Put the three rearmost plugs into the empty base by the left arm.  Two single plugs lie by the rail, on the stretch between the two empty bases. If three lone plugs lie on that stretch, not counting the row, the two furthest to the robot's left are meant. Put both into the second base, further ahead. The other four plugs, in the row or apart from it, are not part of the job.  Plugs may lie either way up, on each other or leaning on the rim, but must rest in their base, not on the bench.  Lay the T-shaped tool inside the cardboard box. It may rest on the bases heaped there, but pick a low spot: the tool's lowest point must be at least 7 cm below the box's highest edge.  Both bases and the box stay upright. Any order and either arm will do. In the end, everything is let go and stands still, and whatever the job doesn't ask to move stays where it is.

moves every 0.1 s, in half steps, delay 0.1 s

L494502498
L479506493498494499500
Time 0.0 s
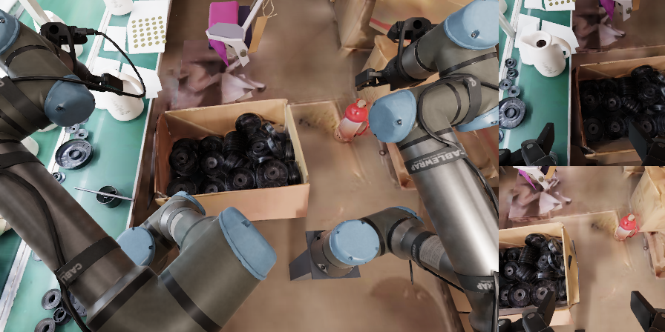C563 R584631379499588547600501501088 L402631374500588547600498503088

L455512482496486501500
L432520472494478500500
L409530457491474501500
L393534443490468499500
L382538425487462500500
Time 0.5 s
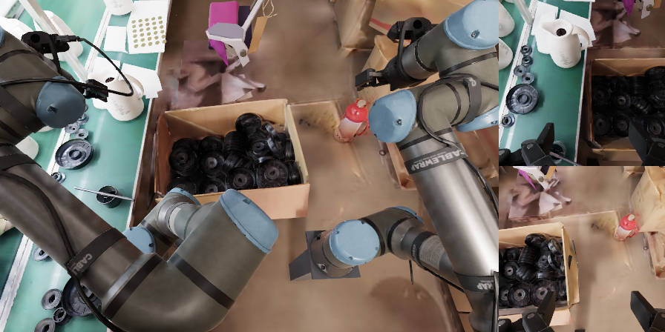C563 R584631379499588547600501501088 L389635368494590543599499516088

L374542407488458498500
L374548388486454497500
L376550371487450495500
L386552354485448495500
L398552339486446493500
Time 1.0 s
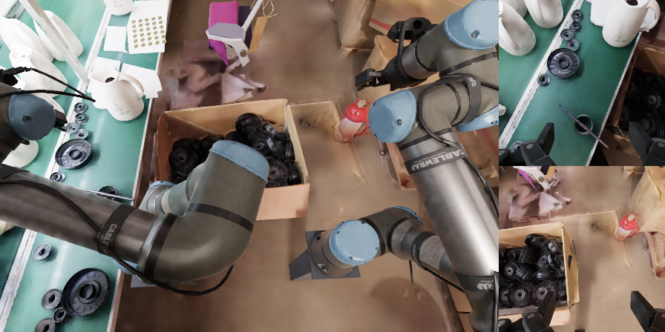C563 R584631379499588547600501501088 L359646341482594528585500553088

L416552328484446490500
L434552320485444488500
L454552316488446487500
L476550316490444486500
L497548323491446484500
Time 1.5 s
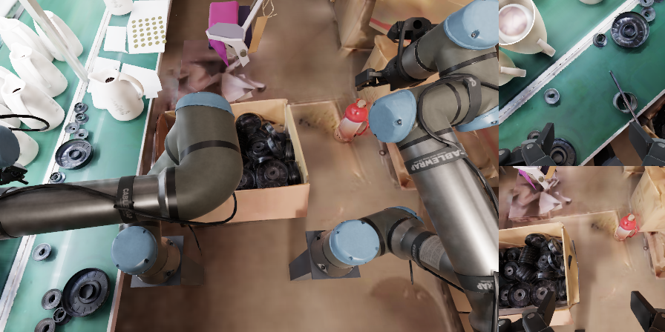C563 R584631379499588547600501501088 L345656306482598511559501581088

L513546331493448485500
L527544344495452485500
L540540357496454486500
L548536375497456484500
L553532391498460487500
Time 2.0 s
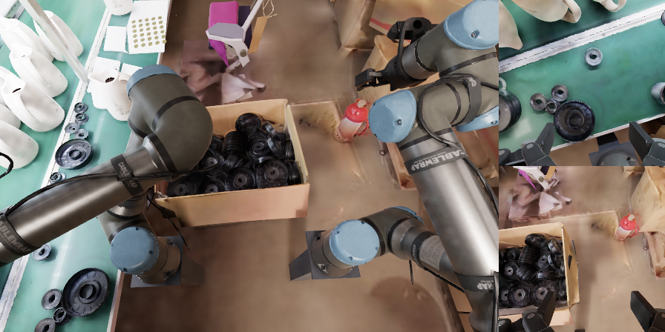C563 R584631379499588547600501501088 L351667267492600501520501598088

L553528409500466487500
L551524427501472490500
L543520443501478492500
L533516461500482494500
L521510476499490496500
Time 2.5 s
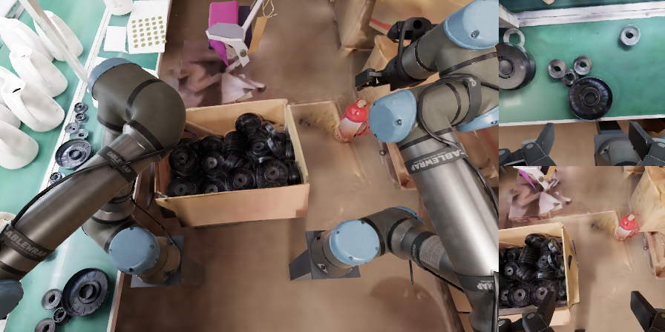C563 R584631379499588547600501501088 L361671252499600500500500600088

L510504489
L503502497
hold
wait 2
L498506495500496500500
L489520483500490500500
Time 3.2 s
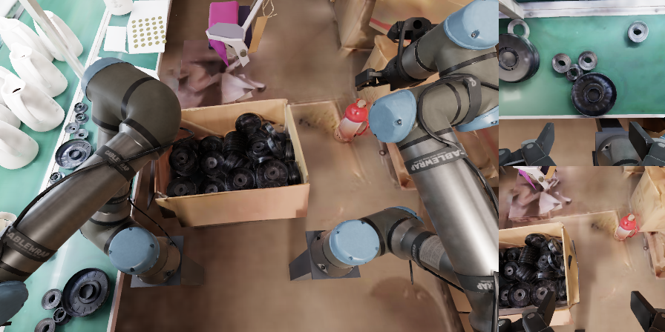C563 R584631379499588547600501501088 L362672250501600500496500600088

L474540465500480500500
L462562453500470500500
L452584445500460500500
L448602442500452500500
L450616444502448501500
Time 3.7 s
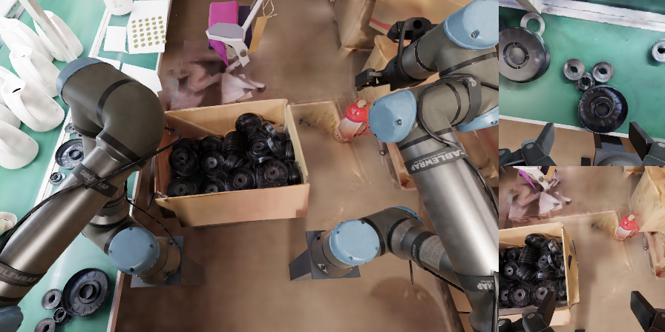C563 R584631379499588547600501501088 L355684241500600500476500597088

L453624452502446501500
L458630464502446501500
L462628474500448500500
L472622484500450500500
L479608493500456500500
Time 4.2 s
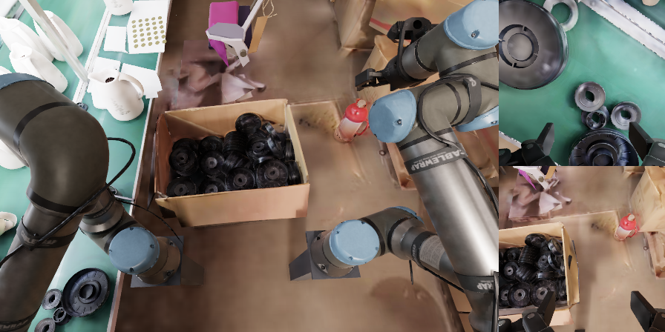C563 R584631379499588547600501501088 L345715231500600500436500577088

L488590498500462500500
L492568504502472501500
L496542505502482501500
L497520503502492501500
L497506501
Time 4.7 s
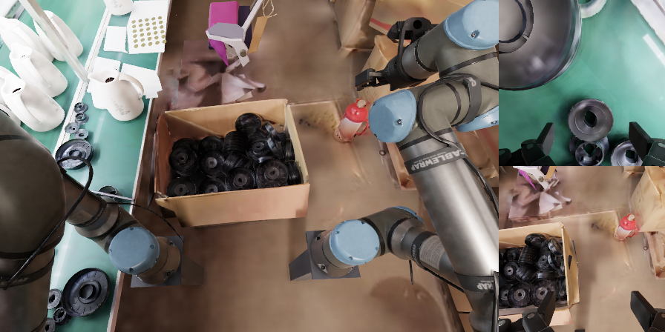C563 R584631379499588547600501501088 L343729231501600501421500562088

hold
hold
hold
L499504502499500502488
L499508502499500502488
L501512503500500500488
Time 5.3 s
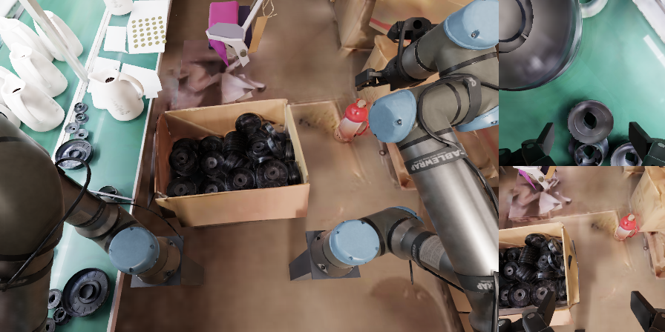C563 R584631379499588547600501501088 L343729231500600500421500562082

L500512500
L502512501
L500510500
L502508501
L500506500
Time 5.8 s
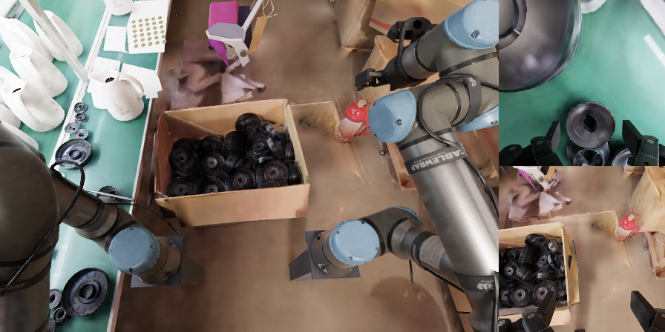C563 R584631379499588547600501501088 L343732231500600501421500562076

L502506501
L503506499
L502508501
L503506499
L502506501
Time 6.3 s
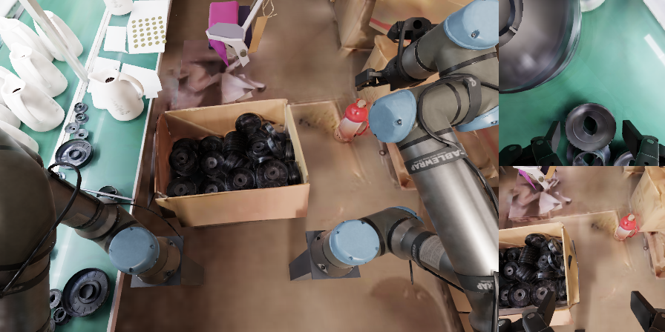C563 R584631379499588547600501501088 L343733231500600501421500562076

L503506499
L501506498
L501506498
L502506501
L502506501
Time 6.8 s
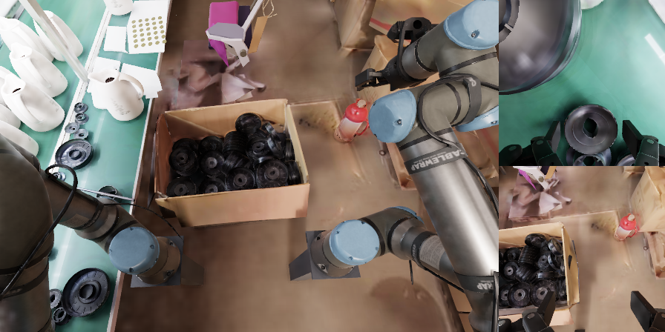C563 R584631379499588547600501501088 L343734231500600501421500562076

L502506501
hold
hold
hold
hold
L501500498500500500460
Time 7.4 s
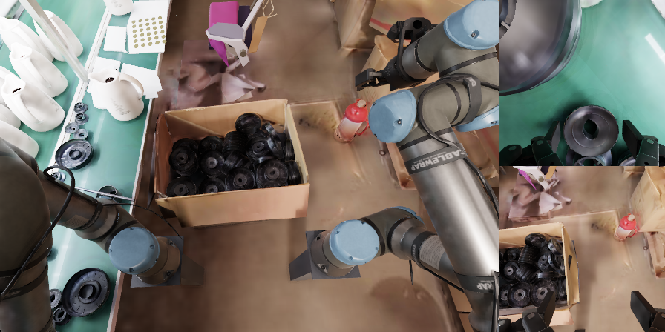C563 R584631379499588547600501501088 L343735231500600501421500562076

L501498498500500500460
L501498498500500500460
L500498500500500500460
L500498500500500500460
L500498500500500500460
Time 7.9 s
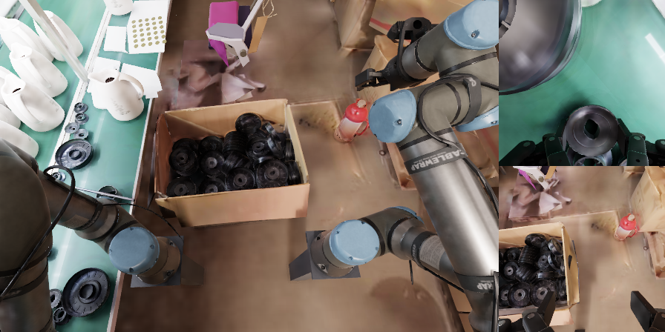C563 R584631379499588547600501501088 L343735231500600501421500562059

L501486498
L501474498
L499464497
L499464497
L499464497
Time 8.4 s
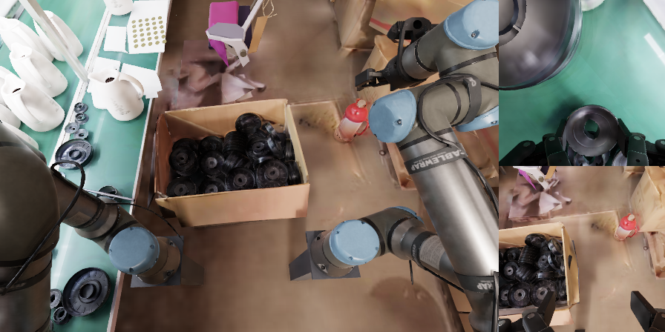C563 R584631379499588547600501501088 L344730231501600501421500562059

L499464497
L499466497
L499478497
L499490497
hold
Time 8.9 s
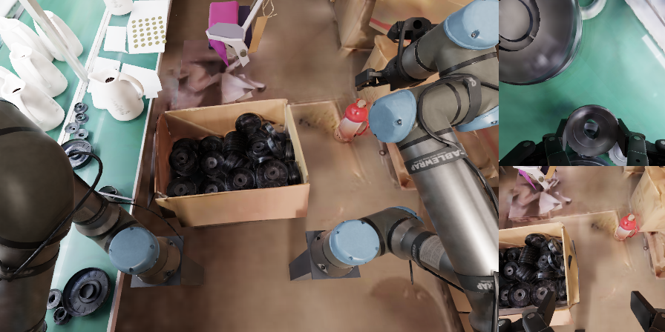C563 R584631379499588547600501501088 L344725231501600501421500562059

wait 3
L504496501499502502490
L521492512499512502490
L544488526500524500490
L563488539500538500490
L573490547500544500490
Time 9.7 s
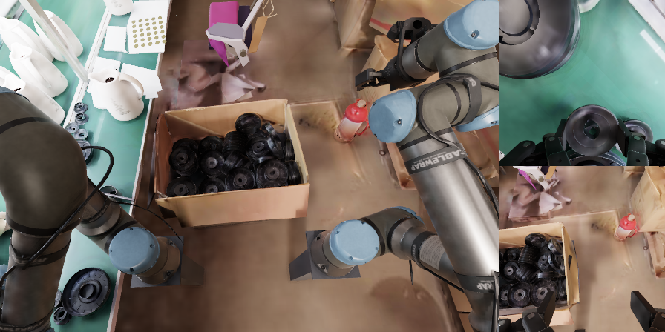C563 R584631379499588547600501501088 L350723235500600501430500571059

L578496551500548500490
L573504553500546500490
L565510550500544500490
L549512541500534500490
L533508526501524498490
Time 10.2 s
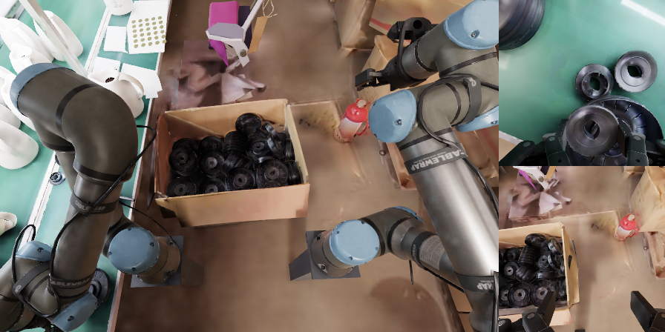C563 R584631379499588547600501501088 L364723244500600500456500590059

L515504512501510498490
L505502504
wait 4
L501504503
L501506503
L500508500
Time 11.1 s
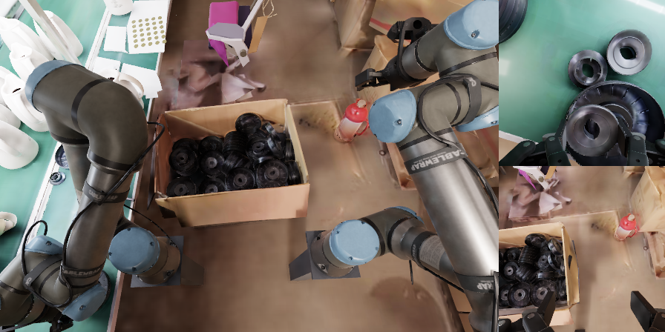C563 R584631379499588547600501501088 L367724247500600501462500593059

L500506500
L500506500
L501506503
L500506500
L500506500
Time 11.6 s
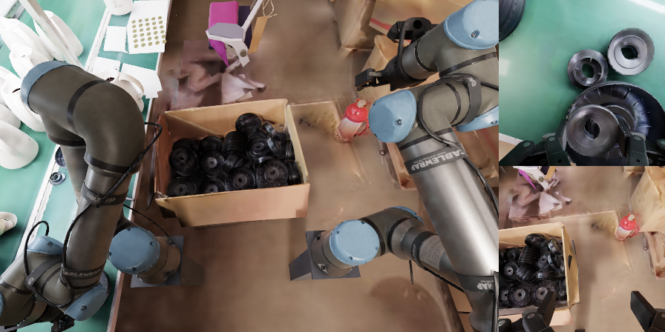C563 R584631379499588547600501501088 L367726247500600501462500593059

L500506500
L502506501
L502506501
L500506500
L500506500
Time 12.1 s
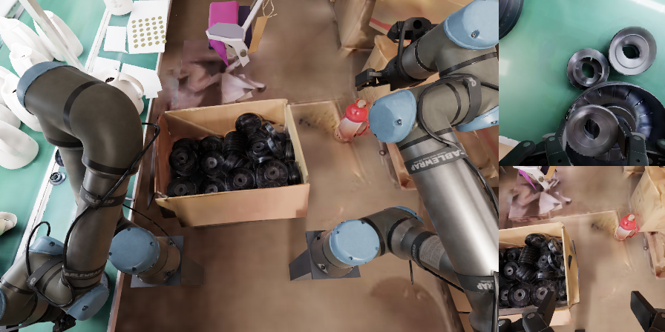C563 R584631379499588547600501501088 L367727247500600501462500593059

L500506500
hold
hold
hold
hold
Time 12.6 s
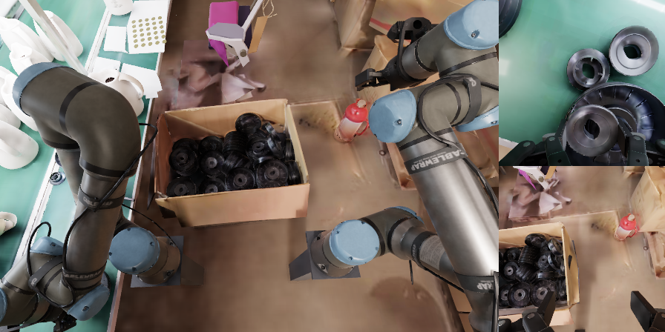C563 R584631379499588547600501501088 L367728247500600501462500593059

L500500500500500500517
L500498500500500500517
L500498500500500500517
L500498500500500500512
L500486500
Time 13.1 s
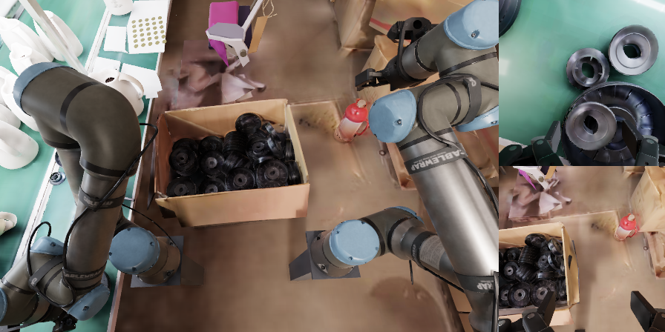C563 R584631379499588547600501501088 L367727247501600501462500593076

L500474500
L498472499
L499486497
L498496499
hold
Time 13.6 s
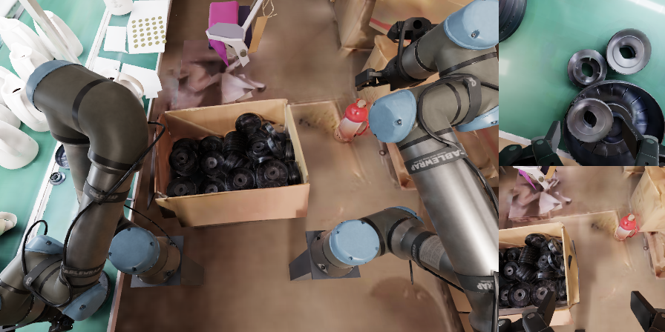C563 R584631379499588547600501501088 L367724247501600501462500593076

hold
L486498497500512500500
L452500498500542500500
L406504501500578500500
L372516514500600500500
L371526524500598500500
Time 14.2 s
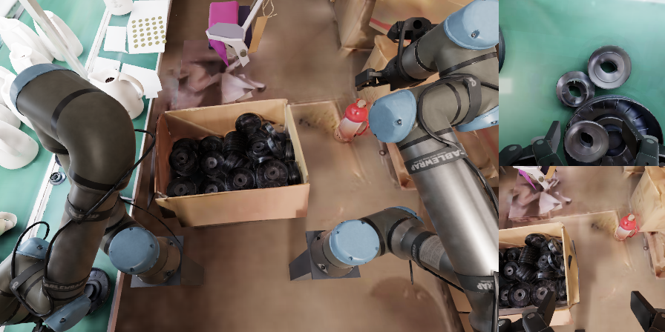C563 R584631379499588547600501501088 L353725247501600500500500600076

L403526528500570500500
L454516516500534500500
L488504504500508500500
hold
hold
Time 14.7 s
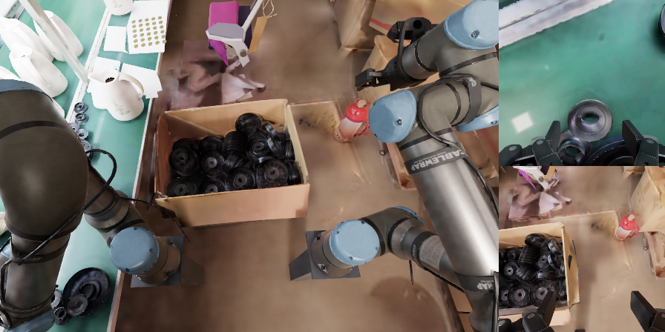C563 R584631379499588547600501501088 L341728251501600500531500595076

hold
L500504500
L500510500
L500514500
L502514501
L502512501
L502510501
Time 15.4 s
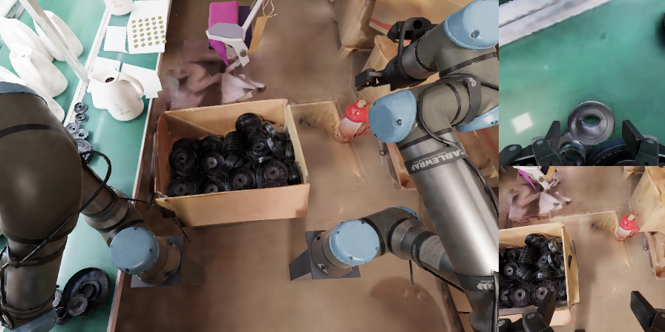C563 R584631379499588547600501501088 L341730250501600500531500595076

L499510502
L499510502
L501510503
L501508503
L501506503
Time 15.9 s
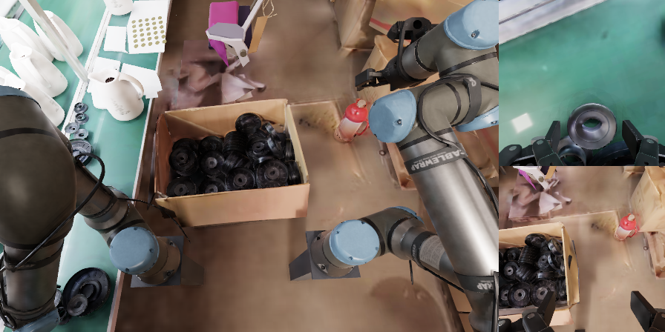C563 R584631379499588547600501501088 L341732250501600500531500595076

L502506501
L501506503
L501508503
L501508503
L501508503
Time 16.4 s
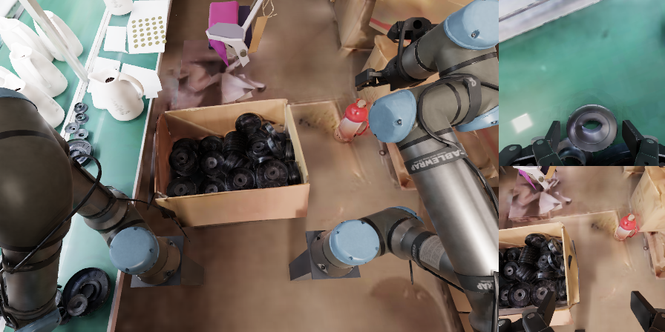C563 R584631379499588547600501501088 L341733250501600500531500595076

L501508503
L502508501
L501506503
L501504503
hold
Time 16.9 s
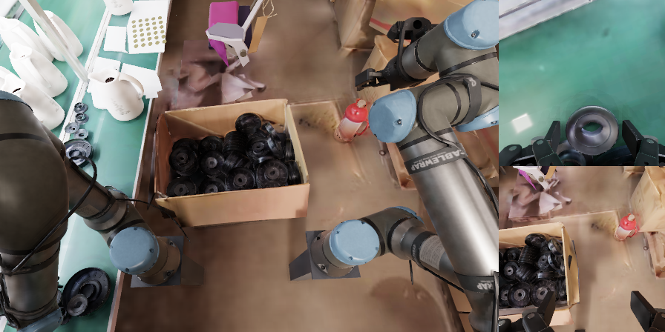C563 R584631379499588547600501501088 L341734250501600500531500595076

hold
hold
L502502501500500500460
L500500500500500500460
L500500500500500500460
L500500500500500500460
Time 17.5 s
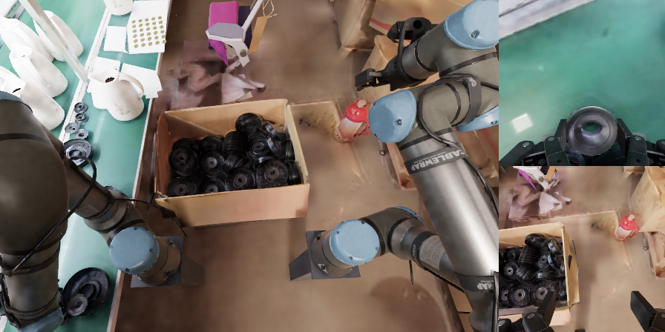C563 R584631379499588547600501501088 L341734251501600500531500595059

L500500500500500500460
L500500500500500500460
L500488500
L500476500
L498464499
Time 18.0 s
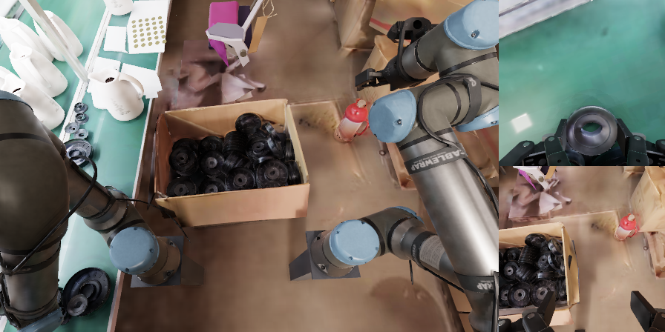C563 R584631379499588547600501501088 L341733251501600500531499595059

L498464499
L498464499
L498466499
L498466499
L498478499
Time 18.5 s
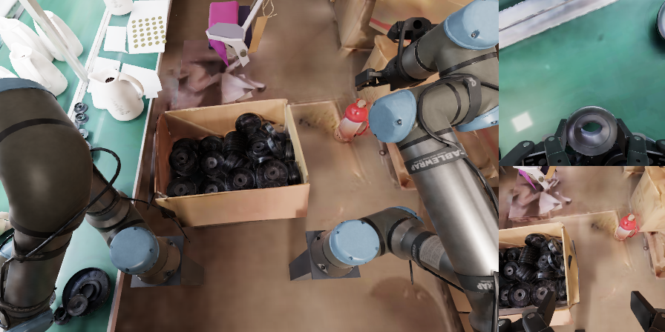C563 R584631379499588547600501501088 L341726251501600500531499595059

L498490499
hold
hold
L511496504500504500490
L540490518500510500490
L576488537500520500490
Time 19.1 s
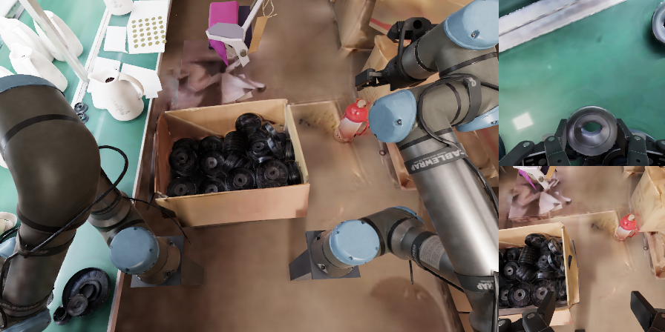C563 R584631379499588547600501501088 L342724251501600500532500595059

L595494550499524502490
L588502550499524502490
L561508536500518500490
L527504520500510500490
L506502506
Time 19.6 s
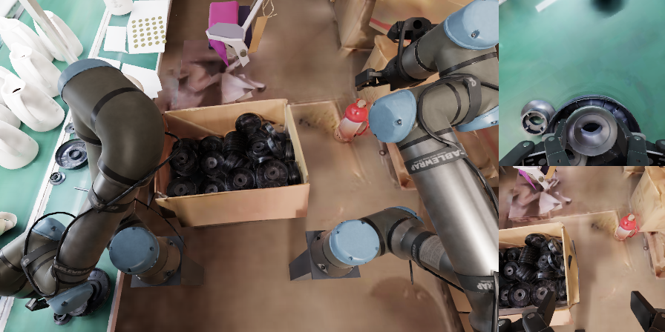C563 R584631379499588547600501501088 L359723260501600500547500588059

hold
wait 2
L502504501
L500508500
L500508500
L500508500
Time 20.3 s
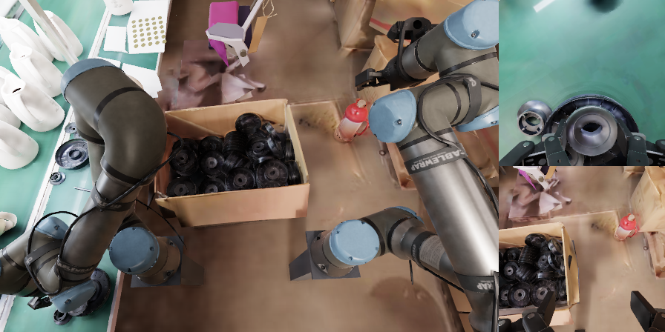C563 R584631379499588547600501501088 L359724261500600499547500588059

L500506500
L500506500
L500506500
L500506500
L500506500
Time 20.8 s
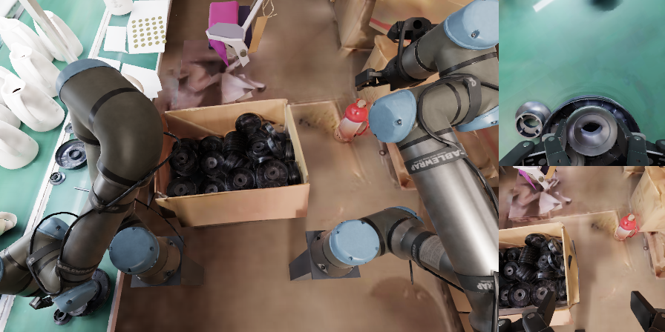C563 R584631379499588547600501501088 L359725261500600499547500588059

L500506500
L500506500
L500506500
L500506500
L500506500
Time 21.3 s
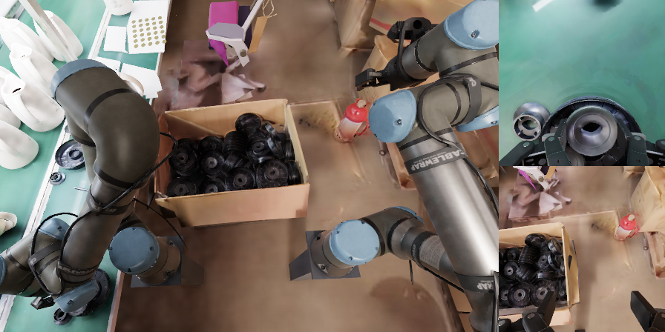C563 R584631379499588547600501501088 L359727261500600499547500588059

L500504500
hold
hold
hold
hold
L500500500500500500517
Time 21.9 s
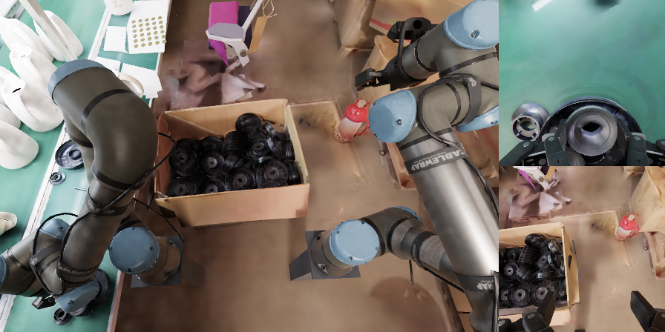C563 R584631379499588547600501501088 L359727261500600500547500588059

L500500500500500500517
L500500500500500500517
L500500500500500500512
L500488500
L500476500
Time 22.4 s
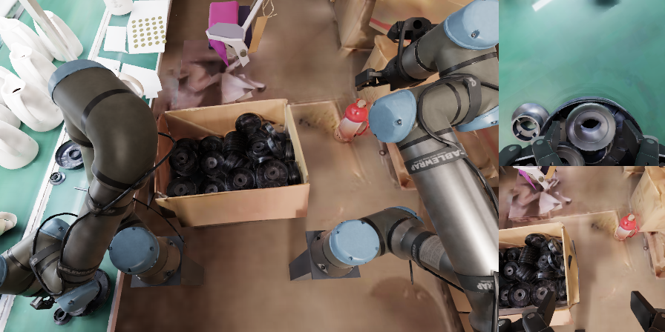C563 R584631379499588547600501501088 L360727261501600500547500588076

L498464499
L499466497
L499478497
L498490499
hold
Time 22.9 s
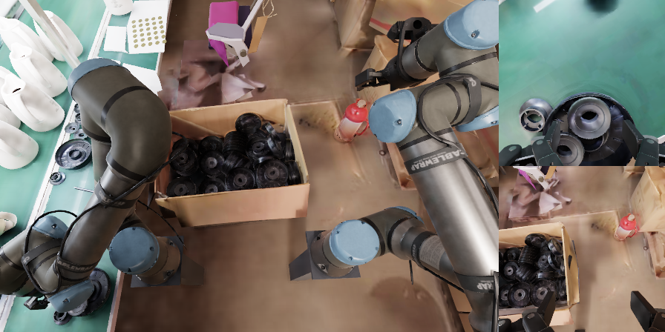C563 R584631379499588547600501501088 L360722261501600500547500588076

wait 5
L499500497502496501500
L496500492503488499500
L493500485503474499500
L489502477501462496500
L486504468502452494500
L484506461503444492500
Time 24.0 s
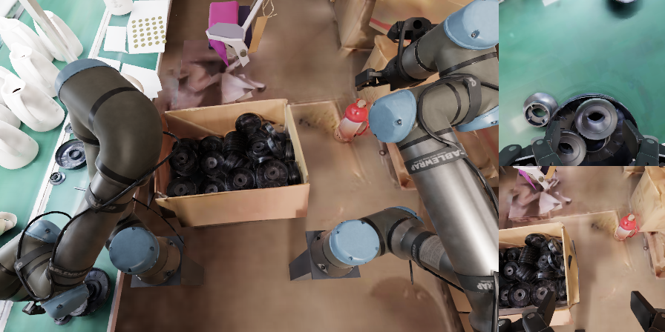C563 R584631379499588547600501501088 L358722258502600501528498596076

L482508455501438492500
L482510454501436492500
L483514452499436491500
L485516452499436491500
L486518455499440491500
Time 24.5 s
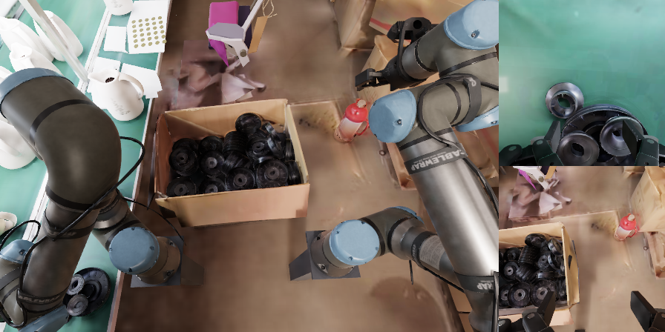C563 R584631379499588547600501501088 L354724249507600504484497599076

L487518457499446491500
L489516464498454493500
L493514472498464493500
L496508482499478497500
L499504491499490497500
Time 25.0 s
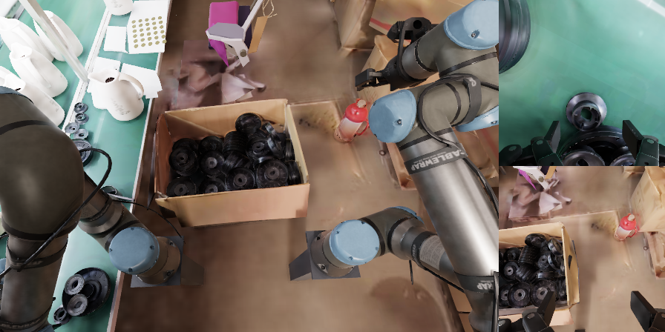C563 R584631379499588547600501501088 L351728241511599507448500585076

hold
hold
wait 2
L503504499
L503508499
L502512501
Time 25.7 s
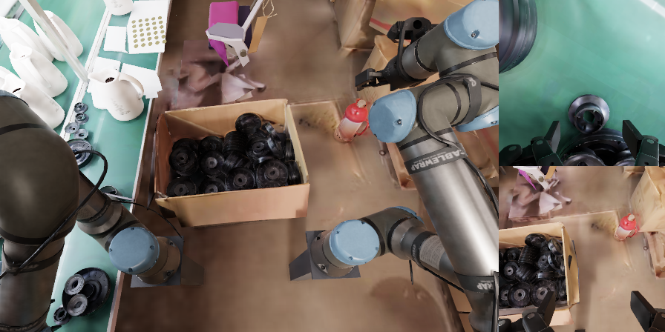C563 R584631379499588547600501501088 L351728240511599507447500585076

L502512501
L502510501
L502508501
L503508503
L504508501
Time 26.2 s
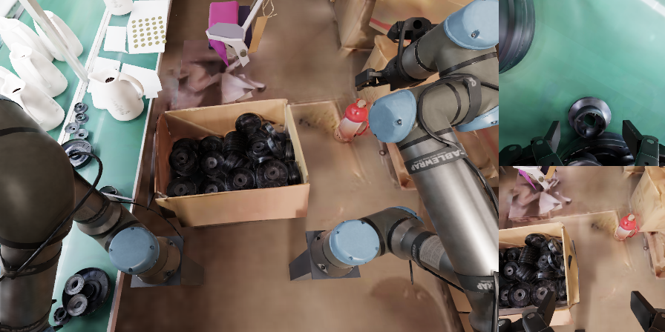C563 R584631379499588547600501501088 L351730240511599506447500585076

L502508501
L502506501
L502506501
L503506503
L502508501
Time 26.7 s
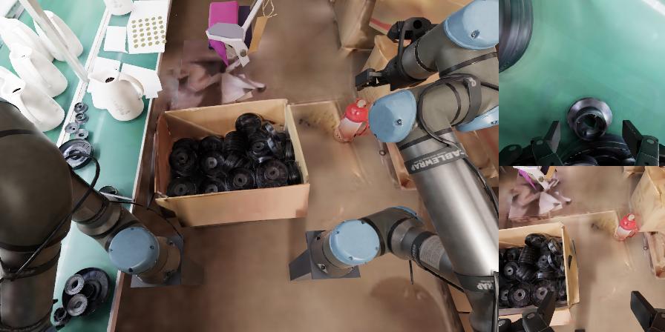C563 R584631379499588547600501501088 L351731240511599507447500585076

L502508501
L502506501
L504506501
L504506501
L502506501
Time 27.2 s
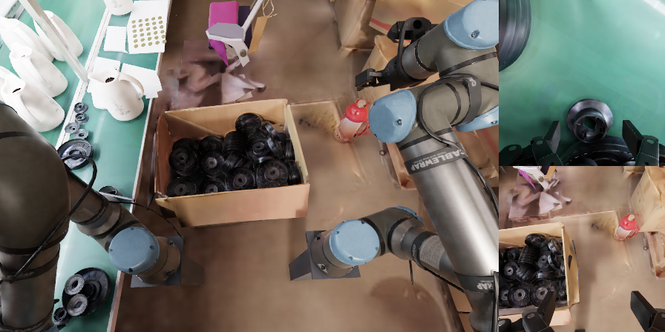C563 R584631379499588547600501501088 L352732240511599507447500585076

hold
hold
hold
hold
L502500501500500500460
L500500500500500500460
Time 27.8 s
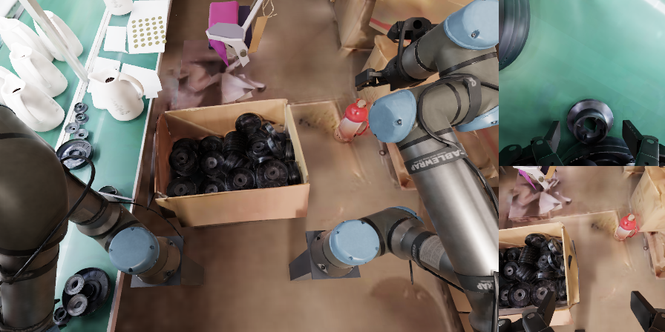C563 R584631379499588547600501501088 L352733240511599507447500585076

L500498500500500500460
L500498500500500500460
L500498500500500500460
L498498499500500500461
L498498499500500500461
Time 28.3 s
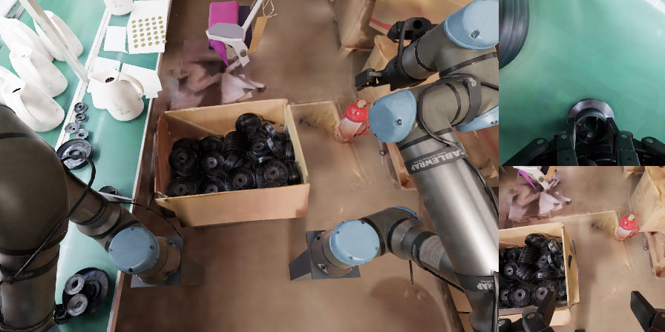C563 R584631379499588547600501501088 L352733241511599507447500585040

L498498499499500502461
L493498491
L484496484
L483496483
L488486492
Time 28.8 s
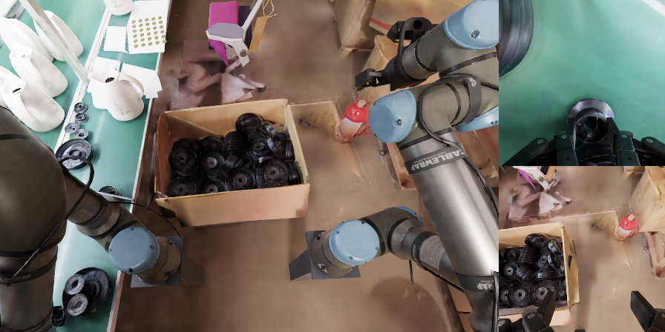C563 R584631379499588547600501501088 L350732239511599506447500585040

L494476498
L496466501
L497464501
L497466501
L497466501
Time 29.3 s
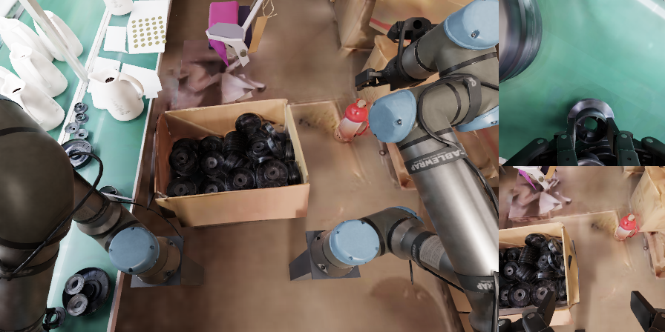C563 R584631379499588547600501501088 L350726238511599506447500585040

L496466501
L496476501
L496488501
L497498501
hold
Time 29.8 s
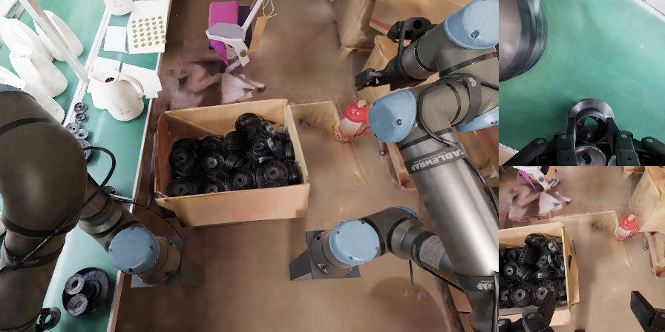C563 R584631379499588547600501501088 L350722238511599506447500585040

hold
L506496506
L529490521
L559484544
L586484564
L596492576
L597504579
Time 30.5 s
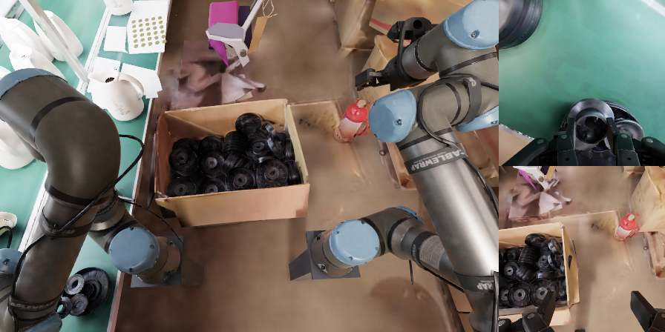C563 R584631379499588547600501501088 L362719248510599507447500585040

L586516575
L567520562
L541518540
L519510517
L507504505
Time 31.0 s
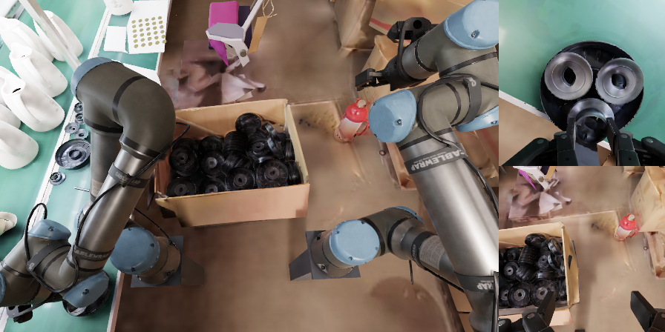C563 R584631379499588547600501501088 L375722260510599506447500585040

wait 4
L503504499
L502506501
L500508500
L500508500
L500508500
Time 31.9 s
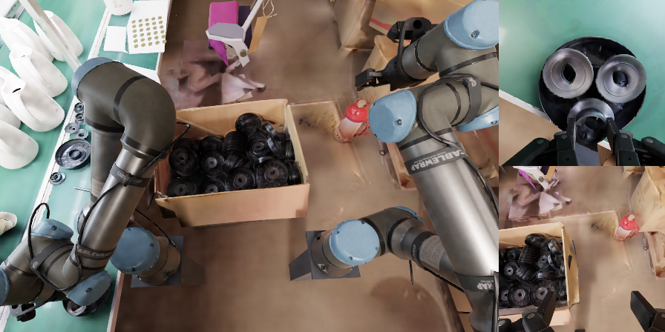C563 R584631379499588547600501501088 L376723261510599506447500585040

L500506500
L500506500
L500506500
L502508501
L502506501
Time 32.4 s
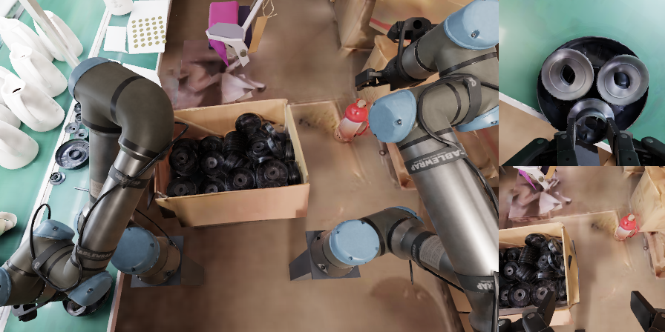C563 R584631379499588547600501501088 L376724261510599506447500585039

L500506500
L500506500
L499506502
L499506502
L500504500
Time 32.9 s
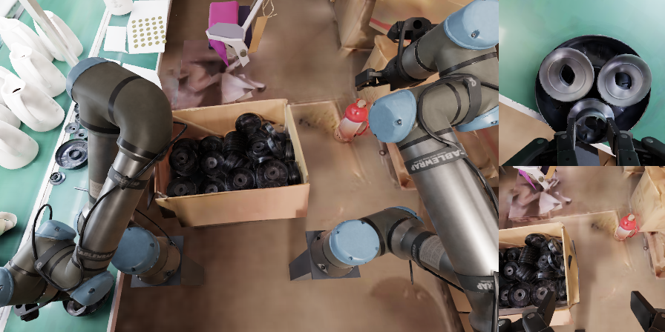C563 R584631379499588547600501501088 L376726261510599506447500585039

hold
hold
hold
hold
L500500500500500500536
L500500500500500500536
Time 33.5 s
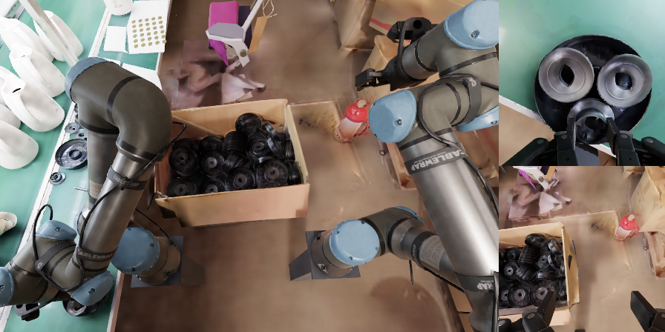C563 R584631379499588547600501501088 L376726261510599506447500585039

L500500500500500500536
L500500500500500500529
L500488500500500500516
L500478500
L498478499
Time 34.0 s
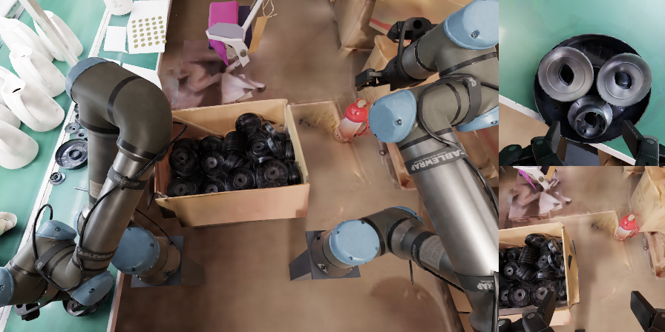C563 R584631379499588547600501501088 L376725261510599507447500585076

L498490499
hold
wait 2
L492496497500504500500
L472490496499512502500
L441484494499524504500
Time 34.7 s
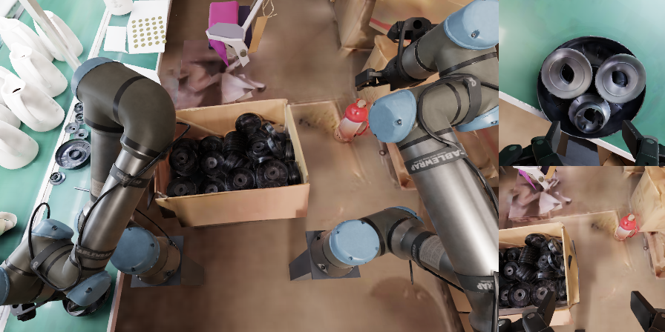C563 R584631379499588547600501501088 L375723261510599506448500585076

L406482501498536506500
L375486513497546508500
L350496534497552508500
L337508559499554510500
L337522585501554509500
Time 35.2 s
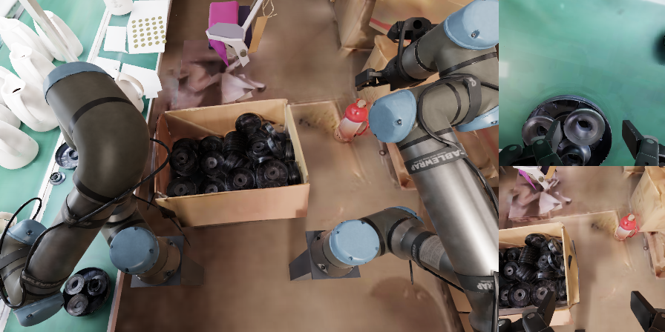C563 R584631379499588547600501501088 L351720263507600501477501597076

L349532604501550509500
L370538609502544507500
L403536600502534507500
L441524571501522504500
L475512536501510503500
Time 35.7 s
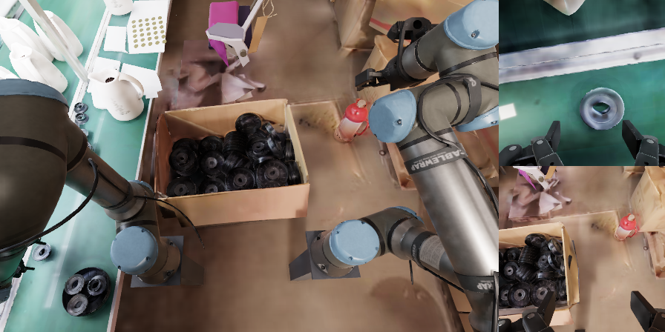C563 R584631379499588547600501501088 L320728286501600500513500599076

L494502511
hold
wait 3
L502506501
L500510500
L500514500
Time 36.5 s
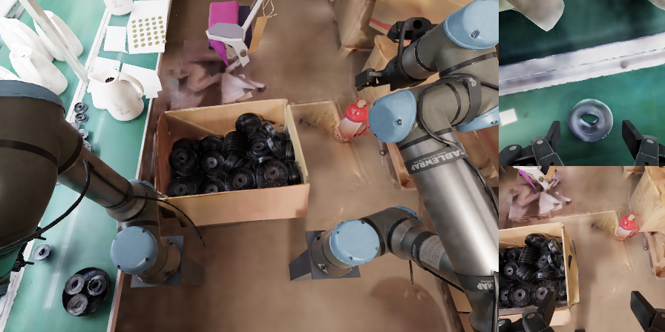C563 R584631379499588547600501501088 L320728287500600500514500599076

L499514502
L500512500
L499510502
L500510500
L501510503
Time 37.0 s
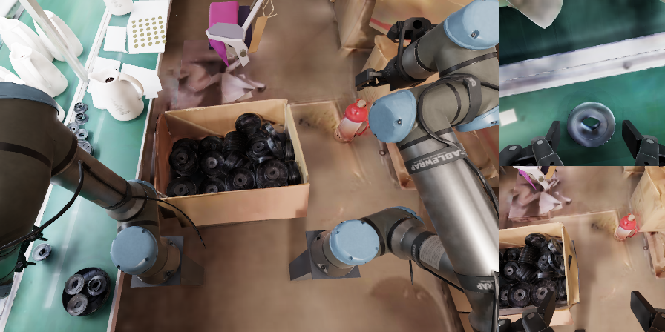C563 R584631379499588547600501501088 L319731287500600500514500599076

L501508503
L501508503
L500508500
L500508500
L500506500
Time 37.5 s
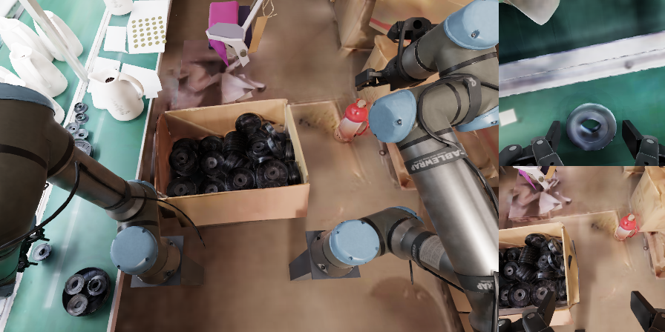C563 R584631379499588547600501501088 L320732287500600500514500599076

L499506502
L499508502
L499508502
L502508501
L502506501
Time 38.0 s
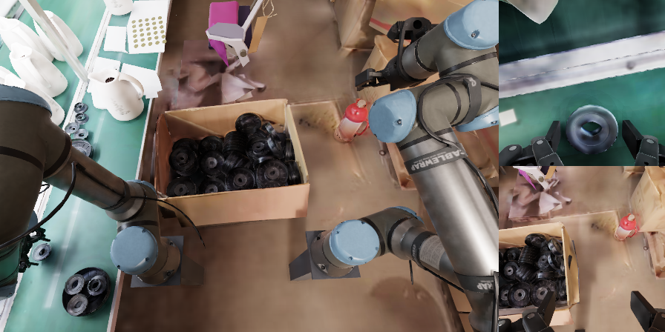C563 R584631379499588547600501501088 L319733287500600500514500599076

L502506501
L499504502
hold
hold
hold
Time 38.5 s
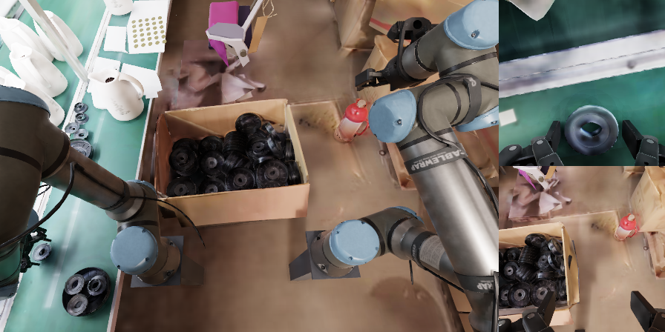C563 R584631379499588547600501501088 L320734287500600500514500599076

hold
L500500500500500500460
L500500500500500500460
L500500500500500500460
L500500500500500500460
L500500500500500500460
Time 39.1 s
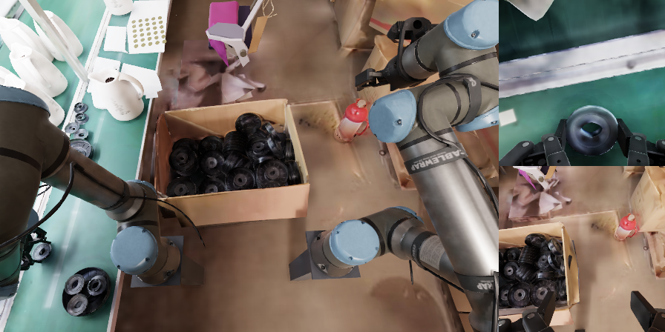C563 R584631379499588547600501501088 L320734287500600500514500599060

L500500500500500500460
L500488500
L500476500
L498464499
L498464499
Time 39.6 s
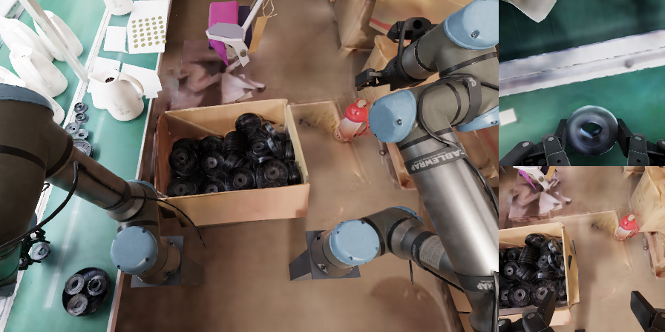C563 R584631379499588547600501501088 L320731287501600500514500599060

L498464499
L498464499
L498466499
L498478499
L498490499
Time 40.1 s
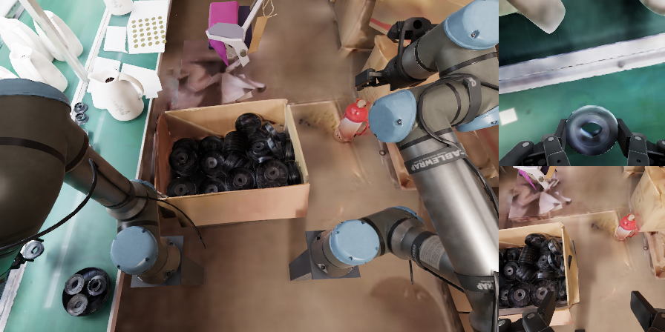C563 R584631379499588547600501501088 L320725287501600500514500599060

hold
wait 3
L503498527
L513492585
L524488636
L527488628
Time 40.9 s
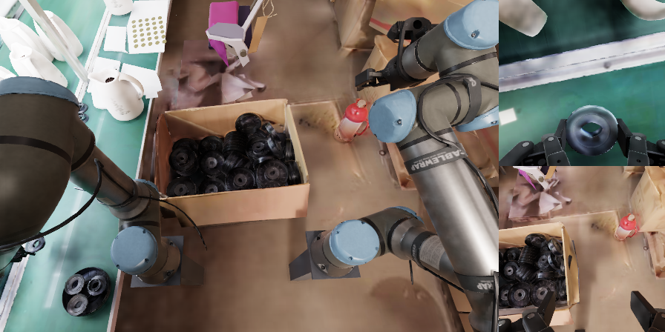C563 R584631379499588547600501501088 L321723296500600500514500599060

L518494568
L506498519
hold
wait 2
L493500514
L470496555
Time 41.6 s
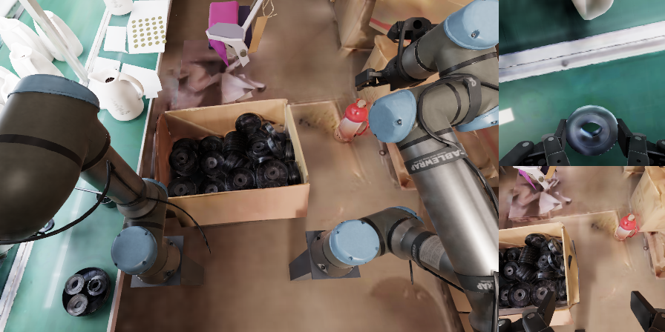C563 R584631379499588547600501501088 L323722308500600500514500599060

L446492619
L432492682
L441500729
L464508754
L492516752
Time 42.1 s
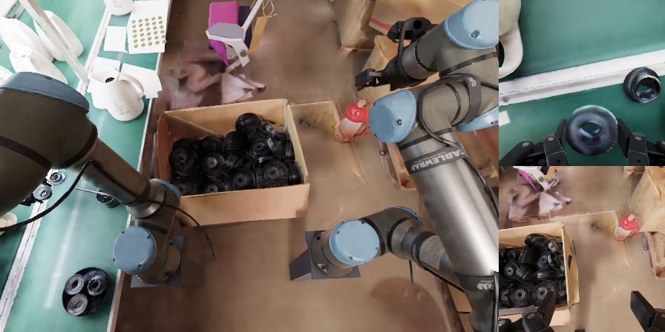C563 R584631379499588547600501501088 L312721342500600500514500599060

L513518717
L518516646
L513508566
L505502515
hold
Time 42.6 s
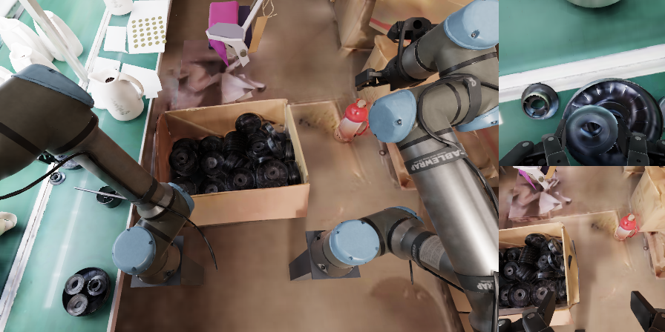C563 R584631379499588547600501501088 L313723378500600500514500599060

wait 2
L502504501
L501506503
L501508503
L501510503
L501510503
L501510503
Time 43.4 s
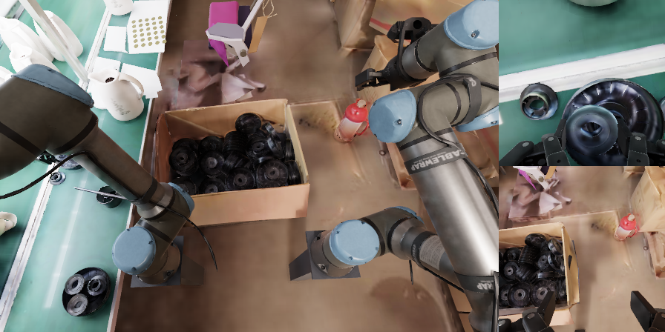C563 R584631379499588547600501501088 L313724378500600500514500599060

L502510501
L502508501
L504508501
L501508503
L501510503
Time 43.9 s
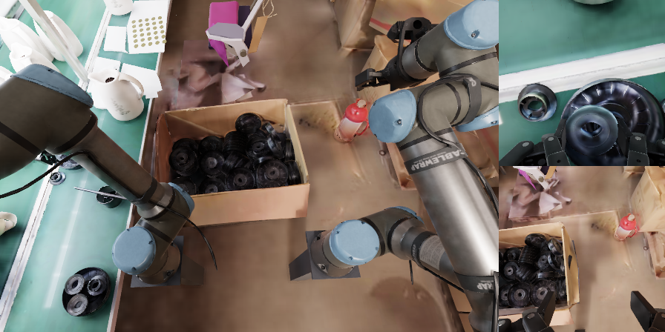C563 R584631379499588547600501501088 L313726378500600500514500599060

L501510503
L501508503
L504508501
L502508501
L502506501
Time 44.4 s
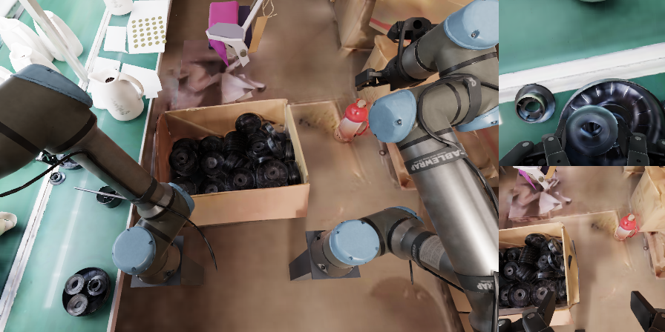C563 R584631379499588547600501501088 L314727378500600500514500599060

L501504503
hold
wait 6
L500500500500500500516
L500500500500500500516
L500500500500500500516
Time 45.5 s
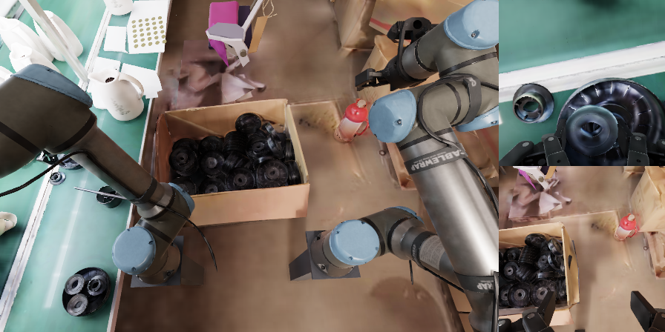C563 R584631379499588547600501501088 L314727378500600500514500599065

L500498500500500500511
L500486500
L500474500
L498472499
L498484499
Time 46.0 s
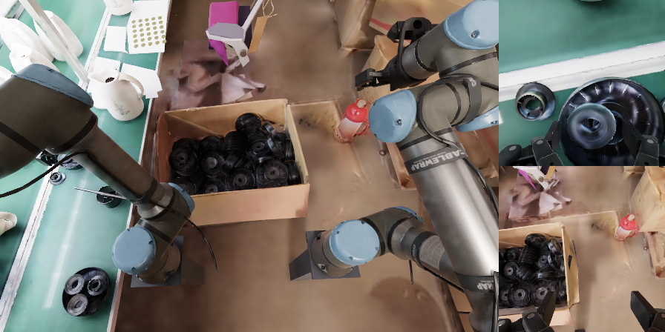C563 R584631379499588547600501501088 L314724378501600500514500599076

L500494500
hold
hold
hold
hold
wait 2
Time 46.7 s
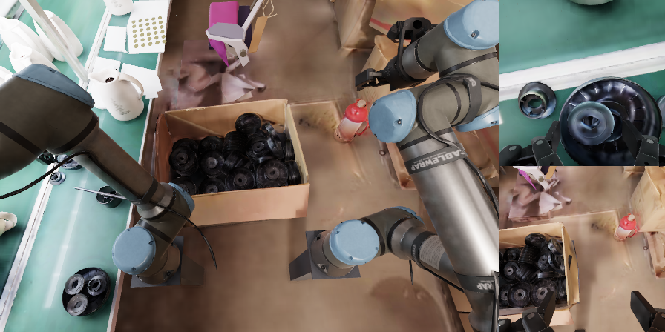C563 R584631379499588547600501501088 L314724378500600500514500599076

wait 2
L480502459500478500500
L452504383500440500500
L442506350500424500500
L466504399500450500500
L490502469500484500500
hold
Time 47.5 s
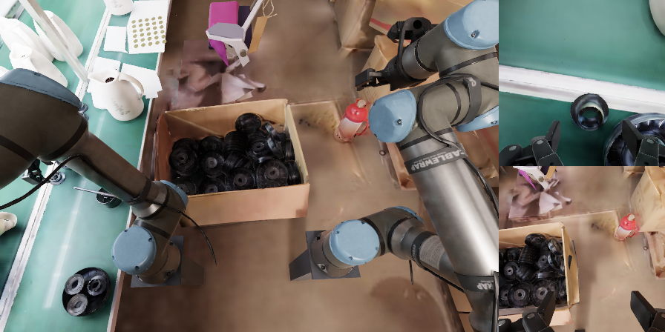C563 R584631379499588547600501501088 L306724359500600500479500598076

hold
hold
L500508500500500500485
L500514500500500500485
L500518500500500500486
L502518501
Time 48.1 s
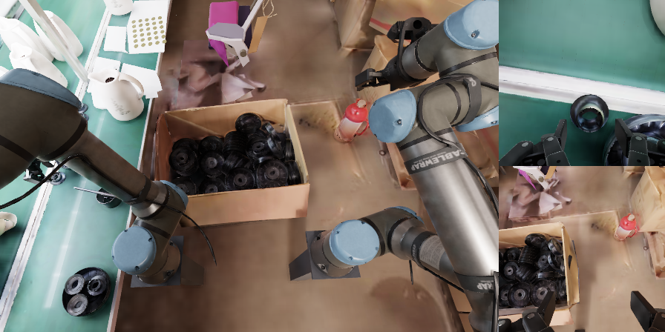C563 R584631379499588547600501501088 L306725359500600500479500598061

L502516501
L502516501
L502514501
L502514501
L502512501
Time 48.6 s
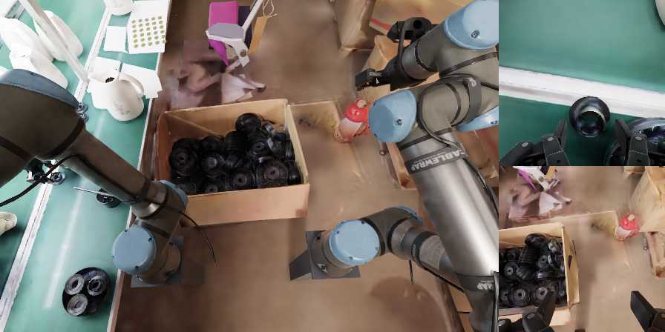C563 R584631379499588547600501501088 L306728359500600500479500598061

L503512499
L503510499
L503510499
L500510500
L502510501
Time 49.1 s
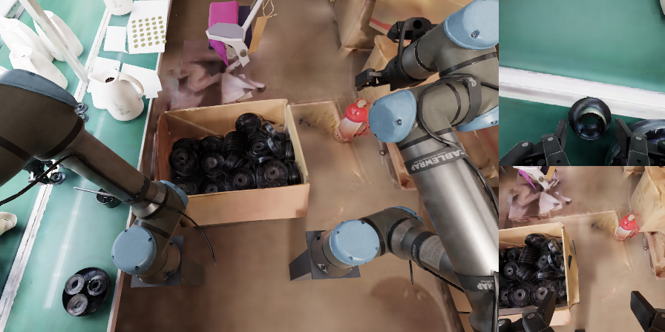C563 R584631379499588547600501501088 L306730359500600500479500598061

L502510501
L502508501
L500508500
L503508499
L503508499
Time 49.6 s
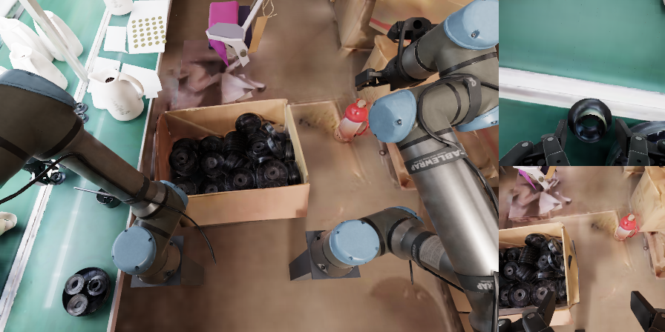C563 R584631379499588547600501501088 L306731359500600500479500598061

L503508499
L500508500
L500510500
L500508500
L502504501
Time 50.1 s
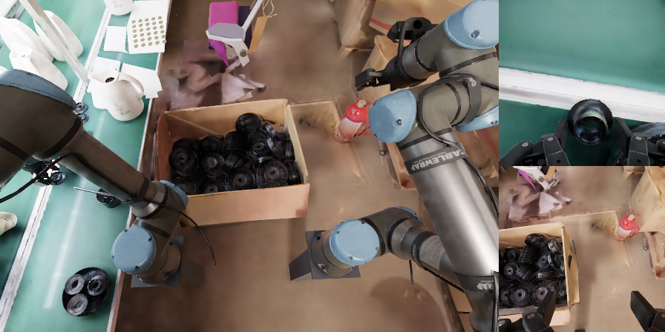C563 R584631379499588547600501501088 L306733359500600500479500598061

hold
hold
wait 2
L501502498500500500460
L501500498500500500460
L500500500500500500460
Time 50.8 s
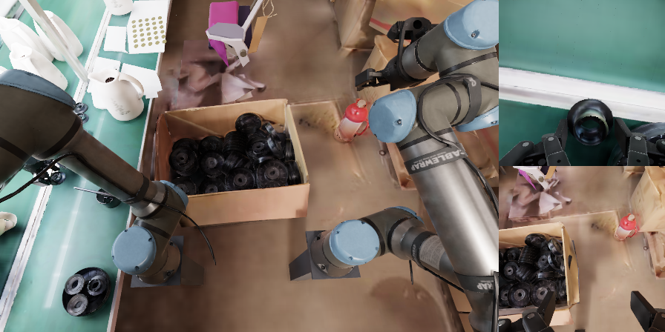C563 R584631379499588547600501501088 L307733359500600500479500598045

L498498499500500500460
L498500499500500500461
L498498499500500500461
L498486499500500500461
L498474499
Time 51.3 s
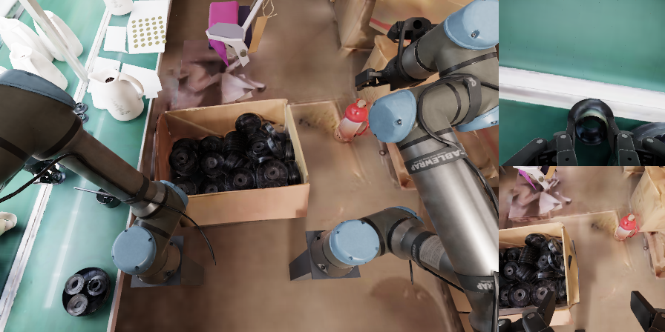C563 R584631379499588547600501501088 L307733359501600500479500598040

L497464501
L496464501
L496472501
L497470501
L498470499
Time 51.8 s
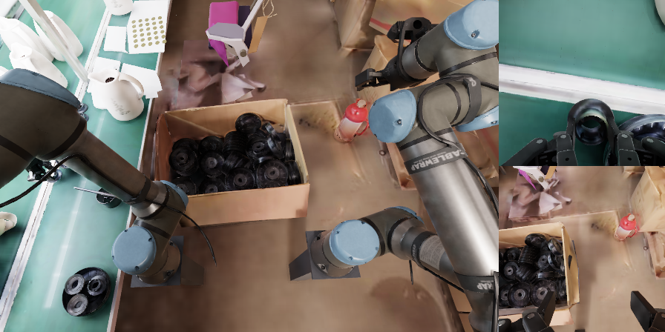C563 R584631379499588547600501501088 L307727359501600500479500598040

L498462499
L496464501
L496470501
L496482501
L498492499
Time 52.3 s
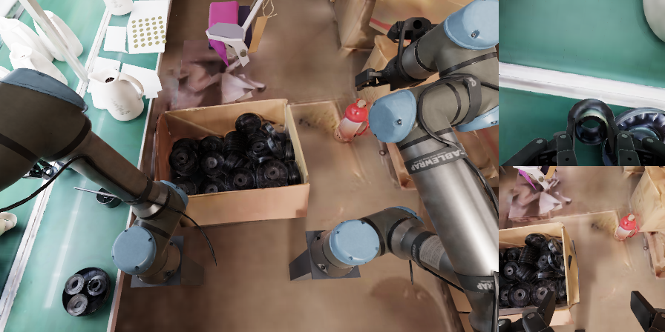C563 R584631379499588547600501501088 L307720359501600500479500598040

L497496501
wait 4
L514498543
L559500635
L609504714
L614506699
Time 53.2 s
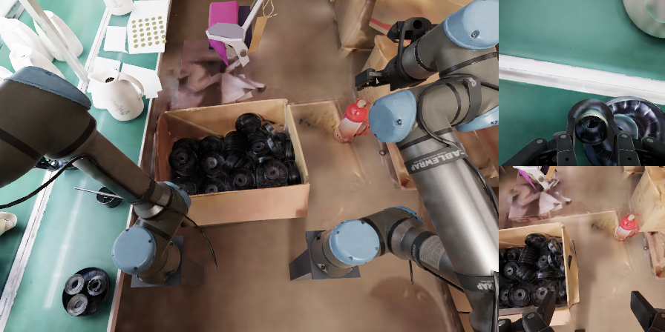C563 R584631379499588547600501501088 L313719373500600500479500598040

L568506607
L520504528
hold
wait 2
L501508498
L501512498
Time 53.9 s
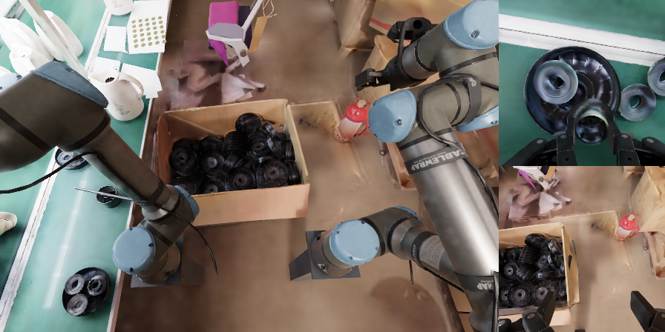C563 R584631379499588547600501501088 L324720392500600500479500598040

L501514498
L499512497
L499512497
L499510497
L500510500
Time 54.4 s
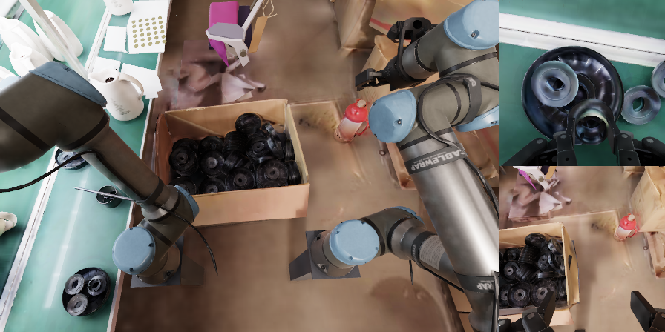C563 R584631379499588547600501501088 L324722392500600500479500598040

L500508500
L500508500
L501508498
L501508498
L501508498
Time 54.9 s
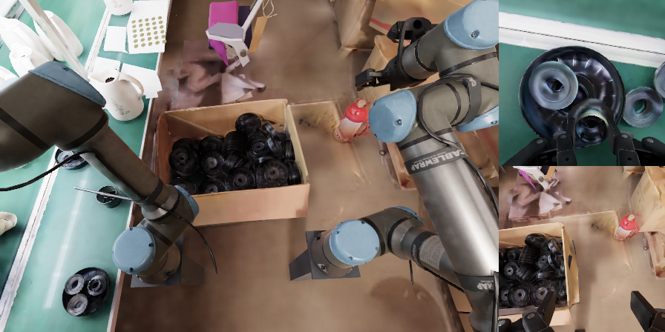C563 R584631379499588547600501501088 L324724392500600500479500598040

L500506500
L501506498
L501506498
L499508497
L498508499
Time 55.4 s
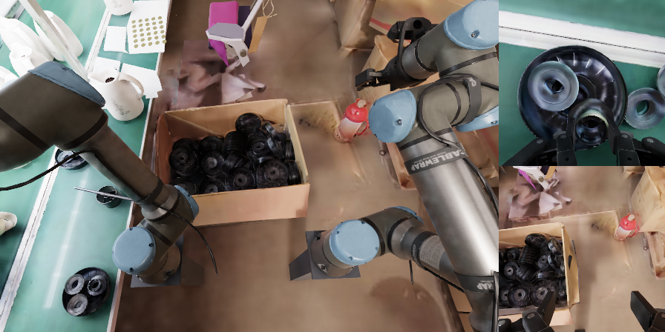C563 R584631379499588547600501501088 L324725392500600500479500598040

L500508500
L501506498
L501504498
hold
hold
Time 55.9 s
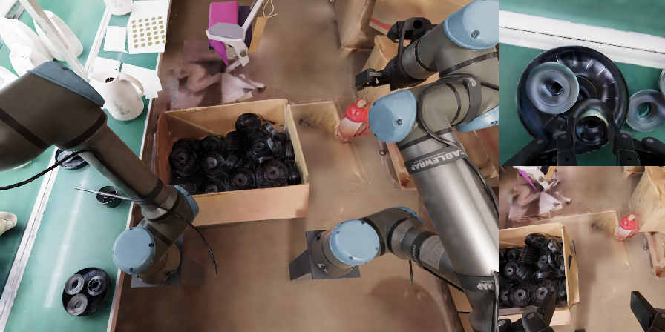C563 R584631379499588547600501501088 L323726392500600500479500598040

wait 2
L500500500500500500536
L500500500500500500536
L500500500500500500536
L500500500500500500528
L500488500500500500516
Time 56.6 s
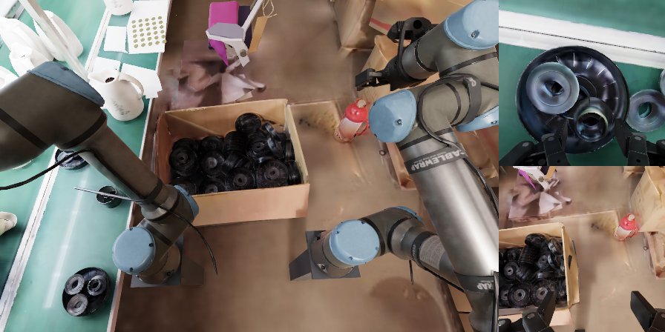C563 R584631379499588547600501501088 L323726392500600500479500598072

L500478500
L500478500
L499486502
L499496502
L499496502
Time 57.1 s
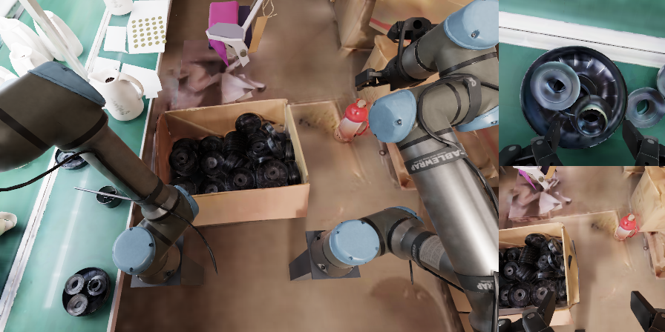C563 R584631379499588547600501501088 L324724392500600500479500598076

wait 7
L505494485500502500500
L521482446499508497500
L549466390498518495500
L580460344497524490500
L610464320500530489500
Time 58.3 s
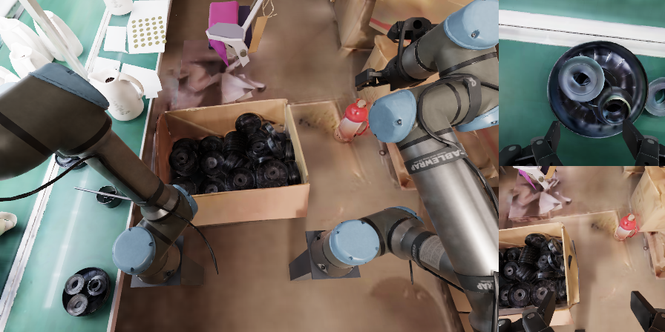C563 R584631379499588547600501501088 L329720380502600499486501599076

L633478316500532487500
L644494330502532488500
L640510356501528490500
L618520393503522492500
L578518434502514494500
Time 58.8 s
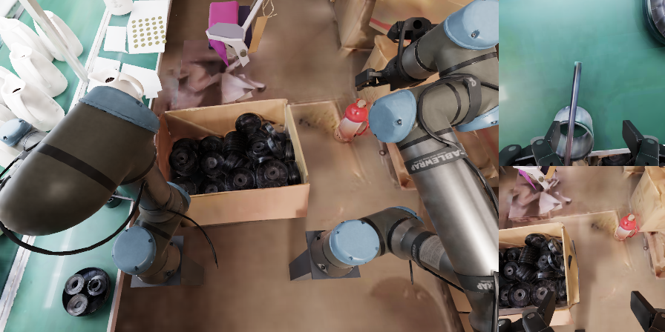C563 R584631379499588547600501501088 L361717341511599499511500599076

L536510470499506496500
L509504493
hold
hold
hold
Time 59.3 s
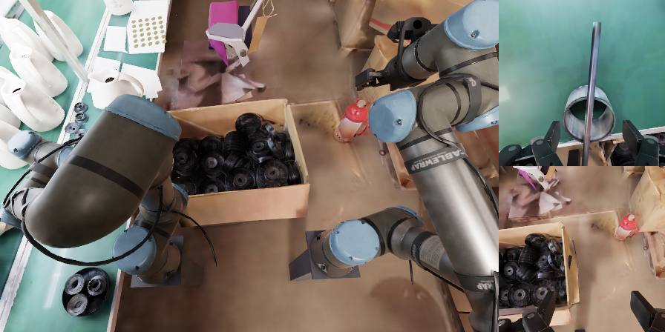C563 R584631379499588547600501501088 L365718337513599499514500599076

L501508498500500500512
L503516499500500500512
L503520497500500500512
L503518497
L503516499
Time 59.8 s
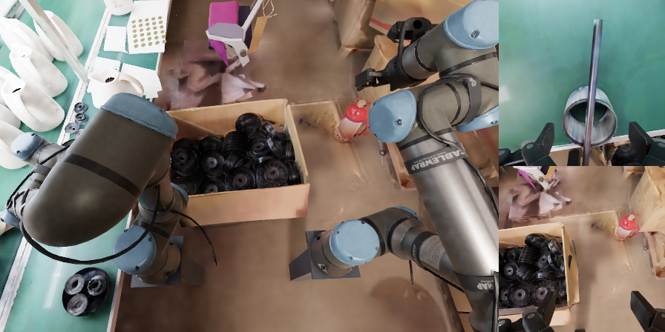C563 R584631379499588547600501501088 L366721337512599499514500599088

L503516499
L504514499
L504512499
L504512499
L503512499
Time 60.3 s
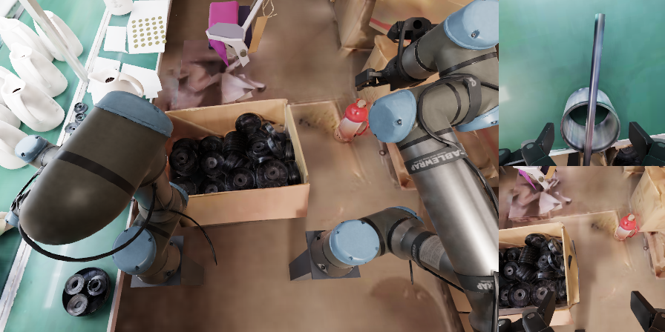C563 R584631379499588547600501501088 L366724337512599499514500599088

L503510499
L503508499
L503508499
L503508499
L502506501
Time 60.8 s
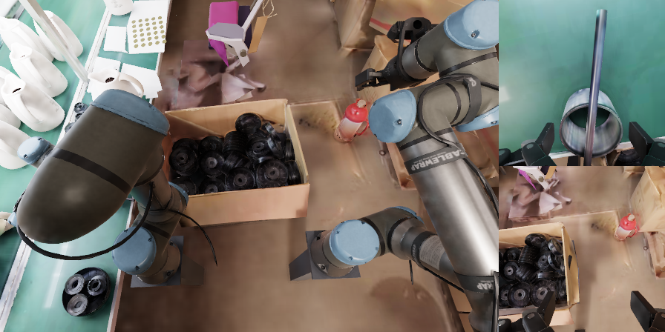C563 R584631379499588547600501501088 L366726337512599499514500599088

L502506501
L503506499
L503508499
L503508499
L503508499
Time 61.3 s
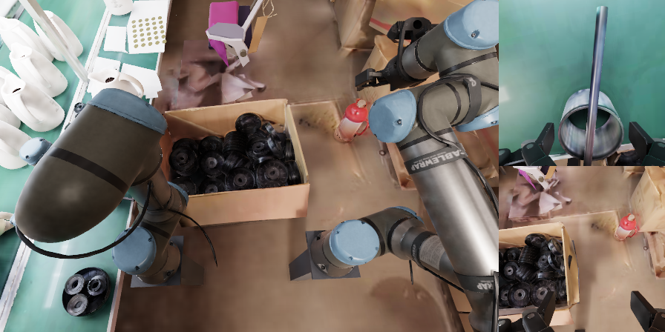C563 R584631379499588547600501501088 L366727337512599499514500599088

L503506499
L503506499
L502506501
L503504499
hold
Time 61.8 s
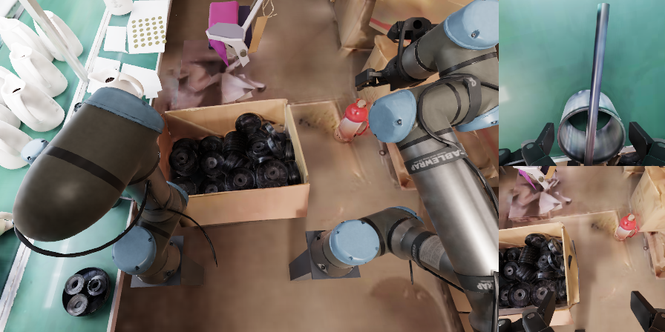C563 R584631379499588547600501501088 L367728337512599498514500599088

hold
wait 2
L500500500500500500460
L500500500500500500460
L500500500500500500460
L500496500500500500460
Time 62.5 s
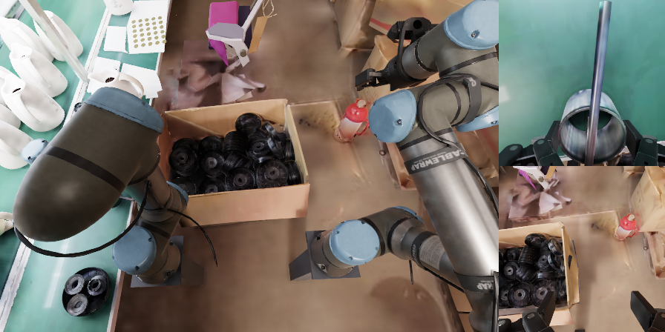C563 R584631379499588547600501501088 L367727337513599498514500599075

L497498501500500500460
L497498501500500500460
L497484501
L497474501
L496464501
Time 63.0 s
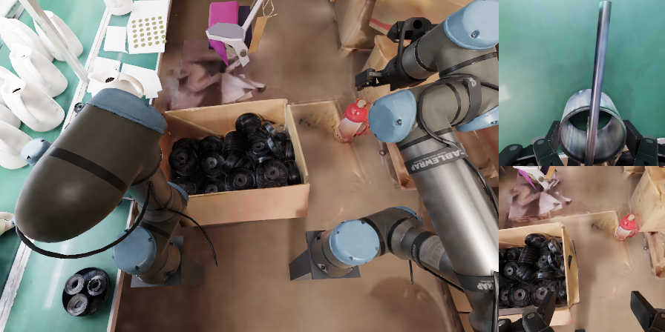C563 R584631379499588547600501501088 L367726337513599498514500599075

L497468501
L497478501
L497490501
hold
hold
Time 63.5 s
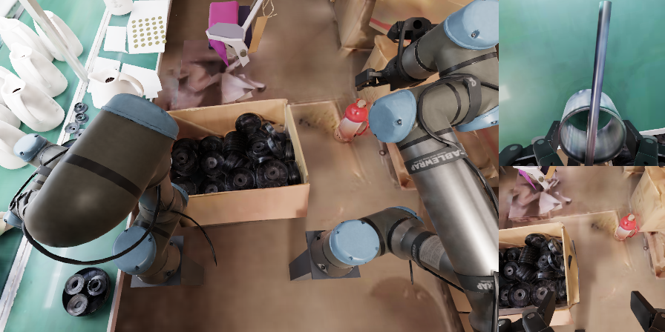C563 R584631379499588547600501501088 L367721337513599498514500599075

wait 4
L506500508500502500490
L520502533501510503490
L545504565504518501490
L573506594506528502490
L601506612506534500490
L628508619506538500490
L649508614506540500490
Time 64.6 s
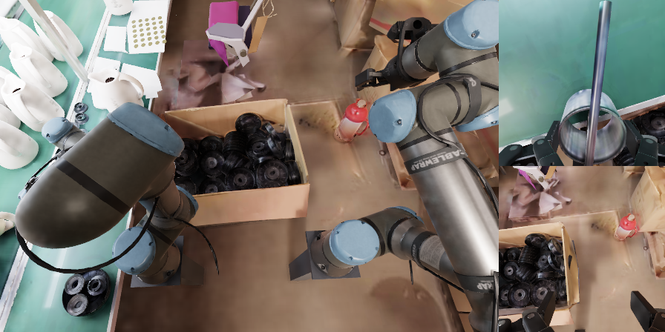C563 R584631379499588547600501501088 L384722356511599499534497594075

L662510599507540498490
L663508580507538498490
L650508561508534496490
L621506541505526498490
L579504522503516497490
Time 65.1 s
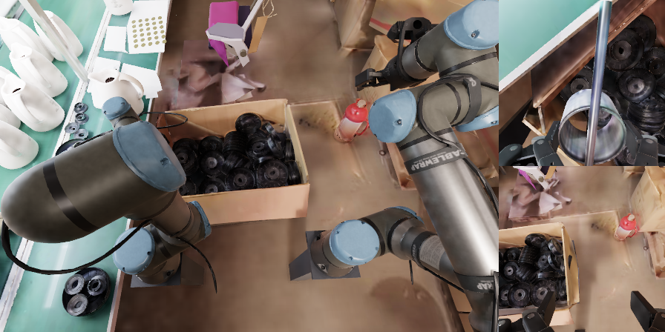C563 R584631379499588547600501501088 L418724374512599501559492580075

L537502509501506498490
L511500504
L501502503
L502502501
hold
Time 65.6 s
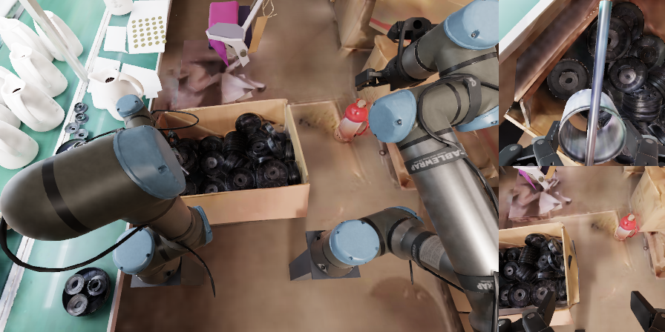C563 R584631379499588547600501501088 L422724375513599501561491579075

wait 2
L502506505500504500490
L505524523502510501490
L510552544505522504490
L516582563506532506490
L525608573508542507490
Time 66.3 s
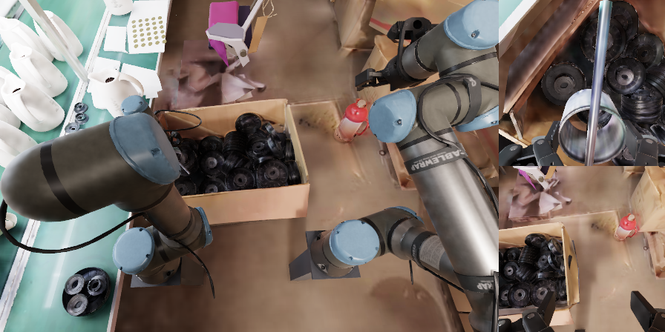C563 R584631379499588547600501501088 L423730380512599502568490573075

L535630576508546507490
L546648567508550507490
L557658554507552509490
L563660537509550510490
L564650518507546509490
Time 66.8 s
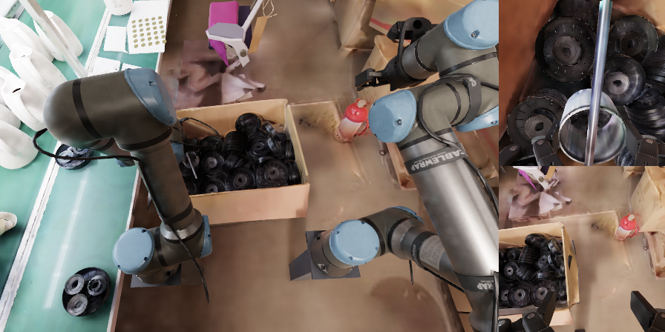C563 R584631379499588547600501501088 L433760395508600505590491543075

L558632503506538506490
L546602497504530506490
L529566495503520503490
L511530498501510503490
L503508499
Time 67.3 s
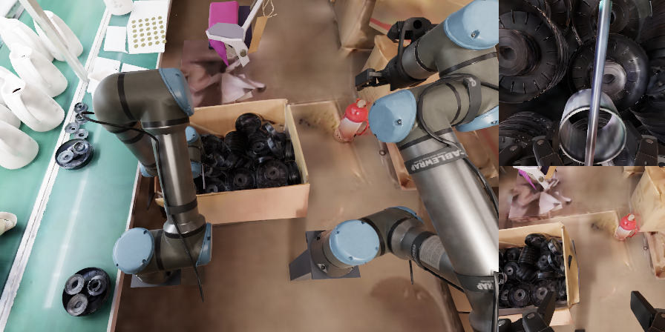C563 R584631379499588547600501501088 L444784396505600508598493519075

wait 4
L498506499
L498510499
L500514500
L499512502
L499512502
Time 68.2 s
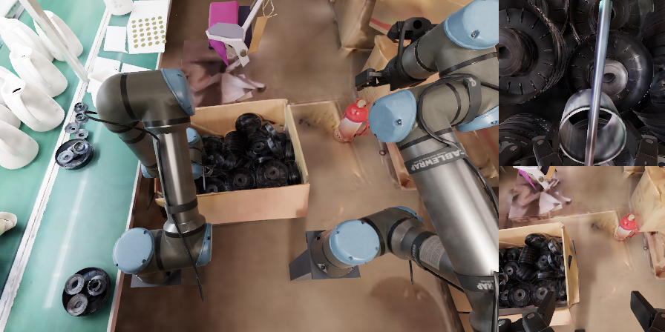C563 R584631379499588547600501501088 L444787396505600508598494518075

L500510500
L500508500
L500506500
L499506502
L500506500
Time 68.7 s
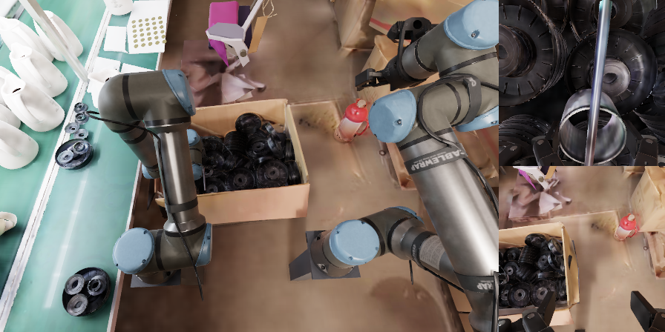C563 R584631379499588547600501501088 L444788396505600508598494518075

L500506500
L498506499
L498506499
L499506502
L499506502
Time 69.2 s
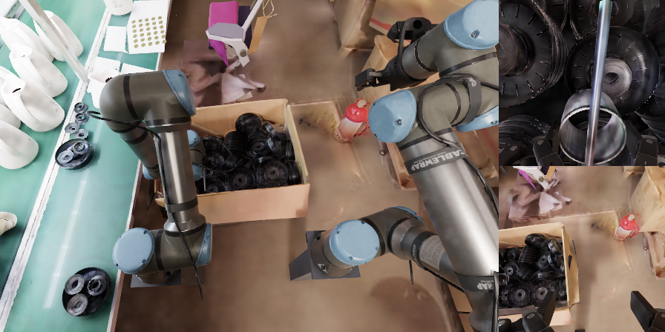C563 R584631379499588547600501501088 L444790396505600508598494518075

L499506502
L498506499
L500506500
L500506500
L499504502
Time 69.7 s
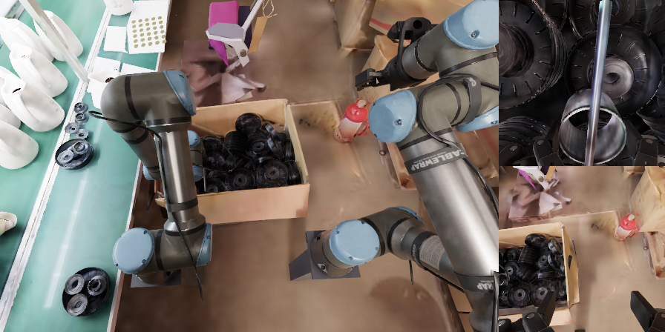C563 R584631379499588547600501501088 L444791396505600508598494518075

hold
hold
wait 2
L498500499500500500514
L498500499500500500514
L498500499500500500514
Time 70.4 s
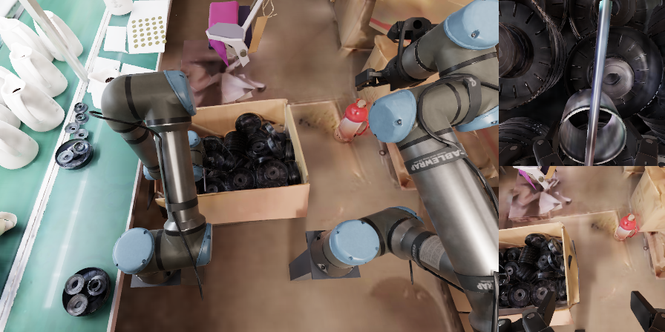C563 R584631379499588547600501501088 L444791396505600508598494518079

L501500498500500500510
L499488497
L499476497
L499466497
L499464497
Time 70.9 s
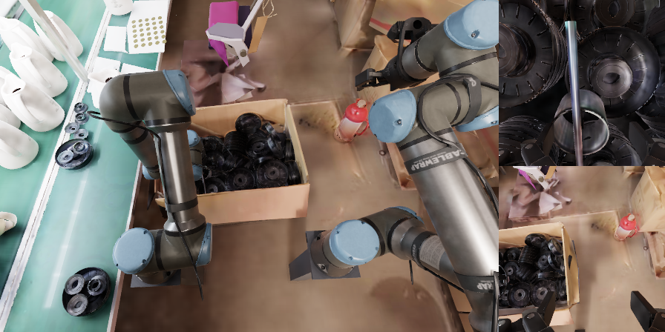C563 R584631379499588547600501501088 L444788396505600508598494518088

L497464497
L497466497
L499478497
L501490498
hold
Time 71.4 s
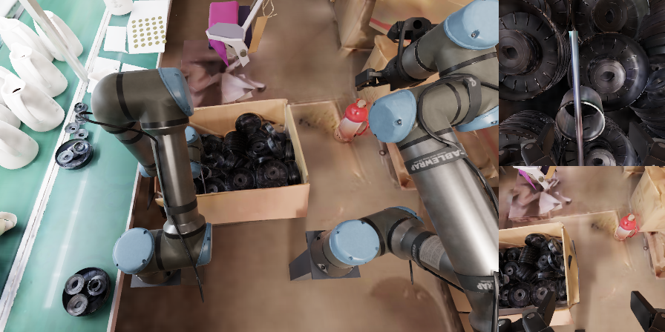C563 R584631379499588547600501501088 L443782395505600508598494518088

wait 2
L499486504
L498452512
L497406520
L496364522
L498340512
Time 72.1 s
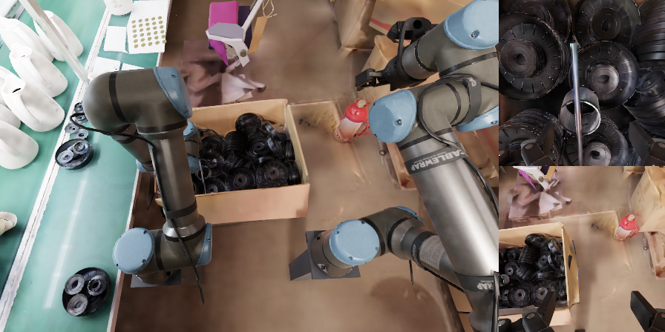C563 R584631379499588547600501501088 L443772397505600508598494518088

L500332500
L502342488
L502372482
L502416484
L501462492
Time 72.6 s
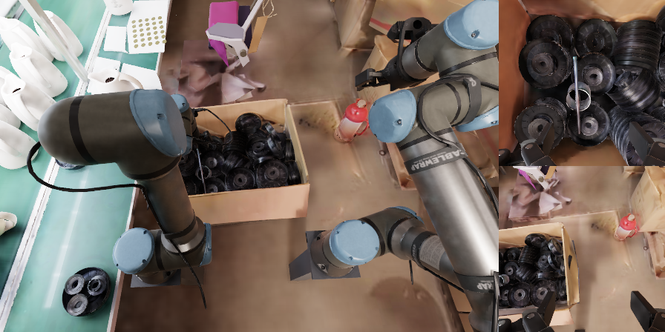C563 R584631379499588547600501501088 L443739396505600508598494518088

L501490498
hold
hold
hold
hold
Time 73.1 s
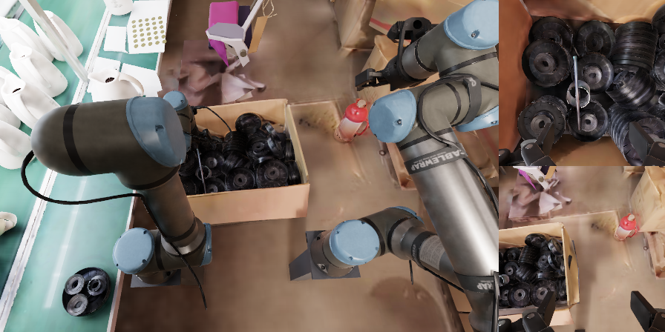C563 R584631379499588547600501501088 L443736395505600508598494518088

hold
hold
hold
hold
hold
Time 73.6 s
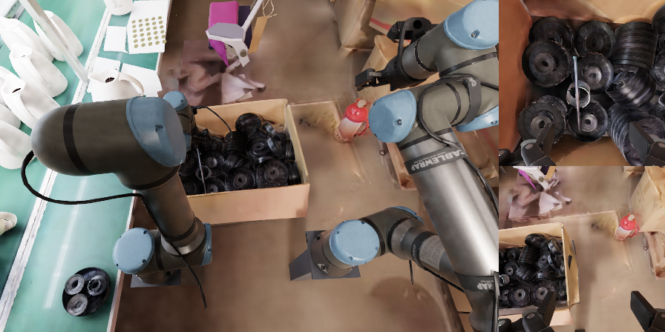C563 R584631379499588547600501501088 L443736395505600508598494518088

hold
hold
hold
hold
hold
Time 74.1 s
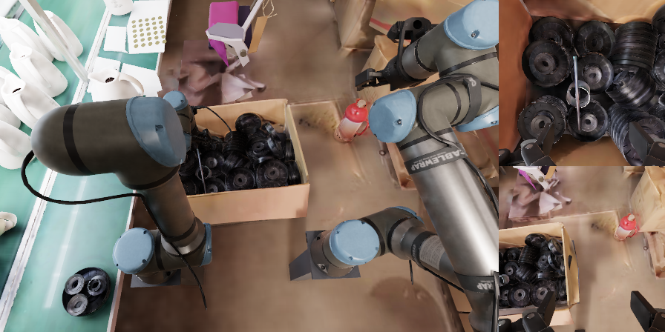C563 R584631379499588547600501501088 L443736395505600508598494518088

done
